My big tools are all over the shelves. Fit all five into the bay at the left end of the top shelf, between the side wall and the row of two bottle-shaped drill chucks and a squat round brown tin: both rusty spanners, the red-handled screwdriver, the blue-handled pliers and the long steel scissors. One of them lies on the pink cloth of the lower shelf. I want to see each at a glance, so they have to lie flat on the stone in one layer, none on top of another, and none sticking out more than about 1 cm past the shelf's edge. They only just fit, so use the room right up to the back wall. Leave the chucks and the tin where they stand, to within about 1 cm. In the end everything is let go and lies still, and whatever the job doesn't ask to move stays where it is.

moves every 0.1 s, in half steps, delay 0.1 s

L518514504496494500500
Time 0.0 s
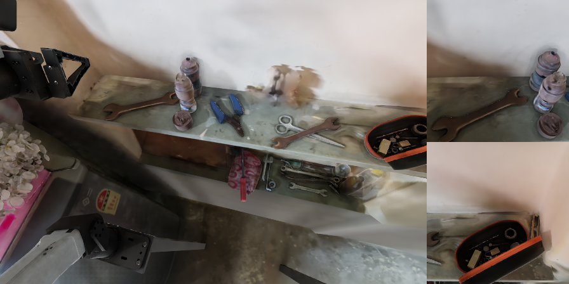C563 R594567282511558580598505482098 L426561320523552582597499474098

L535526508492490502500
L559546515487482502500
L561554523485470502500
L570566531483458501500
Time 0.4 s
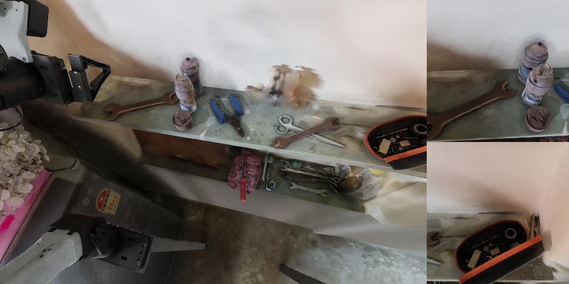C563 R594567282511558580598505482098 L437567319524558578596498472098

L576574537483448501500
L584582540481442500500
L584580540484440499500
L585566541486438496500
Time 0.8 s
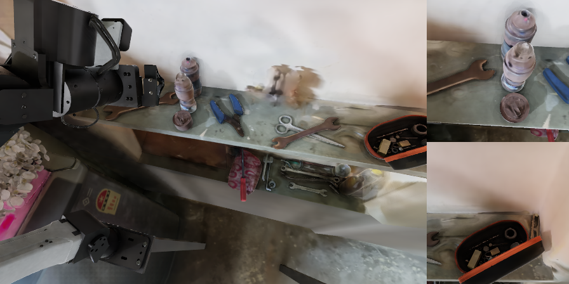C563 R594567282511558580598505482098 L454583322511572569599500484098

L591552542491440492500
L596556538489442491500
L598566532484444492500
L596574527481448493500
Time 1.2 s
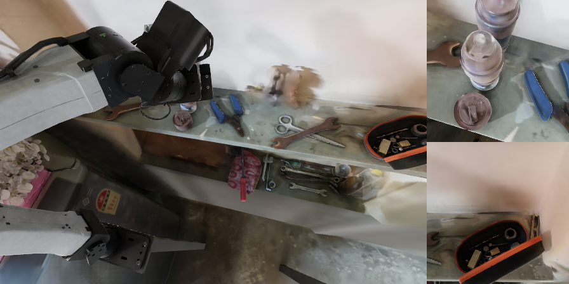C563 R594567282511558580598505482098 L474596329496579561600500507098

L594574523481450493500
L577568512482456496500
L567560506482462496500
L542546497485472498500
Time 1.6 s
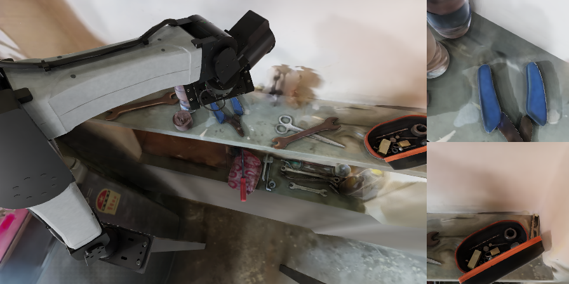C563 R594567282511558580598505482098 L492608335487585551596497528098

L523534493488478500500
L505520489491486504500
L498510487492492505500
L496506488494496506500
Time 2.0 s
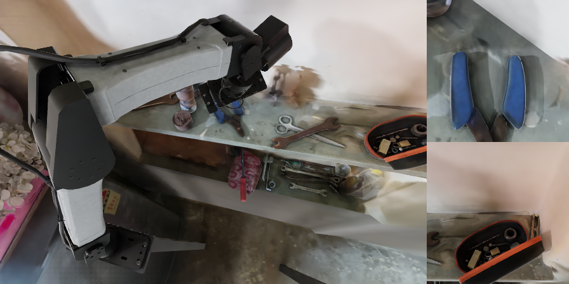C563 R594567282511558580598505482098 L498613337486588546592495538098

L495504490496498507500
L496504491497498505500
L495504492497498505500
L495504492497500505500
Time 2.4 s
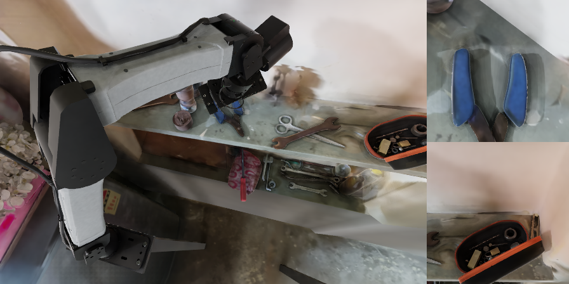C563 R594567282511558580598505482098 L498613336485588545592496539098

L496504495
L497502498
hold
hold
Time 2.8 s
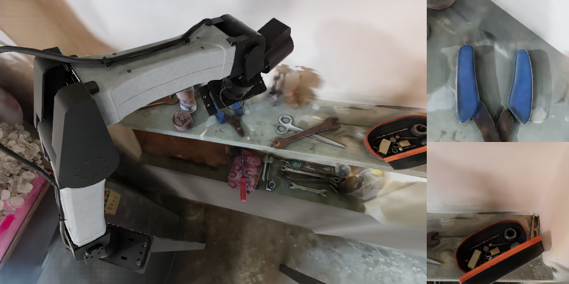C563 R594567282511558580598505482098 L498613335483588543592498539098

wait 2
L499520502
L498542503502498501500
L496574502
L493598503
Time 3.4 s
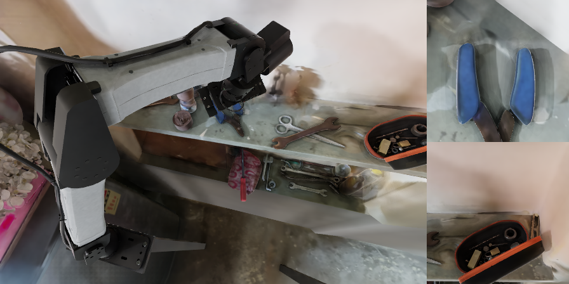C563 R594567282511558580598505482098 L497616335483589543592499539098

L495594504
L502578508
L505552510506498494500
L505536510506498494500
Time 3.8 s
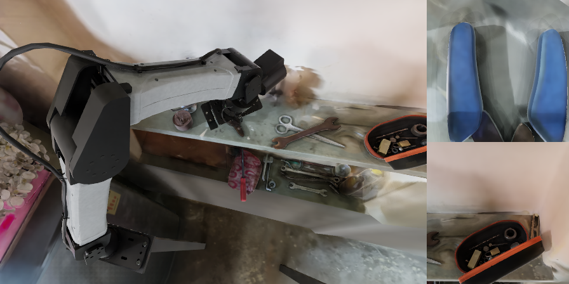C563 R594567282511558580598505482098 L496630334481589542592502539098

L502522508505498496500
L497516505
L494514501
L491514499
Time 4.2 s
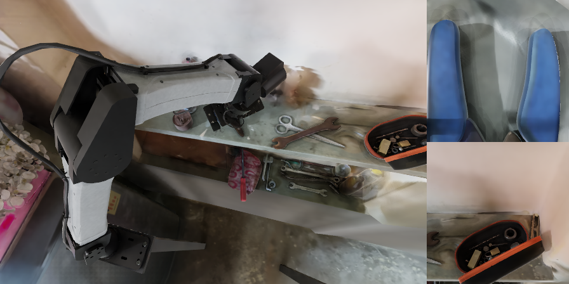C563 R594567282511558580598505482098 L498632335483588543592498540098

L491512499
L489512498
L491510499
L493506500
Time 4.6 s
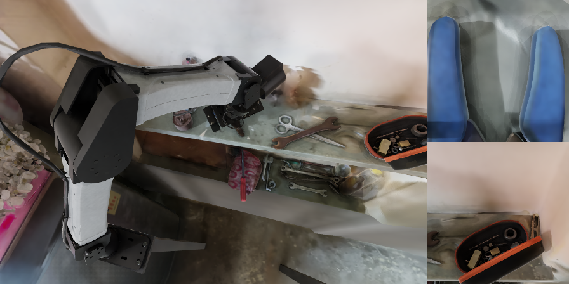C563 R594567282511558580598505482098 L497633335483589543592499540098

L495502504
L498500503
hold
hold
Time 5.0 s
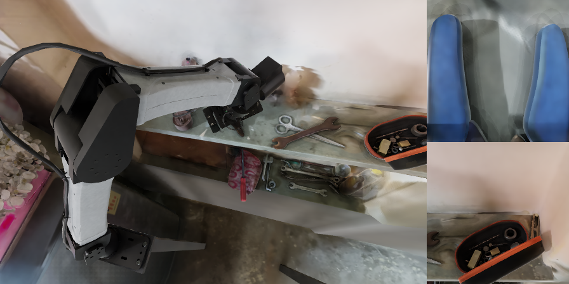C563 R594567282511558580598505482098 L497633335483588543592499540098

hold
L497500501499500502460
L500500500500500500460
L500500500500500500460
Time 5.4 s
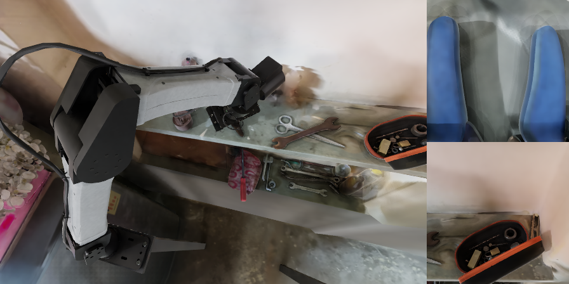C563 R594567282511558580598505482098 L497633335483588544592498540075

L501500498500500500460
L500500500500500500460
L500500500500500500460
L500478500
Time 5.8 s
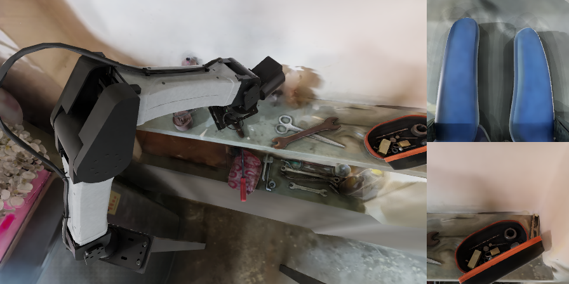C563 R594567282511558580598505482098 L497633335483588544592498540069

L500456500
L498432499
L503406502
L502400489503528495490
L496400472505554491490
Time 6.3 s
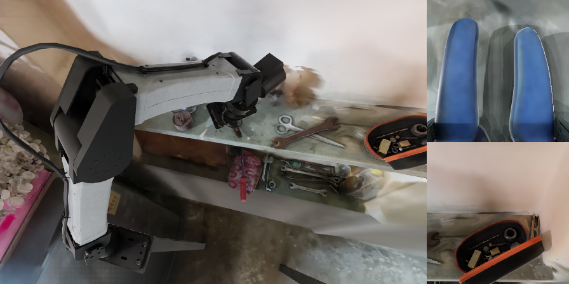C563 R594567282511558580598505482098 L496630334479589541592503539069

L466396437501574491490
L453388420502584489490
L438390424502590485490
L429398433502594485490
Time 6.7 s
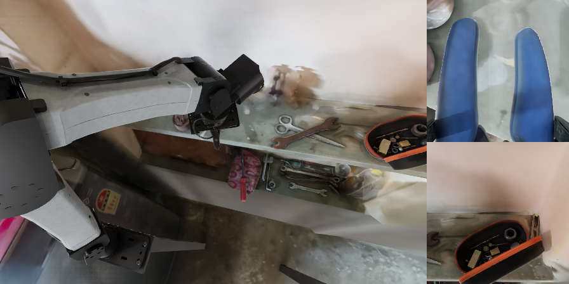C563 R594567282511558580598505482098 L484620320490591540599507510069

L412416460503598488490
L399432480504600490490
L404448504506600490490
L413458515506602490490
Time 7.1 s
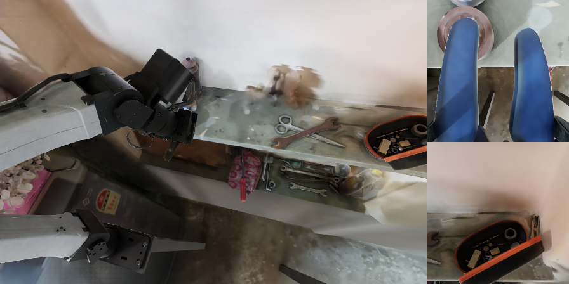C563 R594567282511558580598505482098 L462611312508593535596503471069

L427470528508602491490
L436478536509604489490
L442486549513606487490
L446492565515606483490
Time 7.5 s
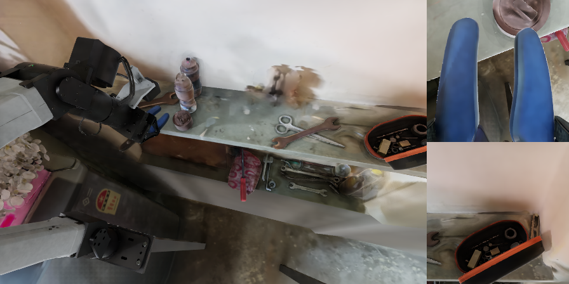C563 R594567282511558580598505482098 L440612316519595525579500439069

L462496592521606478490
L476498607526602474490
L510506598528590470490
L535510580528578470490
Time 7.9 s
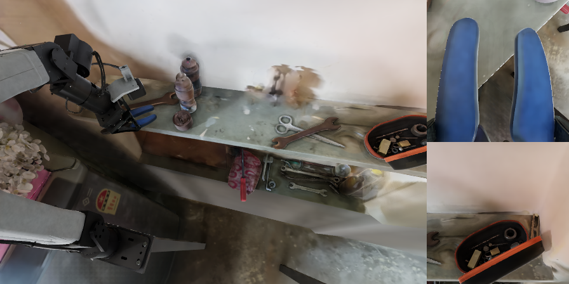C563 R594567282511558580598505482098 L426620331532594509544494411069

L550498552525564471490
L550486538523552474490
L542470531522536476490
L538462526521524478490
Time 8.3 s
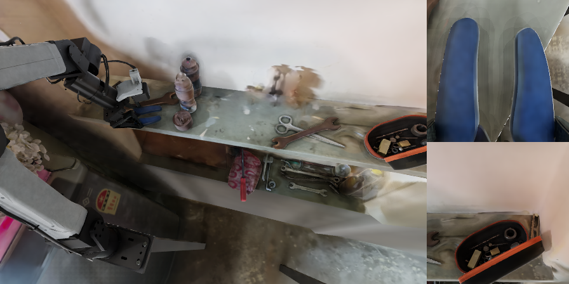C563 R594567282511558580598505482098 L427626335537593503523494403069

L536460522515514479490
L534460521514510481490
L534460521513508480490
L533462518513508480490
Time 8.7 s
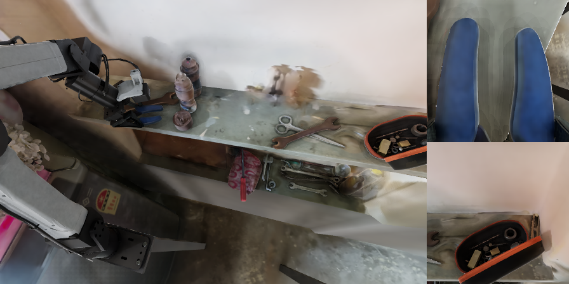C563 R594567282511558580598505482098 L427626336539592503517496402069

L531464514512506481490
L526474507508504484490
L518480504505502489490
L512482503504500493490
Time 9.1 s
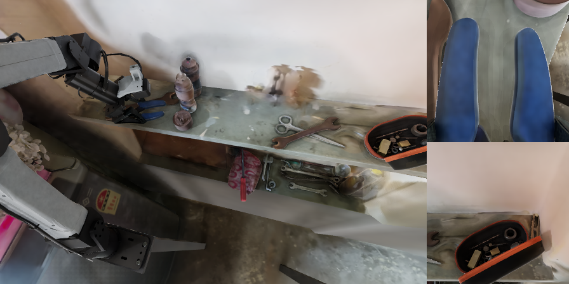C563 R594567282511558580598505482098 L430624338544590505514499401069

L505486503
L502490501
L499492502
L497496501
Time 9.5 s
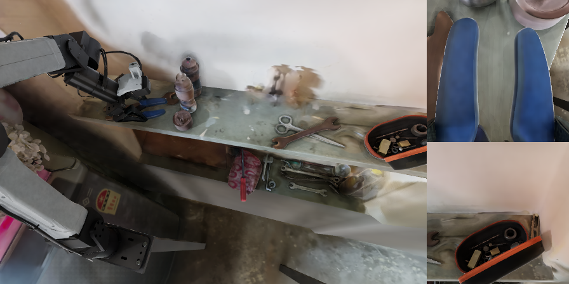C563 R594567282511558580598505482098 L431622338547588506514500401069

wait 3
L504520500
L512540503
L512560503
L508576498
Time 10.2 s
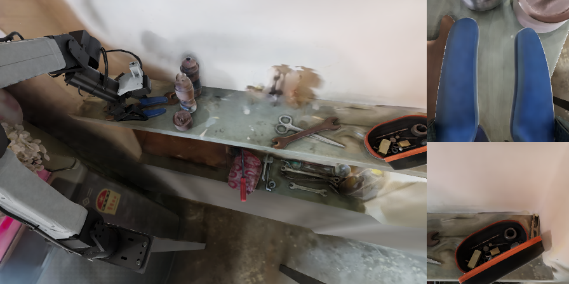C563 R594567282511558580598505482098 L432623339547588508513502401069

L500574496
L498570496494498501490
L498552499
L498542496
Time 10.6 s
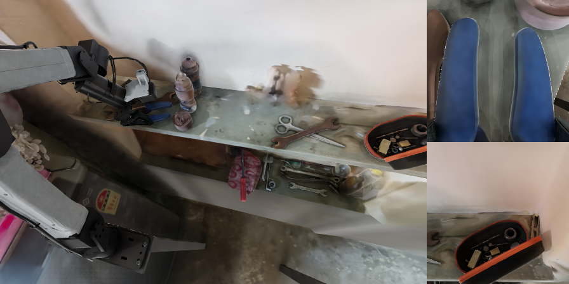C563 R594567282511558580598505482098 L433629339547588508513502401069

L497536493494498501490
L499534490492498502490
L498536487490498501490
L498536487490498501490
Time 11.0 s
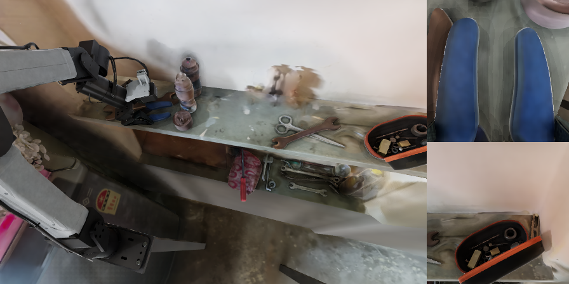C563 R594567282511558580598505482098 L433630340547588509513503401069

L498532487492500502490
L498520492
L498506499
hold
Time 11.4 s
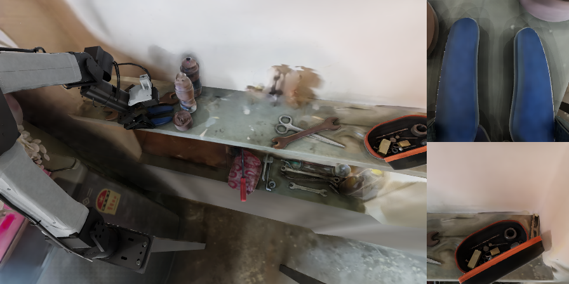C563 R594567282511558580598505482098 L433633339547588507514500401069

hold
hold
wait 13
L498502499499498502514
L498502499500498500510
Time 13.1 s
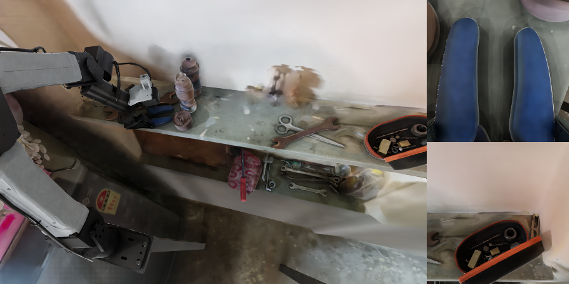C563 R594567282511558580598505482098 L433633339547588507514500401069

L498502499500500500509
hold
hold
hold
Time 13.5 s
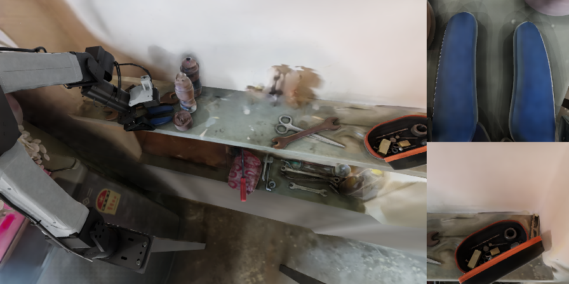C563 R594567282511558580598505482098 L433634339545589506513500401078

L503476499
L503456499
L505436491
L507418488503498495500
L528412454507496488500
L547414423508494484500
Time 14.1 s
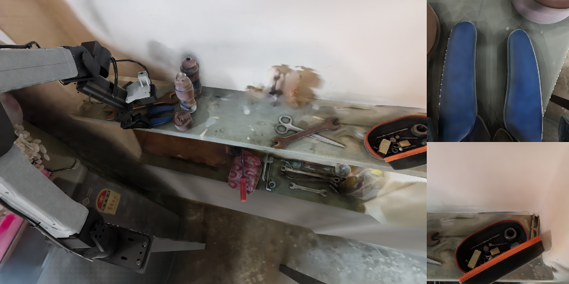C563 R594567282511558580598505482098 L433628338545589506514500401078

L587430401505492484492
L616444400504490490492
L644458427501488498489
L650468454500482504493
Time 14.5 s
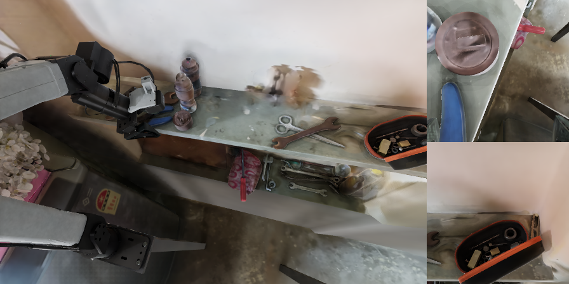C563 R594567282511558580598505482098 L446618322548587508513502401070

L650480485497476512490
L647486501498470515493
L651482522499470516490
L652484528502470515493
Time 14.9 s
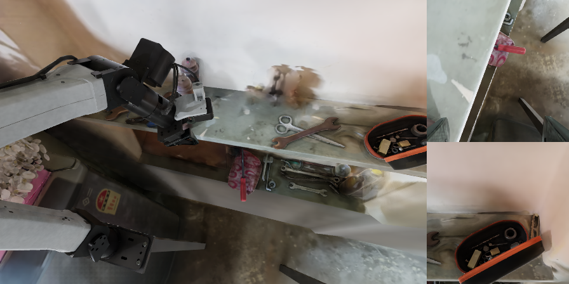C563 R594567282511558580598505482098 L473616314542591505513499401057

L651484525502472513490
L647484518499474513493
L644484511498478511494
L641482507498480511500
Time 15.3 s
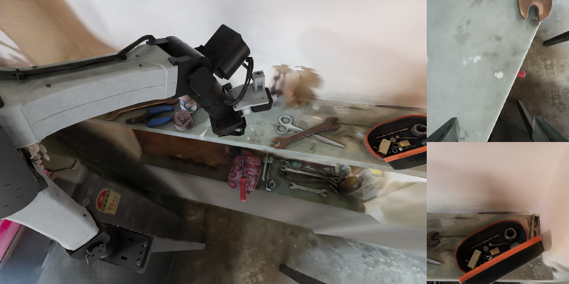C563 R594567282511558580598505482098 L501615316536593507519500402045

L628484502498482508500
L617486497498484508500
L597490494498486508500
L587492492498488508500
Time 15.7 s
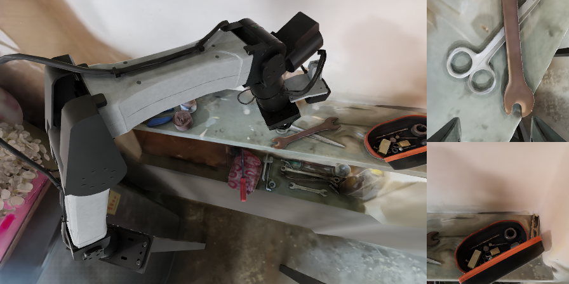C563 R594567282511558580598505482098 L526612316535594508523500403044

L559498492498488508500
L536502492498488508500
L507504493498490508500
L496502500499492506500
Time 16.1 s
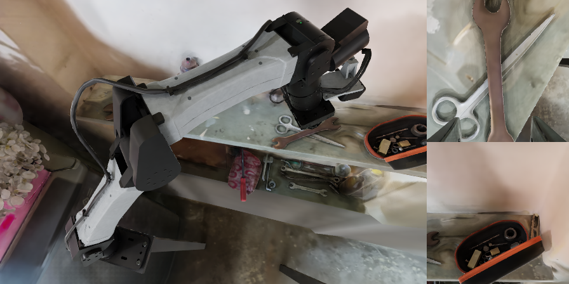C563 R594567282511558580598505482098 L539612315534594507526498403044

L492498502501494506500
L497496505
L501496506
L501498506
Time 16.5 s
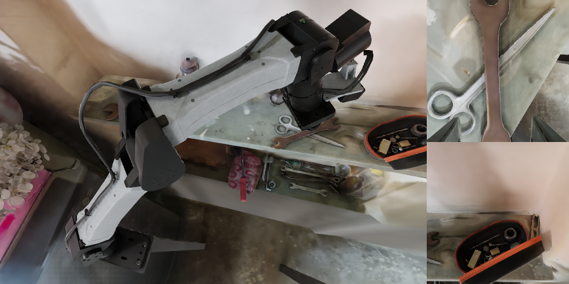C563 R594567282511558580598505482098 L538612314531595507528498404044

L501500506
hold
hold
L503498499
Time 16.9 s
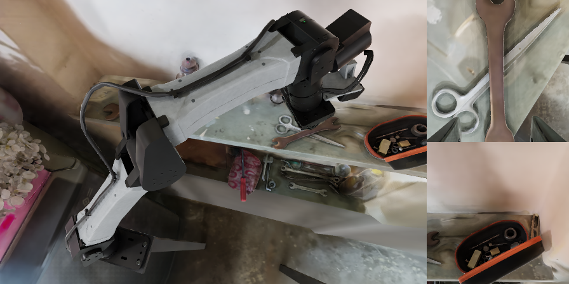C563 R594567282511558580598505482098 L538612315530595508529499404044

L503498499
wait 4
L502522501
L500542500
L500574500
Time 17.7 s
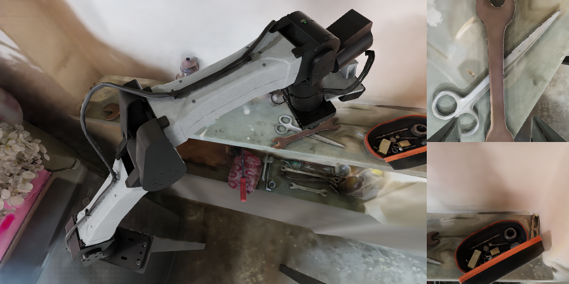C563 R594567282511558580598505482098 L538614315530595508529499404044

L499580502500498496500
L510552506505498489500
L519526512508498484500
L526492516509498482500
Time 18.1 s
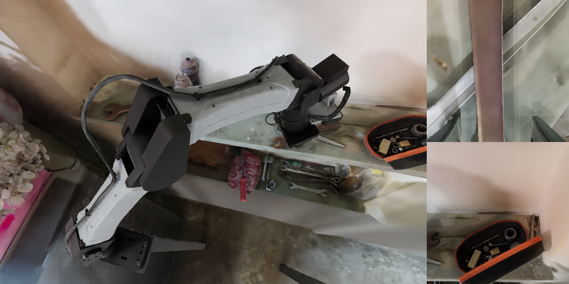C563 R594567282511558580598505482098 L535632313524597505529498404044

L518496513508498486500
L507496507505498491500
L501496503
L496496500
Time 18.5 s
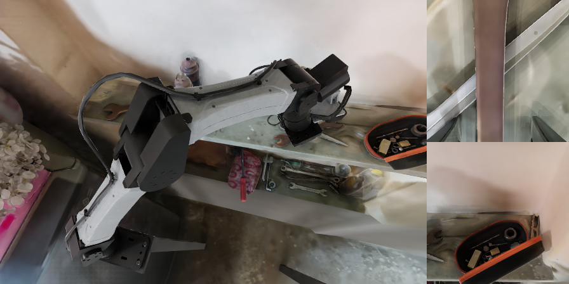C563 R594567282511558580598505482098 L539633315530595509530499405044

L492496498
L491496495
L490496496
L492494498
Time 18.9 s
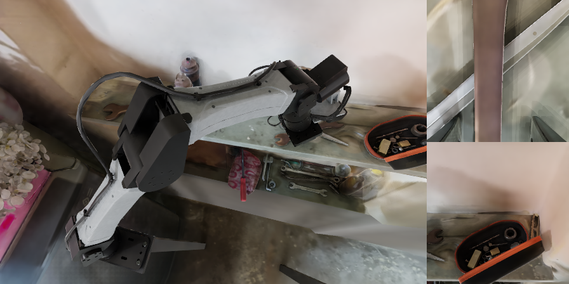C563 R594567282511558580598505482098 L539633315531595509530499405044

L494492499
L496492500
L496492500
L497492501
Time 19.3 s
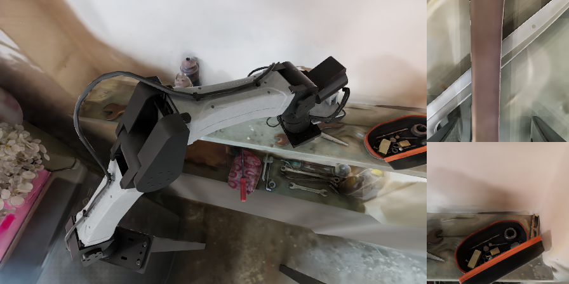C563 R594567282511558580598505482098 L538633315531595509530499405044

L497492501
L499492502
L502492501
L503492502
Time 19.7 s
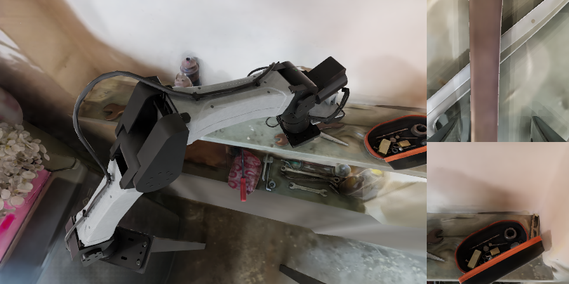C563 R594567282511558580598505482098 L538633314530595509530499405044

L503492502
L505492503
L505492503
L505496503
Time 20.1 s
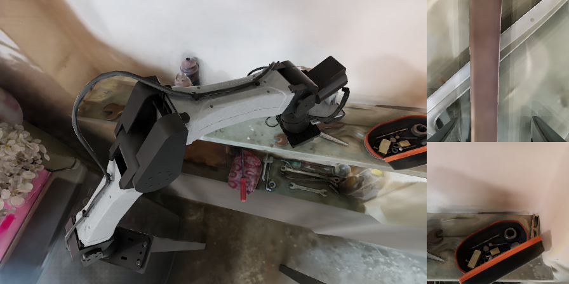C563 R594567282511558580598505482098 L538633314530595509530499405044

L503496502
L503496502
L503496502501502498460
L503498502501502498460
L503498502501502498476
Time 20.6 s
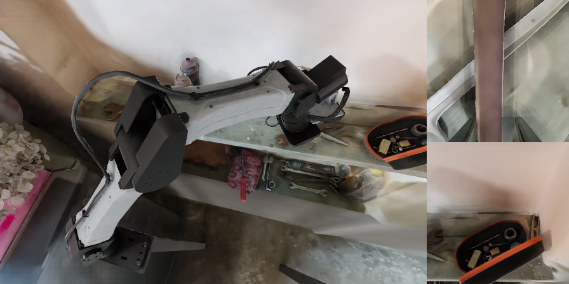C563 R594567282511558580598505482098 L538633315530595509530499405020

L504498500500500500484
L504498500500500500484
L504498500500500500484
L505476503
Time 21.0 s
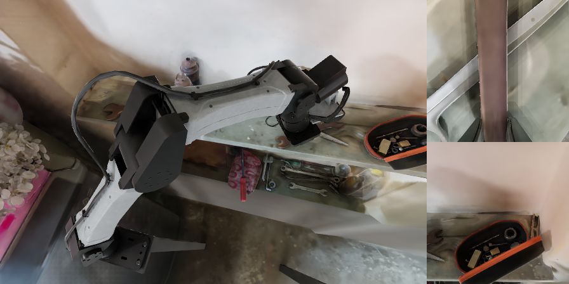C563 R594567282511558580598505482098 L537632315530595509530499405016

L503456502
L498438503
L490434501
L449442506500502504490
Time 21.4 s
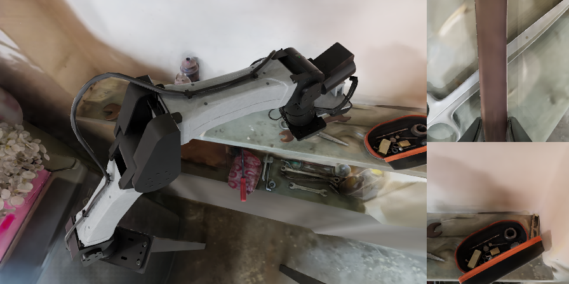C563 R594567282511558580598505482098 L539625315532594510530500405016

L416444514503502507490
L369448525505504508490
L348448538506504506490
L338456539507510504490
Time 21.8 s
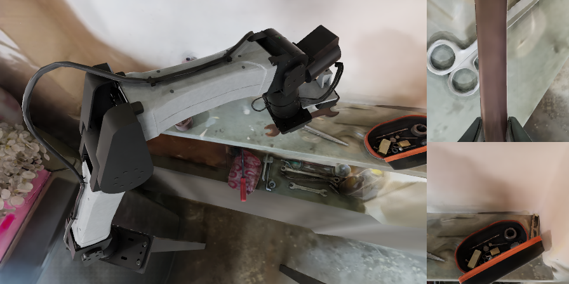C563 R594567282511558580598505482098 L525617316528596510529501404016

L344462533509514501490
L348472521509522501490
L351476514507526500490
L351480509507530500490
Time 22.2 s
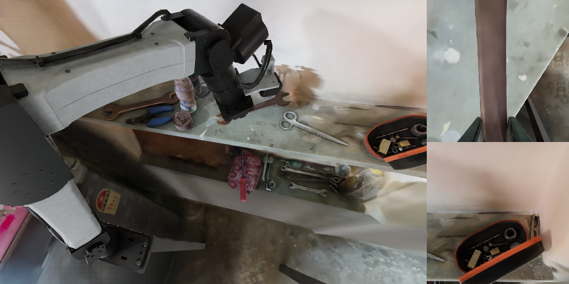C563 R594567282511558580598505482098 L497609322525596512527505404016

L348484507507532497490
L347488504507536497490
L347492500504540498490
L348498498504544498490
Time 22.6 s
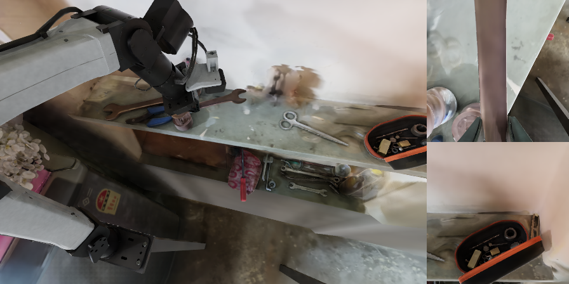C563 R594567282511558580598505482098 L470604325527595515518511402016

L348506495501548498490
L349516501499548497490
L353522506498548496490
L366532523499542494490
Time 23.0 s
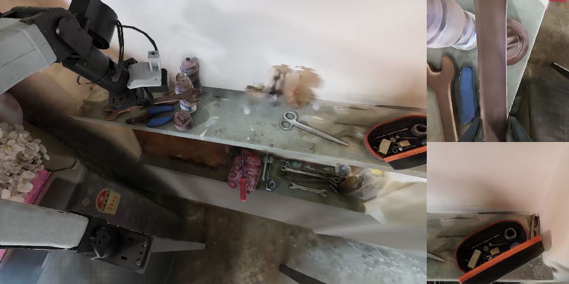C563 R594567282511558580598505482098 L441603330527595517505516401016

L378540542499538494490
L397546575501528494490
L408548596504518493490
L426552612507506493490
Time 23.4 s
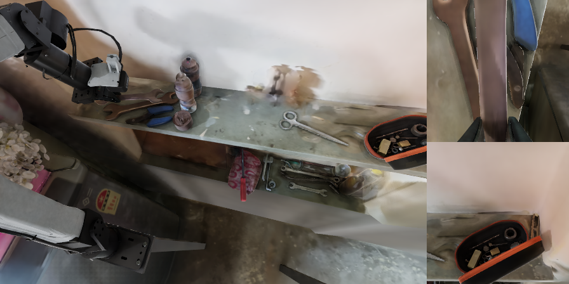C563 R594567282511558580598505482098 L417607341527595516495518402016

L435556624509494494490
L454556617508488495490
L463554609508482495490
L478546578503482495490
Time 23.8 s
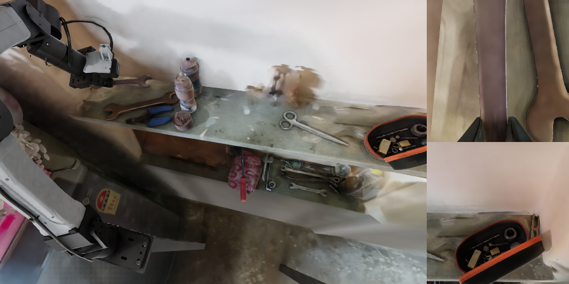C563 R594567282511558580598505482098 L405614360525594523496524403016

L484542553499482494490
L490534527496486495490
L494528510494490494490
L497526501493494493490
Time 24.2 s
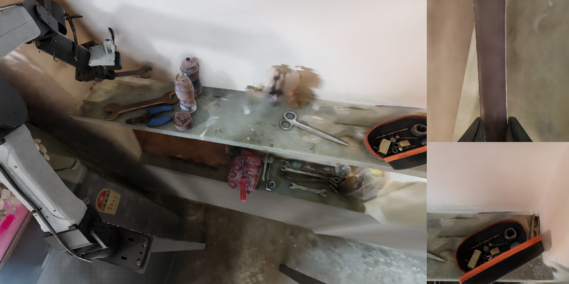C563 R594567282511558580598505482098 L403617369523593528502528404016

L499526497493496493490
L499526497493496493490
L500528496493496493490
L500524496493496493490
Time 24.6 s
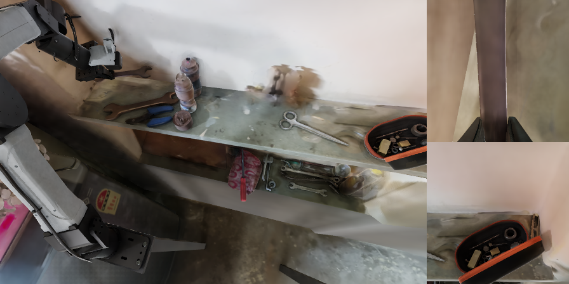C563 R594567282511558580598505482098 L403618369523593528503528404016

L502514497494498494490
L506504499
L507498500
L506496499
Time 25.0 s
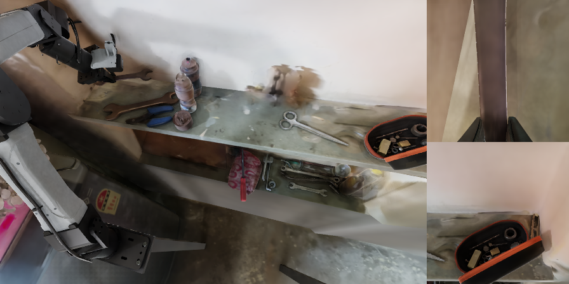C563 R594567282511558580598505482098 L402620369524594526505525403016

L505498496
L504500498
hold
hold
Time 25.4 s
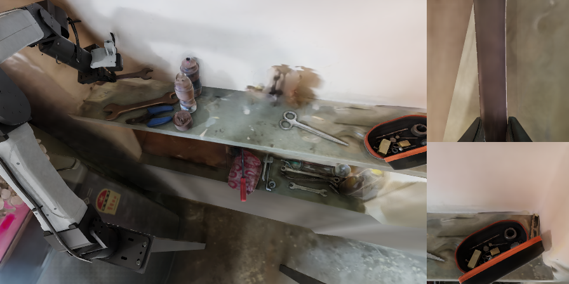C563 R594567282511558580598505482098 L403620369525593525505525403016

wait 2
L496520507
L492538514502502501490
L492554514
L493560512
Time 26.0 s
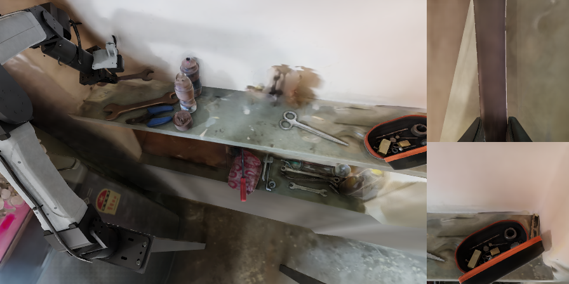C563 R594567282511558580598505482098 L403623370525594524505524403016

L494550506
L494542501
L494528501
L496518500
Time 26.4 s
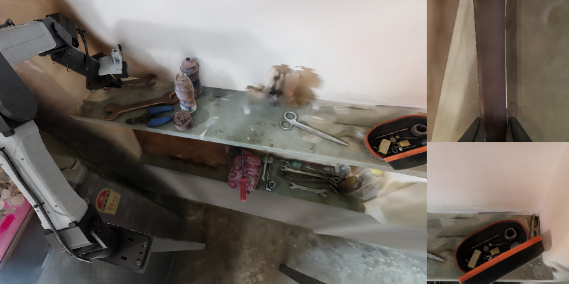C563 R594567282511558580598505482098 L402629371525593525505524403016

L497514498
L496514495
L497512493
L498508496
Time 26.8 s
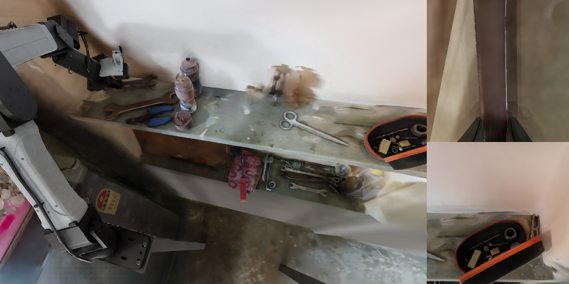C563 R594567282511558580598505482098 L402630371525593526505525403016

hold
hold
hold
hold
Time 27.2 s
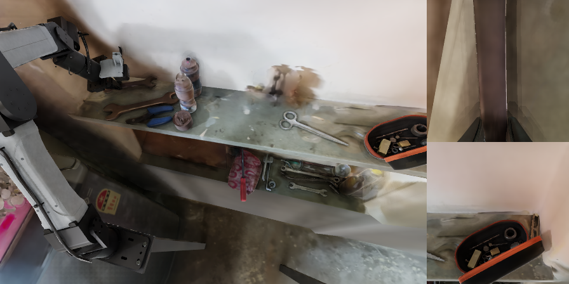C563 R594567282511558580598505482098 L402631371525593526504526403016

hold
L501500498500500500514
L501500498500500500512
L501500498500500500511
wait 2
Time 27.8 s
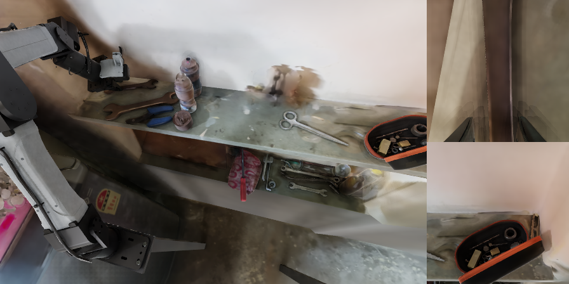C563 R594567282511558580598505482098 L402631371526593526504526404027

hold
L500480493
L498460487
L506442478497502501500
L512422472498502499500
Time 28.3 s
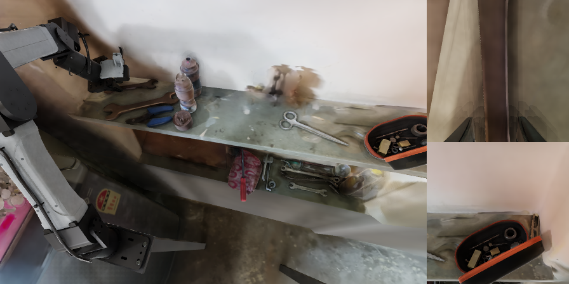C563 R594567282511558580598505482098 L402631370526593525504525403027

L541412452500506496500
L570412435501510491500
L603424409499512486500
L628438396496514483500
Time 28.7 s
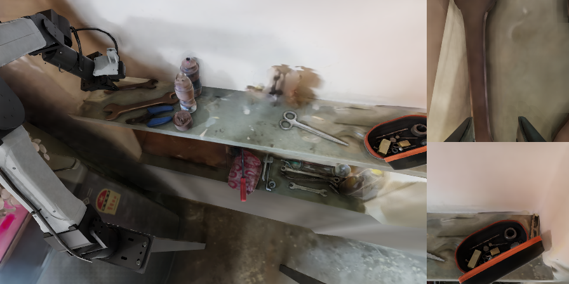C563 R594567282511558580598505482098 L406621362528593524503524403027

L635450391496512483500
L632454396498508485500
L629462401499504486506
L630468407501500487506
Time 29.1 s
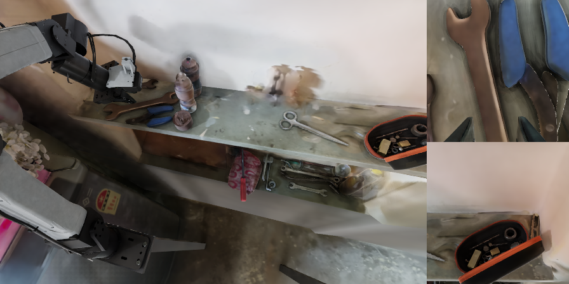C563 R594567282511558580598505482098 L427616344537592517495520402029

L634478416503498488506
L639484423503496488500
L644490441502494489500
L648496455502492492500
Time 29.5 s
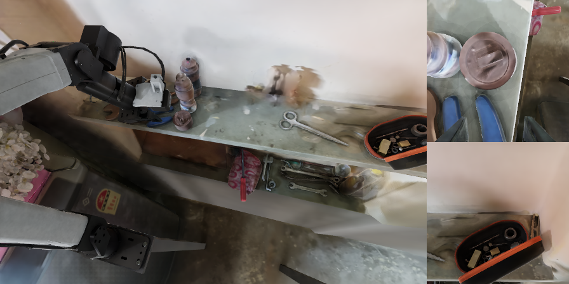C563 R594567282511558580598505482098 L449615327542590513490518402035

L650498475502492492500
L652500486500492493500
L655500504497492493505
L661498517495492492505
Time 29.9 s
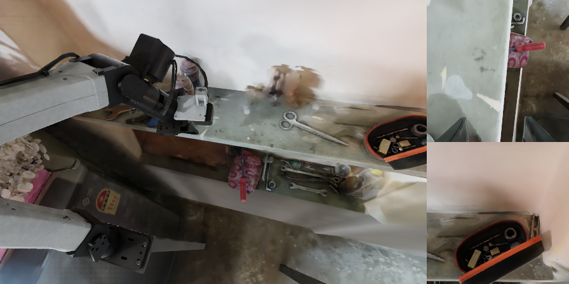C563 R594567282511558580598505482098 L474617318545589507486515402036

L669484527497496489500
L669478527497498486500
L671476523492502486500
L670478518490504486500
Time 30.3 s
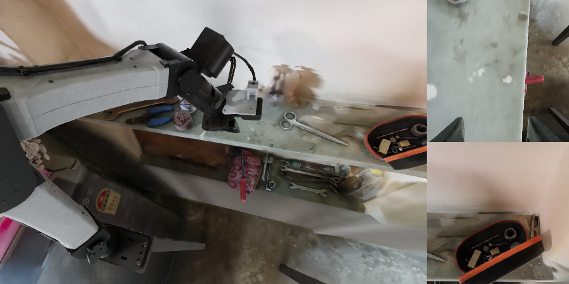C563 R594567282511558580598505482098 L500618320548588502483511402040

L661480510484506488500
L650482501481508488500
L628484494482508491500
L610486490481510493500
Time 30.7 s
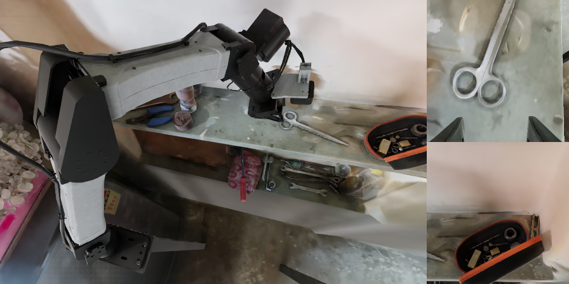C563 R594567282511558580598505482098 L527616325555584495479508403040

L579492486483508497500
L557496484486506501500
L529502480489502503500
L513502482492502502500
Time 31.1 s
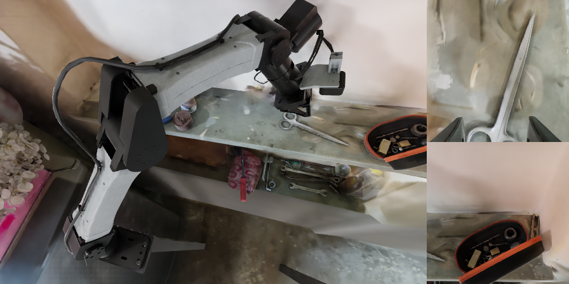C563 R594567282511558580598505482098 L540615326557581488475503403040

L506500483494500501500
L507498488
L508498491
L510498492
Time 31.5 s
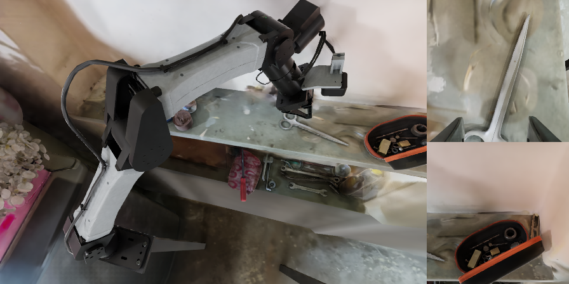C563 R594567282511558580598505482098 L540615325556581486475501403040

L510498492
L508498495
L506498499
L503498502
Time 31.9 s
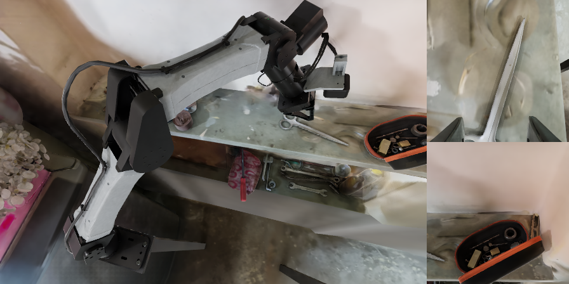C563 R594567282511558580598505482098 L541615323556581485475500403040

L502498504
hold
hold
hold
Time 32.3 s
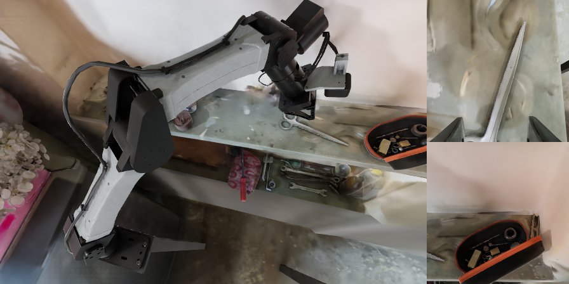C563 R594567282511558580598505482098 L541615323557581486475500403040

hold
L499526502
L499550502
L499576502
L499584502
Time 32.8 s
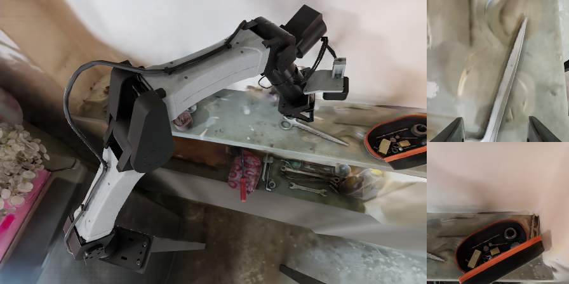C563 R594567282511558580598505482098 L541619323556582485475499403040

L506566506
L509554508
L509542508
L506534506
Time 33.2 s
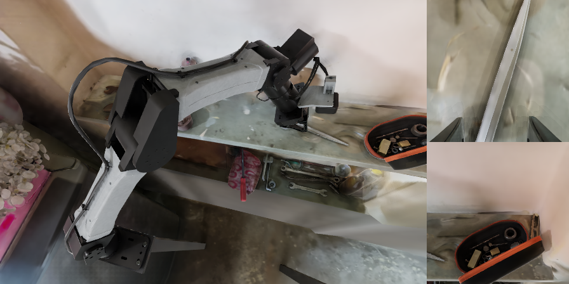C563 R594567282511558580598505482098 L541629323555582485475499403040

L502528504
L499526502
L498522499
L497518498
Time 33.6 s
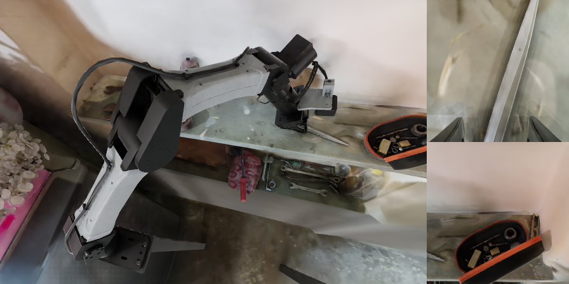C563 R594567282511558580598505482098 L541632324557581486475500403040

L497516498
L497514498
L497514498
L495512497
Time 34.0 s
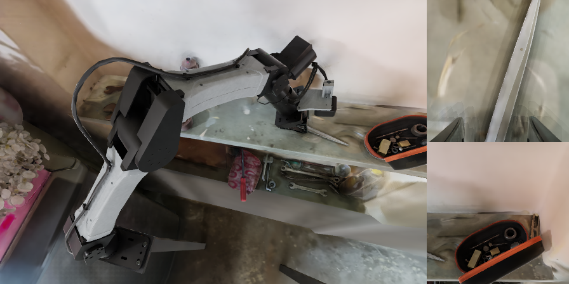C563 R594567282511558580598505482098 L542633324557581486475501403040

L496508500
L497504501
hold
hold
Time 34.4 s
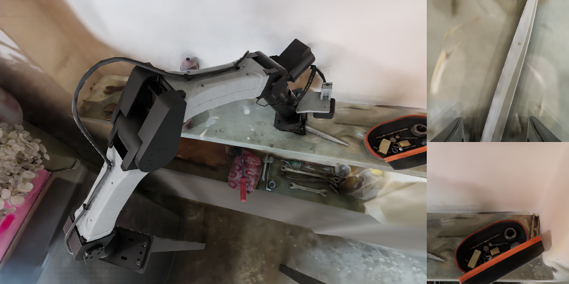C563 R594567282511558580598505482098 L541634323557581486475500403040

L499502502
L499504502
hold
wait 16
L498502499499500502460
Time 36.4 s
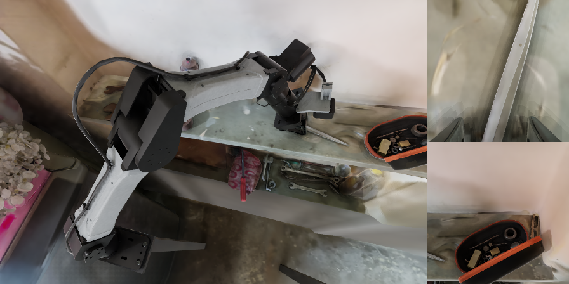C563 R594567282511558580598505482098 L541634323557581486475500403040

L498502499499500502460
L498502499499500502481
L495506497498500503489
L495506497498500503489
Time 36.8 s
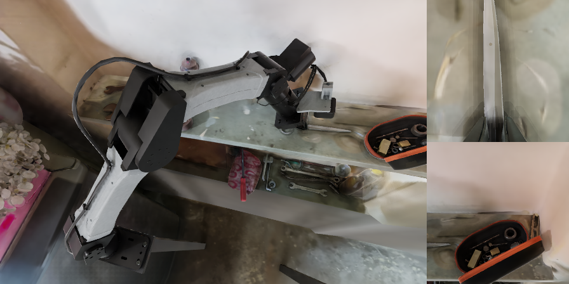C563 R594567282511558580598505482098 L542634324558580486475501403011

L495504497498500503489
L495482497
L495460497
L497434498
L497412501
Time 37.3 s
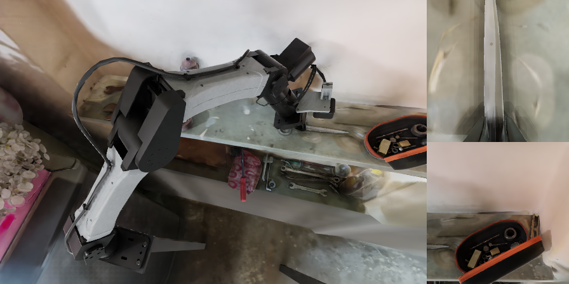C563 R594567282511558580598505482098 L540633323555582484475498403011

L479404499507494493490
L460398496511490486490
L431390490513484482490
L417374501519478477490
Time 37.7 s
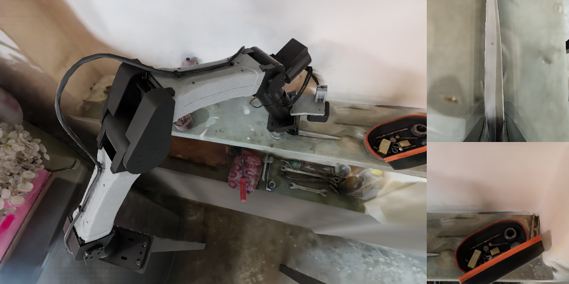C563 R594567282511558580598505482098 L532631318549585482477493403011

L407366513525472471490
L398364517529468468490
L390370514529466468490
L386378514531466469490
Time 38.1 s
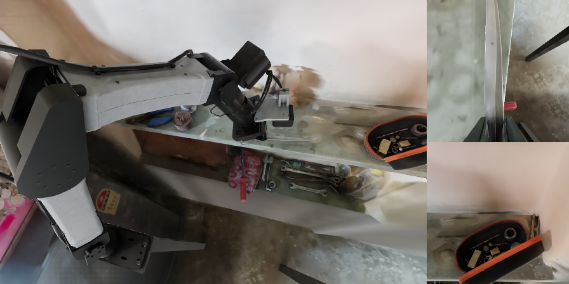C563 R594567282511558580598505482098 L510623312550586491490495401011

L380390515528464473490
L374400514528464477490
L370410516527462479490
L363418517525462482490
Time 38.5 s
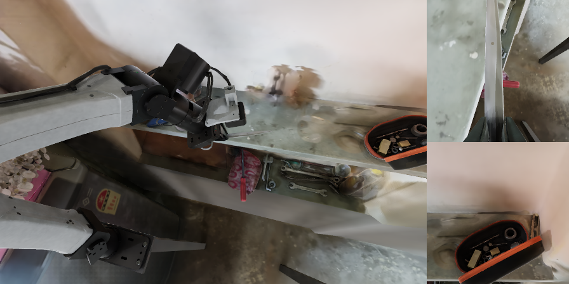C563 R594567282511558580598505482098 L486614309553585507509502400011

L356432517522462488490
L350442518521462492490
L347454519519462495490
L346464520518462497490
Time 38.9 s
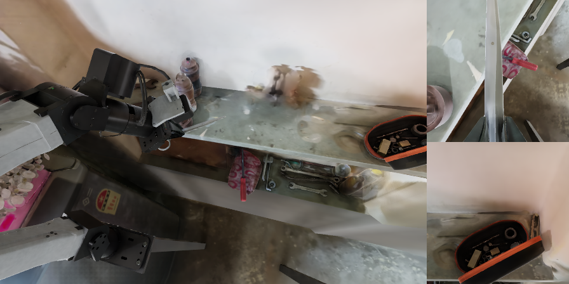C563 R594567282511558580598505482098 L460609310550583525535507406011

L350472530517462499490
L356478538517462499490
L363482554519462500490
L366486568521460501490
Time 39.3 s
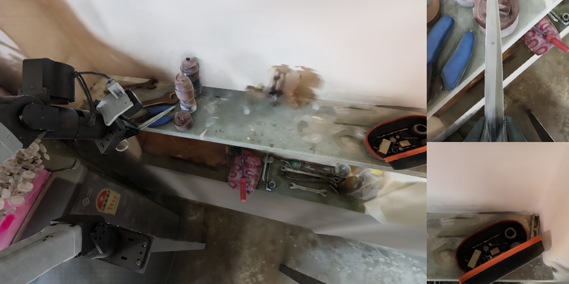C563 R594567282511558580598505482098 L433609313537585538561509421011

L371492587522456502490
L372488609529452506490
L370480634534446509490
L365472654537438516490
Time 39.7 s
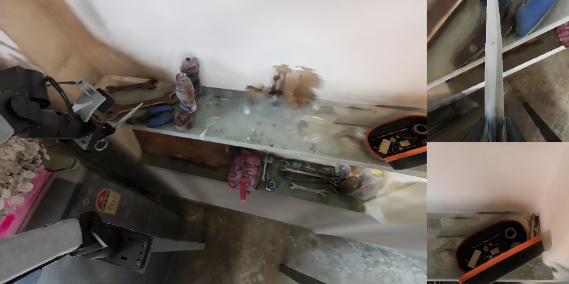C563 R594567282511558580598505482098 L413617319525588541580505440011

L364466670541432518490
L364462675541428521490
L376458663541430521490
L389454650541436521490
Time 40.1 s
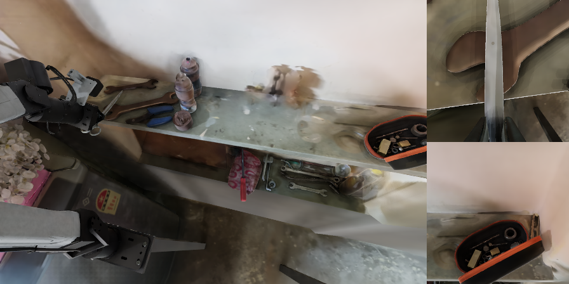C563 R594567282511558580598505482098 L398625336506588546593511466011

L414448621541448518490
L435444601537460516490
L457436577535474512490
L473430566533486511490
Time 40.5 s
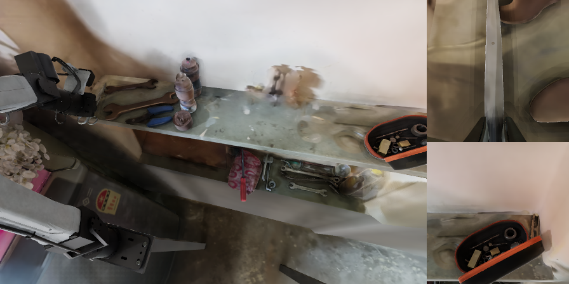C563 R594567282511558580598505482098 L388629347488587548598519491011

L481426557531494510490
L485428554531496510490
L486428553530498509490
L488428554530498509490
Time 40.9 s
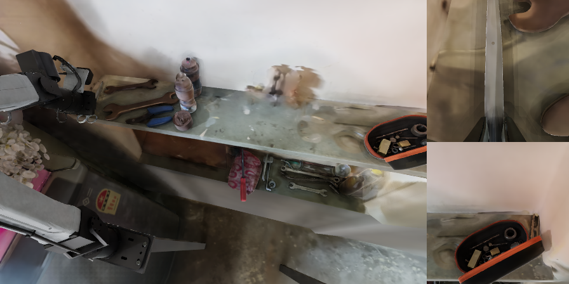C563 R594567282511558580598505482098 L387629349485586549598520495011

L489434548528500508490
L491444537522500506490
L494460522516500505490
L497476512510500504490
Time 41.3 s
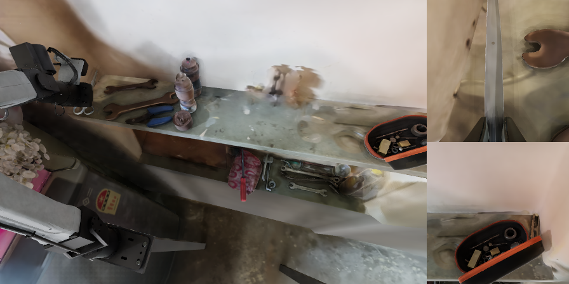C563 R594567282511558580598505482098 L386623354483580557597523497011

L498490503
hold
L501506494
L501506494
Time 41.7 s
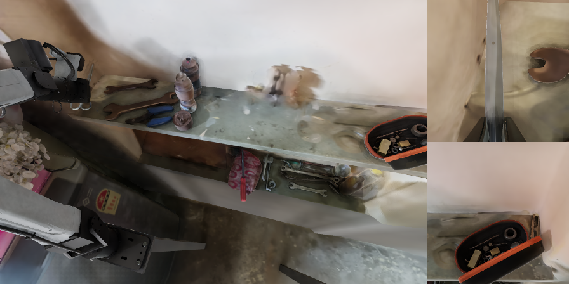C563 R594567282511558580598505482098 L385621356482578560597524498011

L501506494
L501506494
L501506494
L501506494
L503506495
L501506494
L502506497
L501504498
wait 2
L495520511
L493538524498500499490
L491558525
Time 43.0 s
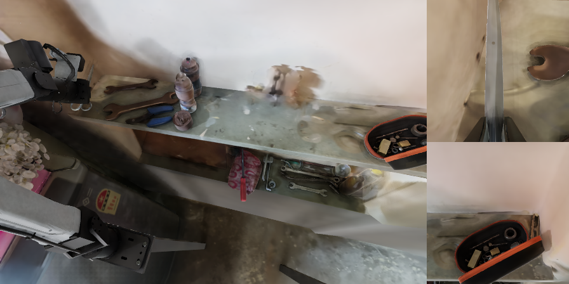C563 R594567282511558580598505482098 L385621355482578560597524498011

L493574524
L493560519
L496546514
L496530510
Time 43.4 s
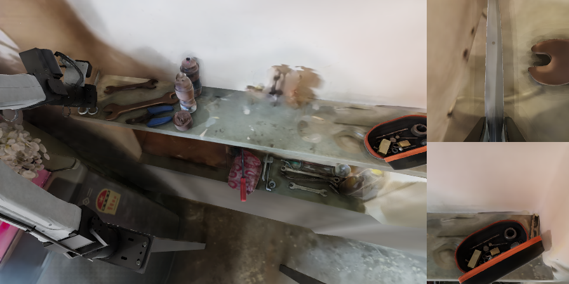C563 R594567282511558580598505482098 L385630357482579559597524498011

L498522508
L499518506
L498520503
L499522502
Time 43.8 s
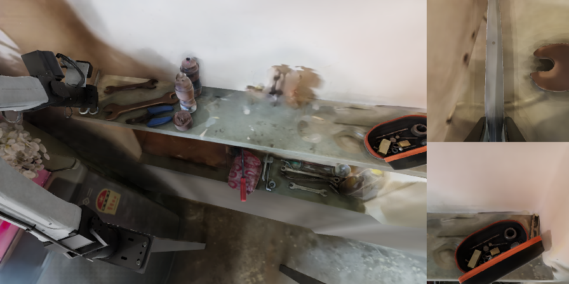C563 R594567282511558580598505482098 L384630358481578560597524498011

L500520500
L500512500
hold
hold
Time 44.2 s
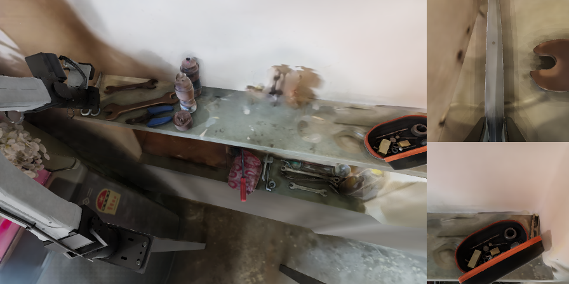C563 R594567282511558580598505482098 L384633359482578560597524498011

hold
hold
L499504497497500501514
L499504497497500501514
L499504497497500501513
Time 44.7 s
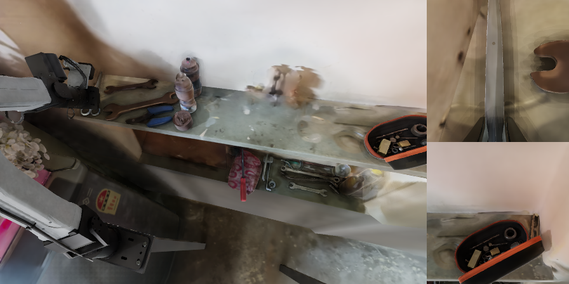C563 R594567282511558580598505482098 L384633359482578560597524498018

hold
hold
hold
L506478499
L513456498
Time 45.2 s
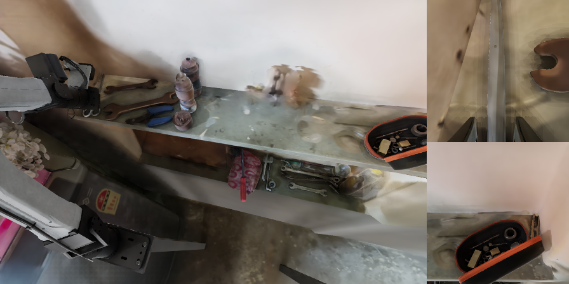C563 R594567282511558580598505482098 L384633358482578559597524498024

L520434494498500496500
L526408492500500496500
L547408461498498492500
L568424427494496487500
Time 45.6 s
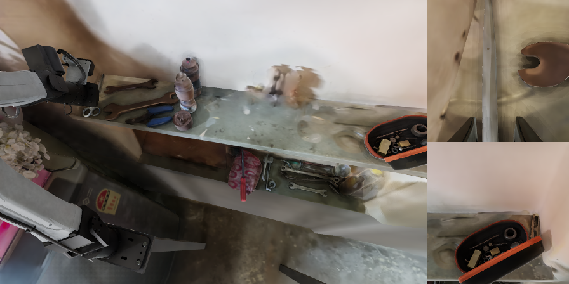C563 R594567282511558580598505482098 L387627358483580558597523497024

L598458387491496485500
L612490360484494483500
L619520353483492485508
L615530359487490487508
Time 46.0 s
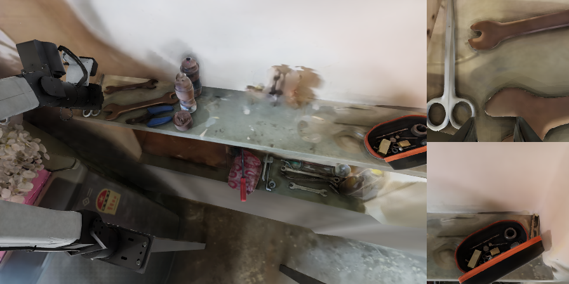C563 R594567282511558580598505482098 L403618343488582556598518495026

L612546367490488489508
L608554374494486491500
L603568387497484493505
L597576396499480494500
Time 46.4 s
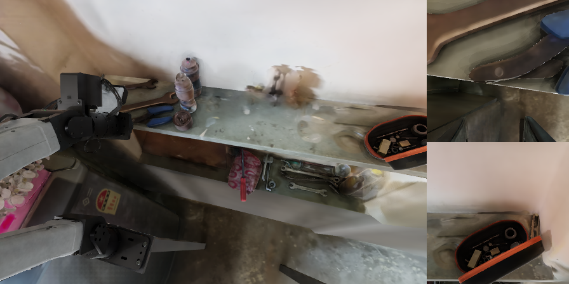C563 R594567282511558580598505482098 L425625322494585552599513490036

L592586411502478497506
L590590426507476497500
L585598442509472496506
L583600453513472494500
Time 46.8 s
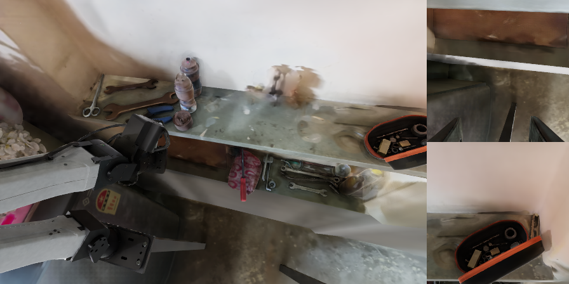C563 R594567282511558580598505482098 L443641305493588546598515487043

L583596469517472492505
L585594480517474487500
L594594492517476484505
L605598497517478480500
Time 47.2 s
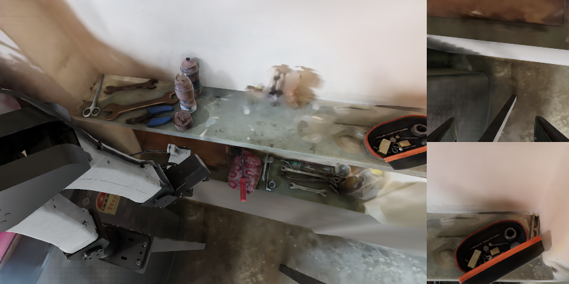C563 R594567282511558580598505482098 L456661295488588545598519490049

L607608498513482482500
L600616494509484485500
L597620499507486485500
L593622501503488488500
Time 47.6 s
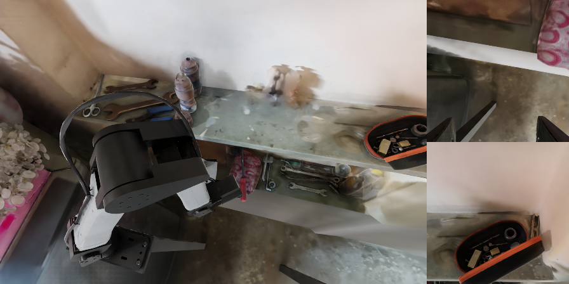C563 R594567282511558580598505482098 L475681293492588547599512494051

L591622505498492487500
L590622506494494487500
L582606504490496489500
L574594501486498492500
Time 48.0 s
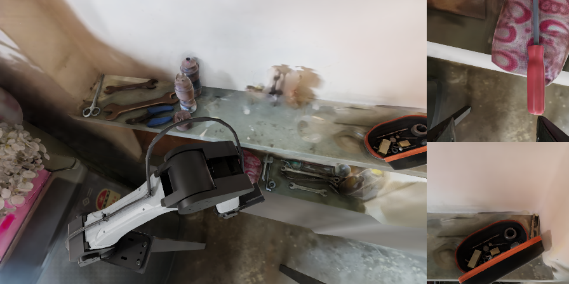C563 R594567282511558580598505482098 L493702295499588547600502497051

L550566498488498497500
L528548493489500503500
L493528489492498509500
L476520485493498512500
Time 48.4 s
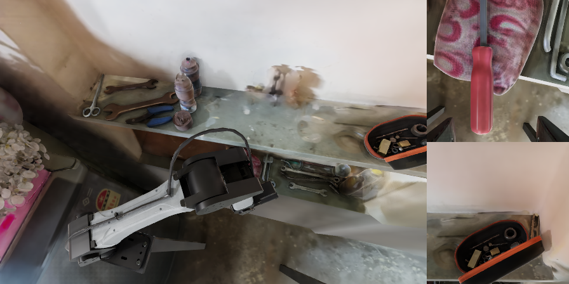C563 R594567282511558580598505482098 L507712298507589545600493497051

L469514486494498513500
L471512487495498511500
L472512488496500510500
L474510489496500510500
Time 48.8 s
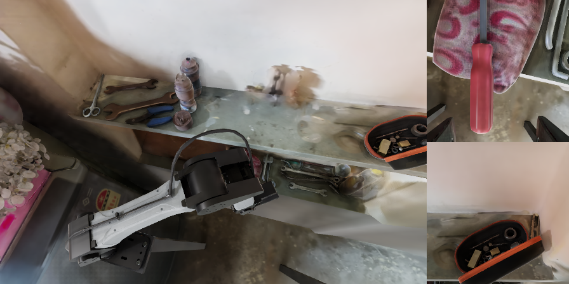C563 R594567282511558580598505482098 L507712297506590544600494497051

L476510490496500510500
L479508492498500508500
L487504494
L492502498
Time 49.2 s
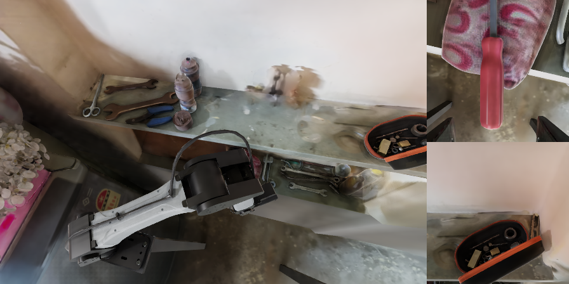C563 R594567282511558580598505482098 L504714296503590543600498497051

L496500500
hold
hold
hold
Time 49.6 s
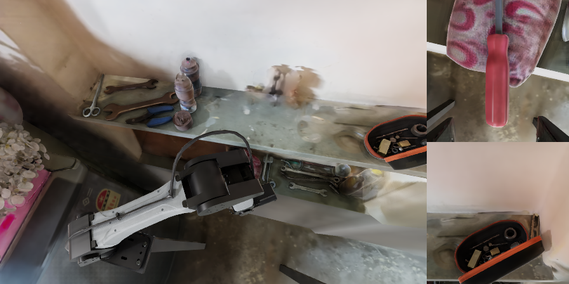C563 R594567282511558580598505482098 L503714296502590542600499497051

hold
L503516514
L504534524
L505556538501504498500
L506568551
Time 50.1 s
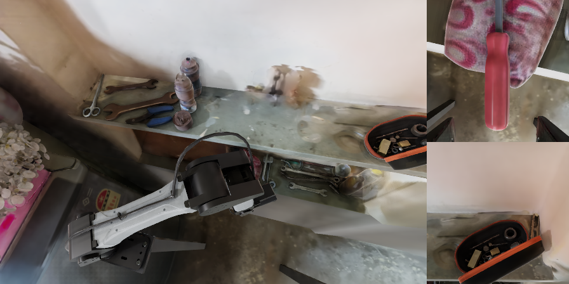C563 R594567282511558580598505482098 L503717296502591542600499497051

L507560546
L512548538502506497500
L517532522502506497500
L520526517500506496500
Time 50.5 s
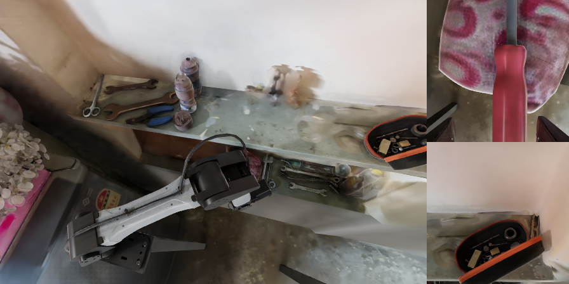C563 R594567282511558580598505482098 L502728301501591542600501496051

L517520515
L512518515
L509514512
L508512514
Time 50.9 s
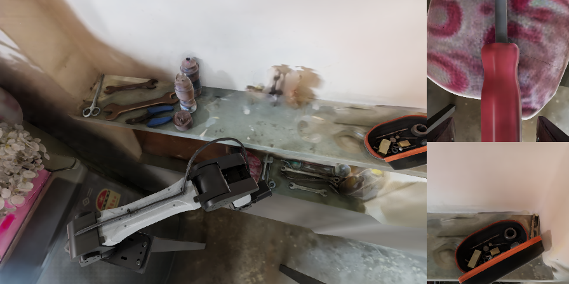C563 R594567282511558580598505482098 L503732301502591541600500494051

L506510513
L508508514
L506504513
L506502513
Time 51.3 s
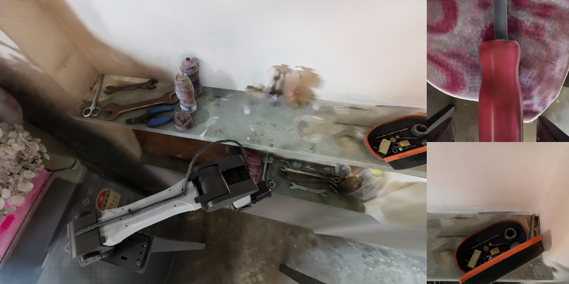C563 R594567282511558580598505482098 L503734301503591541600500494051

L506500513
L506500513
L506500513
L506498513
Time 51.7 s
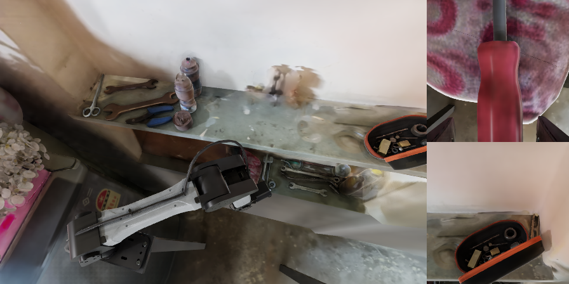C563 R594567282511558580598505482098 L503734302503591541600500494051

L505498508
L503498502
L503500499
hold
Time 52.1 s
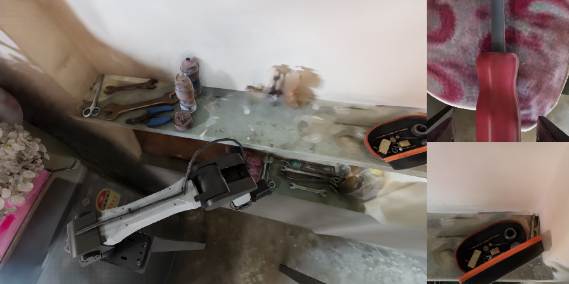C563 R594567282511558580598505482098 L503734303503591542600499494051

hold
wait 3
L500500500501500498460
L500500500500500500460
L500500500500500500466
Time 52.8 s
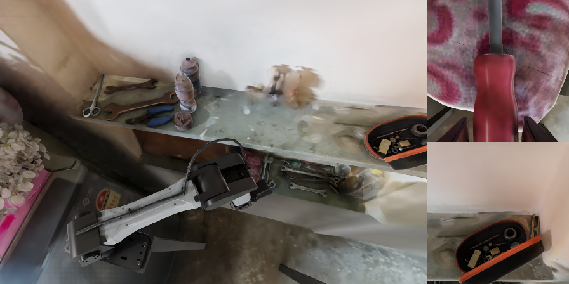C563 R594567282511558580598505482098 L504734303504591542600499494031

L498500499502500501472
L498500499502500501472
L498500499502500501472
L497478501
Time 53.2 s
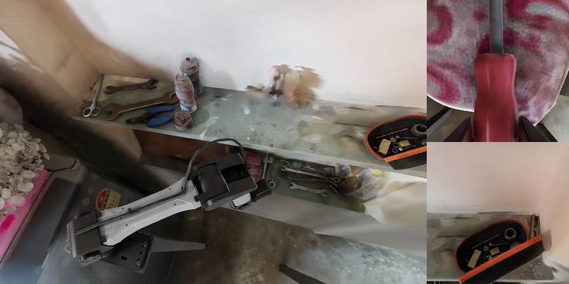C563 R594567282511558580598505482098 L504734303504591542600499494028

L499458502
L497426501
L501398503501502503490
L490386496502520497475
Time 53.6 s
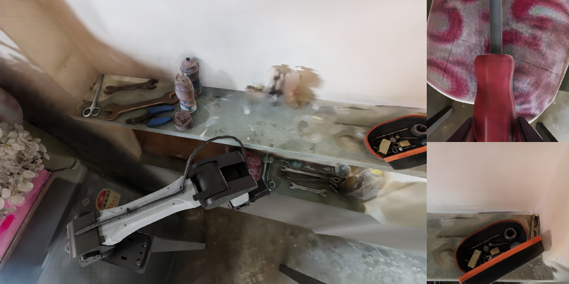C563 R594567282511558580598505482098 L501730302503591541600500494026

L495380497503540488475
L488376493503558480475
L487376494501570475490
L483366494499580471490
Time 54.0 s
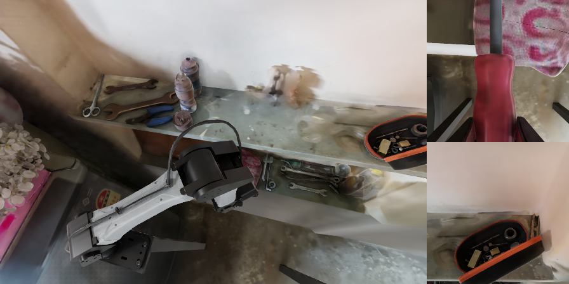C563 R594567282511558580598505482098 L489715296506593536597502477026

L486356492498588468490
L485346491495594466490
L482344487495596466490
L476348483495596471490
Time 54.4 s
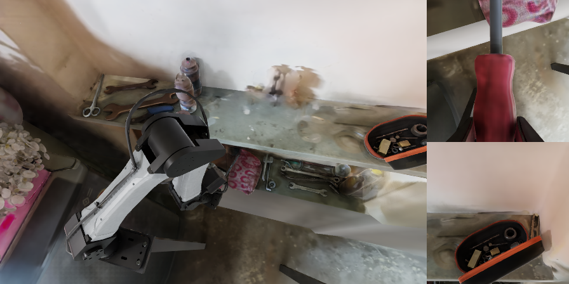C563 R594567282511558580598505482098 L473696292523595521583493445026

L464354475493596477490
L455370466491590485490
L441386454485582493490
L432404442481574500490
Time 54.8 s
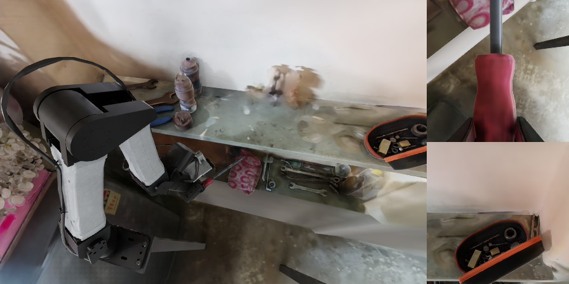C563 R594567282511558580598505482098 L464673293537593509556485419026

L424412429475568506490
L420412425473562509490
L420408427473558509490
L418398438476556509490
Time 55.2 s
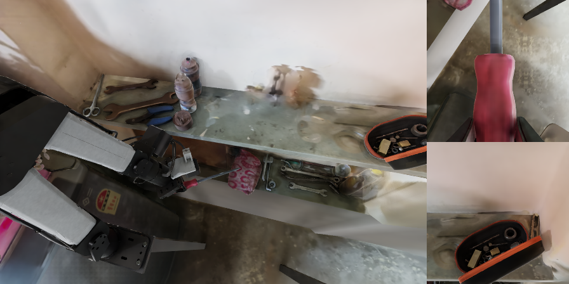C563 R594567282511558580598505482098 L451659291533594494533483407026

L413390439476554509490
L401380439475552513490
L392372438475550518490
L386364441477548521490
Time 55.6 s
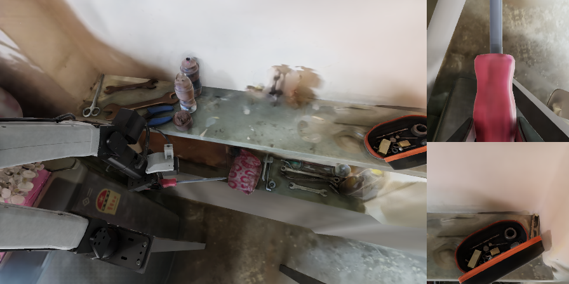C563 R594567282511558580598505482098 L438643291525596485514481403026

L384360445477544521490
L383360454480536521490
L384362464482530522490
L389366486487520520490
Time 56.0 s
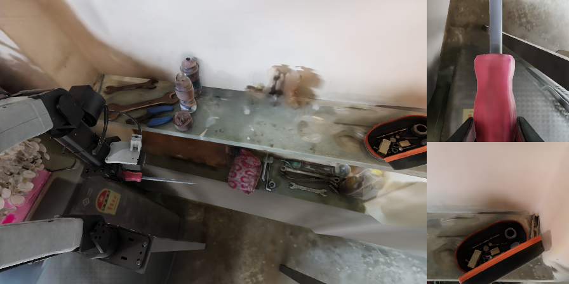C563 R594567282511558580598505482098 L420623292510598481503480402026

L396370504491512518490
L411388534497500512490
L428410556500490507490
L456442586507482497490
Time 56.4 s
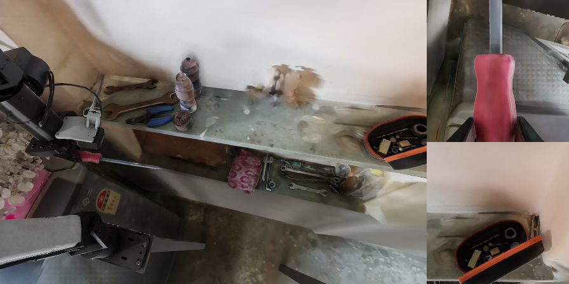C563 R594567282511558580598505482098 L402604301499599484504484401026

L475462609514478490490
L501488628520476479490
L519504641525476471490
L538520648529482464490
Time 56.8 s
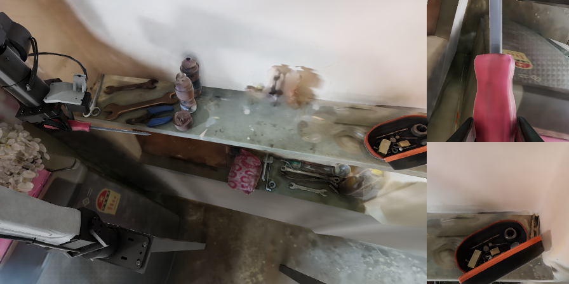C563 R594567282511558580598505482098 L396601320502599490512490401026

L548528654534488460490
L558536653534496455490
L569538655535504451490
L569536639531510453490
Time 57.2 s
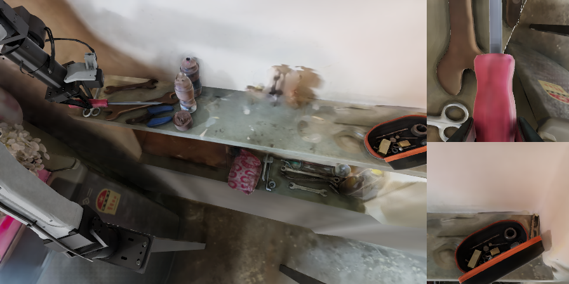C563 R594567282511558580598505482098 L398611341517599501517498401026

L566530621530514455490
L558516585525514464490
L548502560521514470490
L539486536515510479490
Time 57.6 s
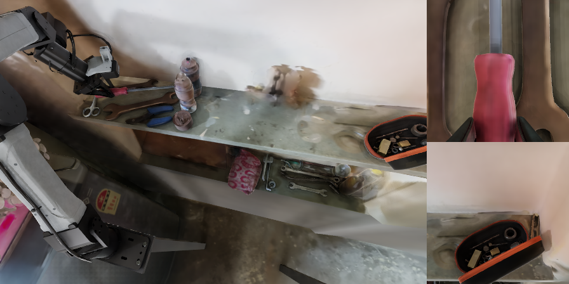C563 R594567282511558580598505482098 L403622357532594509513505401026

L532476524513508482490
L528472515509506485490
L526472511508504486490
L524474510507502488490
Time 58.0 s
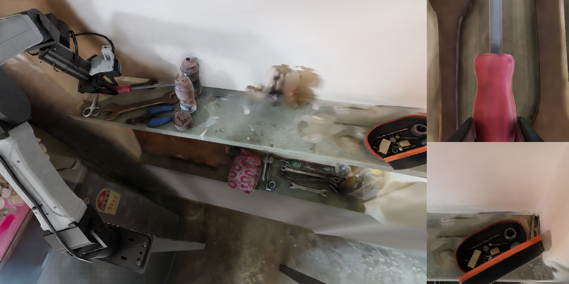C563 R594567282511558580598505482098 L405623360536593511510507401026

L525476506506502487490
L522476506506502490490
L516478505504502493490
L511482502
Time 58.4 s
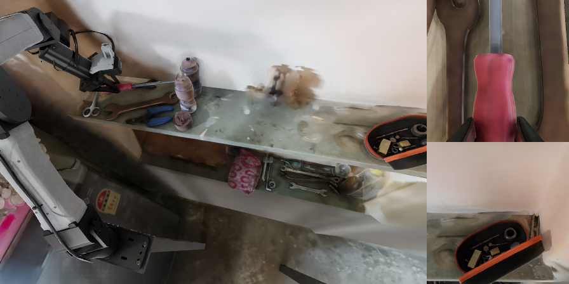C563 R594567282511558580598505482098 L407622361539591512510509401026

L506488499
L500492496
L498494496
L498494496
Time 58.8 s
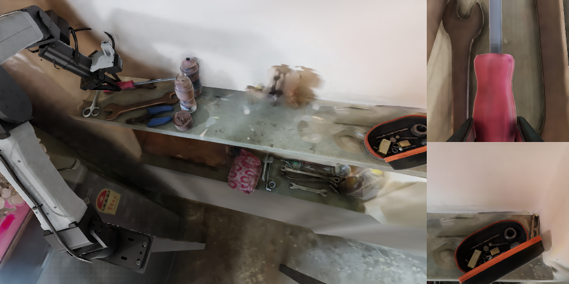C563 R594567282511558580598505482098 L408621361541590512509509401026

L498494499
L498494499
L497494501
L497496501
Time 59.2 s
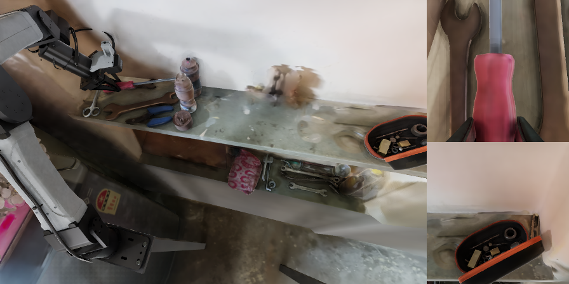C563 R594567282511558580598505482098 L408621361541590512509509401026

hold
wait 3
L499522502
L500542504502498501490
L500560504
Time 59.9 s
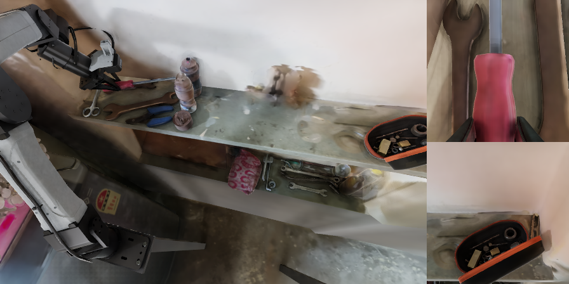C563 R594567282511558580598505482098 L408621361541590513509510401026

L500570504
L499560509
L499554509
L500546504
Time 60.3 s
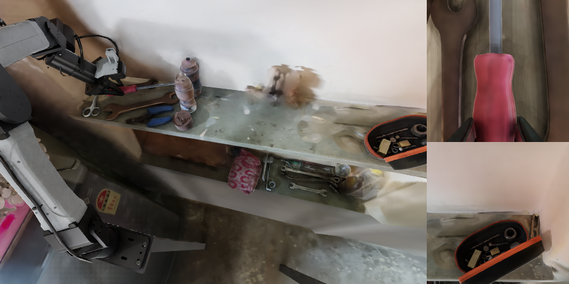C563 R594567282511558580598505482098 L408626361540590515509512401026

L500542500
L501538498494498499490
L502538497494498499490
L503538495492498498490
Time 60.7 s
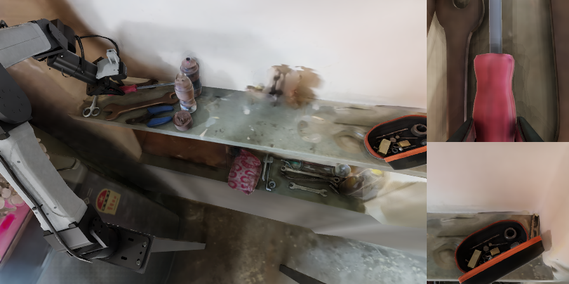C563 R594567282511558580598505482098 L408627362540590516509514401026

L501536494492498498490
L503528495494498499490
L502512497
L501504498
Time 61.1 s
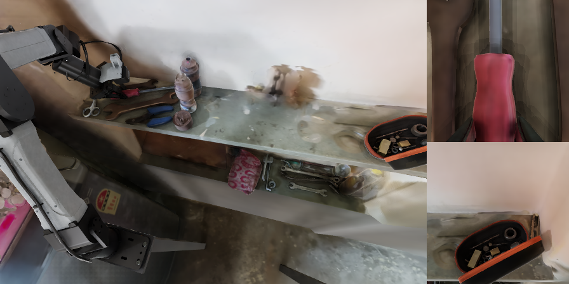C563 R594567282511558580598505482098 L408631362541590514510511401026

L501504498
L501504498
L501504498
L501504498
L501504498497500501518
L502504497497500501518
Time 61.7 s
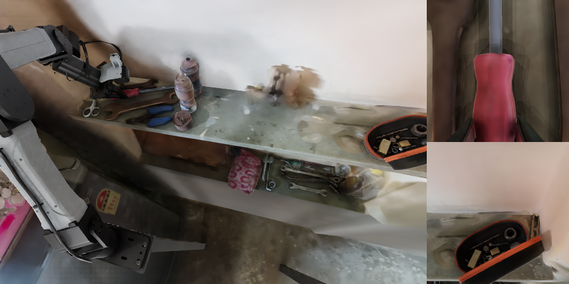C563 R594567282511558580598505482098 L408631362541590514511511401026

L501504498497500501516
L499502497
L497500498
L497498498
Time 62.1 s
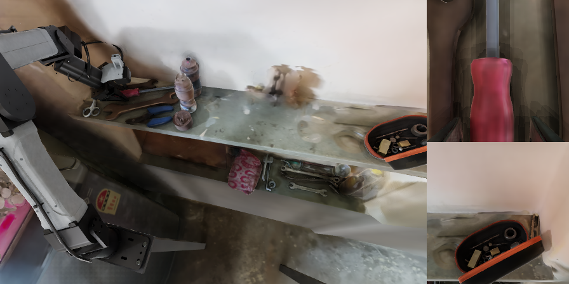C563 R594567282511558580598505482098 L408632362541590514510511401042

L495478497
L497460493
L498432487500492500500
L499410483503486499500
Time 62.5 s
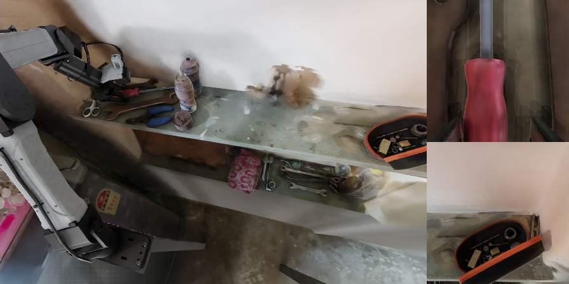C563 R594567282511558580598505482098 L409631361541590512511508401042

L503380462506462494508
L506360438509438489508
L508354418509418482525
L505354423515406476521
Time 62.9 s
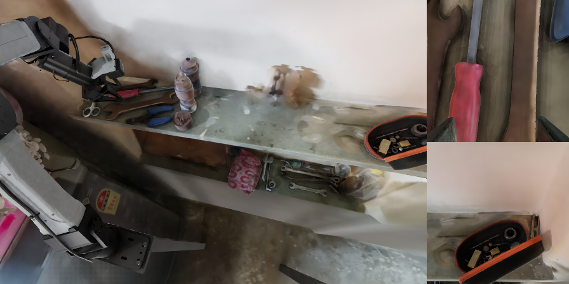C563 R594567282511558580598505482098 L411618351540590518528506404054

L496360430520402468532
L491364431524402461522
L484368434529406457518
L481368436533410457507
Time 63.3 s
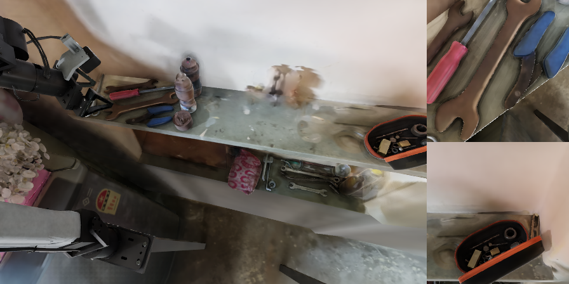C563 R594567282511558580598505482098 L412599334536583541569506428092

L484384446533422466500
L488398455528430473500
L492424471520448482500
L485446482516458489500
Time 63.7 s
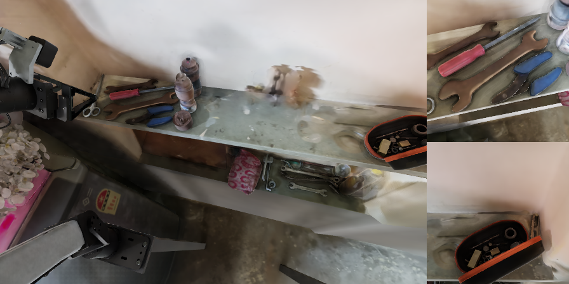C563 R594567282511558580598505482098 L413583323528571565592501460097

L484468495510472495500
L486480501508482498500
L487482506508490502500
L489484507510494504500
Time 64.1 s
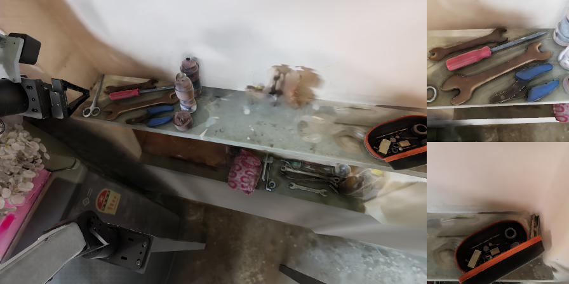C563 R594567282511558580598505482098 L413580320522569569596496473097

L490482505510496506500
L490482505510496506500
L491482506510498506500
L494484506509498505500
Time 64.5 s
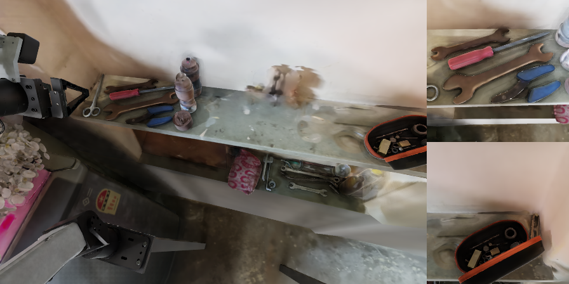C563 R594567282511558580598505482098 L412580320521569569597497474097

L497490505507500504500
L498496503
hold
hold
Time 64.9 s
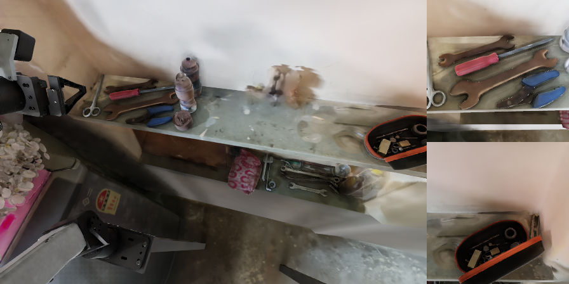C563 R594567282511558580598505482098 L412578321519567572597500475097

hold
hold
hold
hold
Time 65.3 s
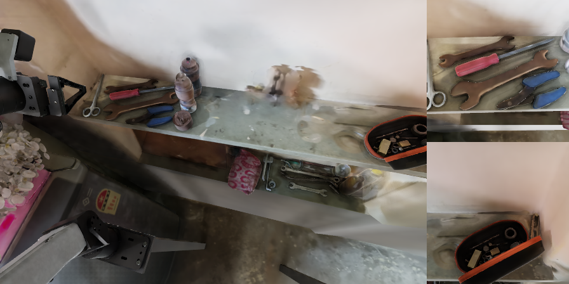C563 R594567282511558580598505482098 L412578321519567572597500475097

hold
hold
hold
hold
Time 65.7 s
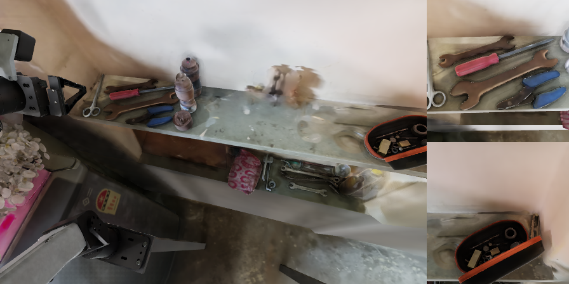C563 R594567282511558580598505482098 L412578321519567572597500475097

hold
hold
hold
hold
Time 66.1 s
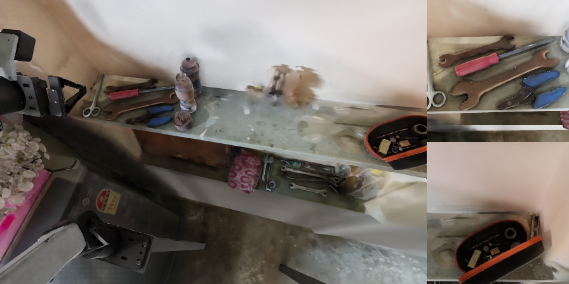C563 R594567282511558580598505482098 L412578321519567572597500475097

done
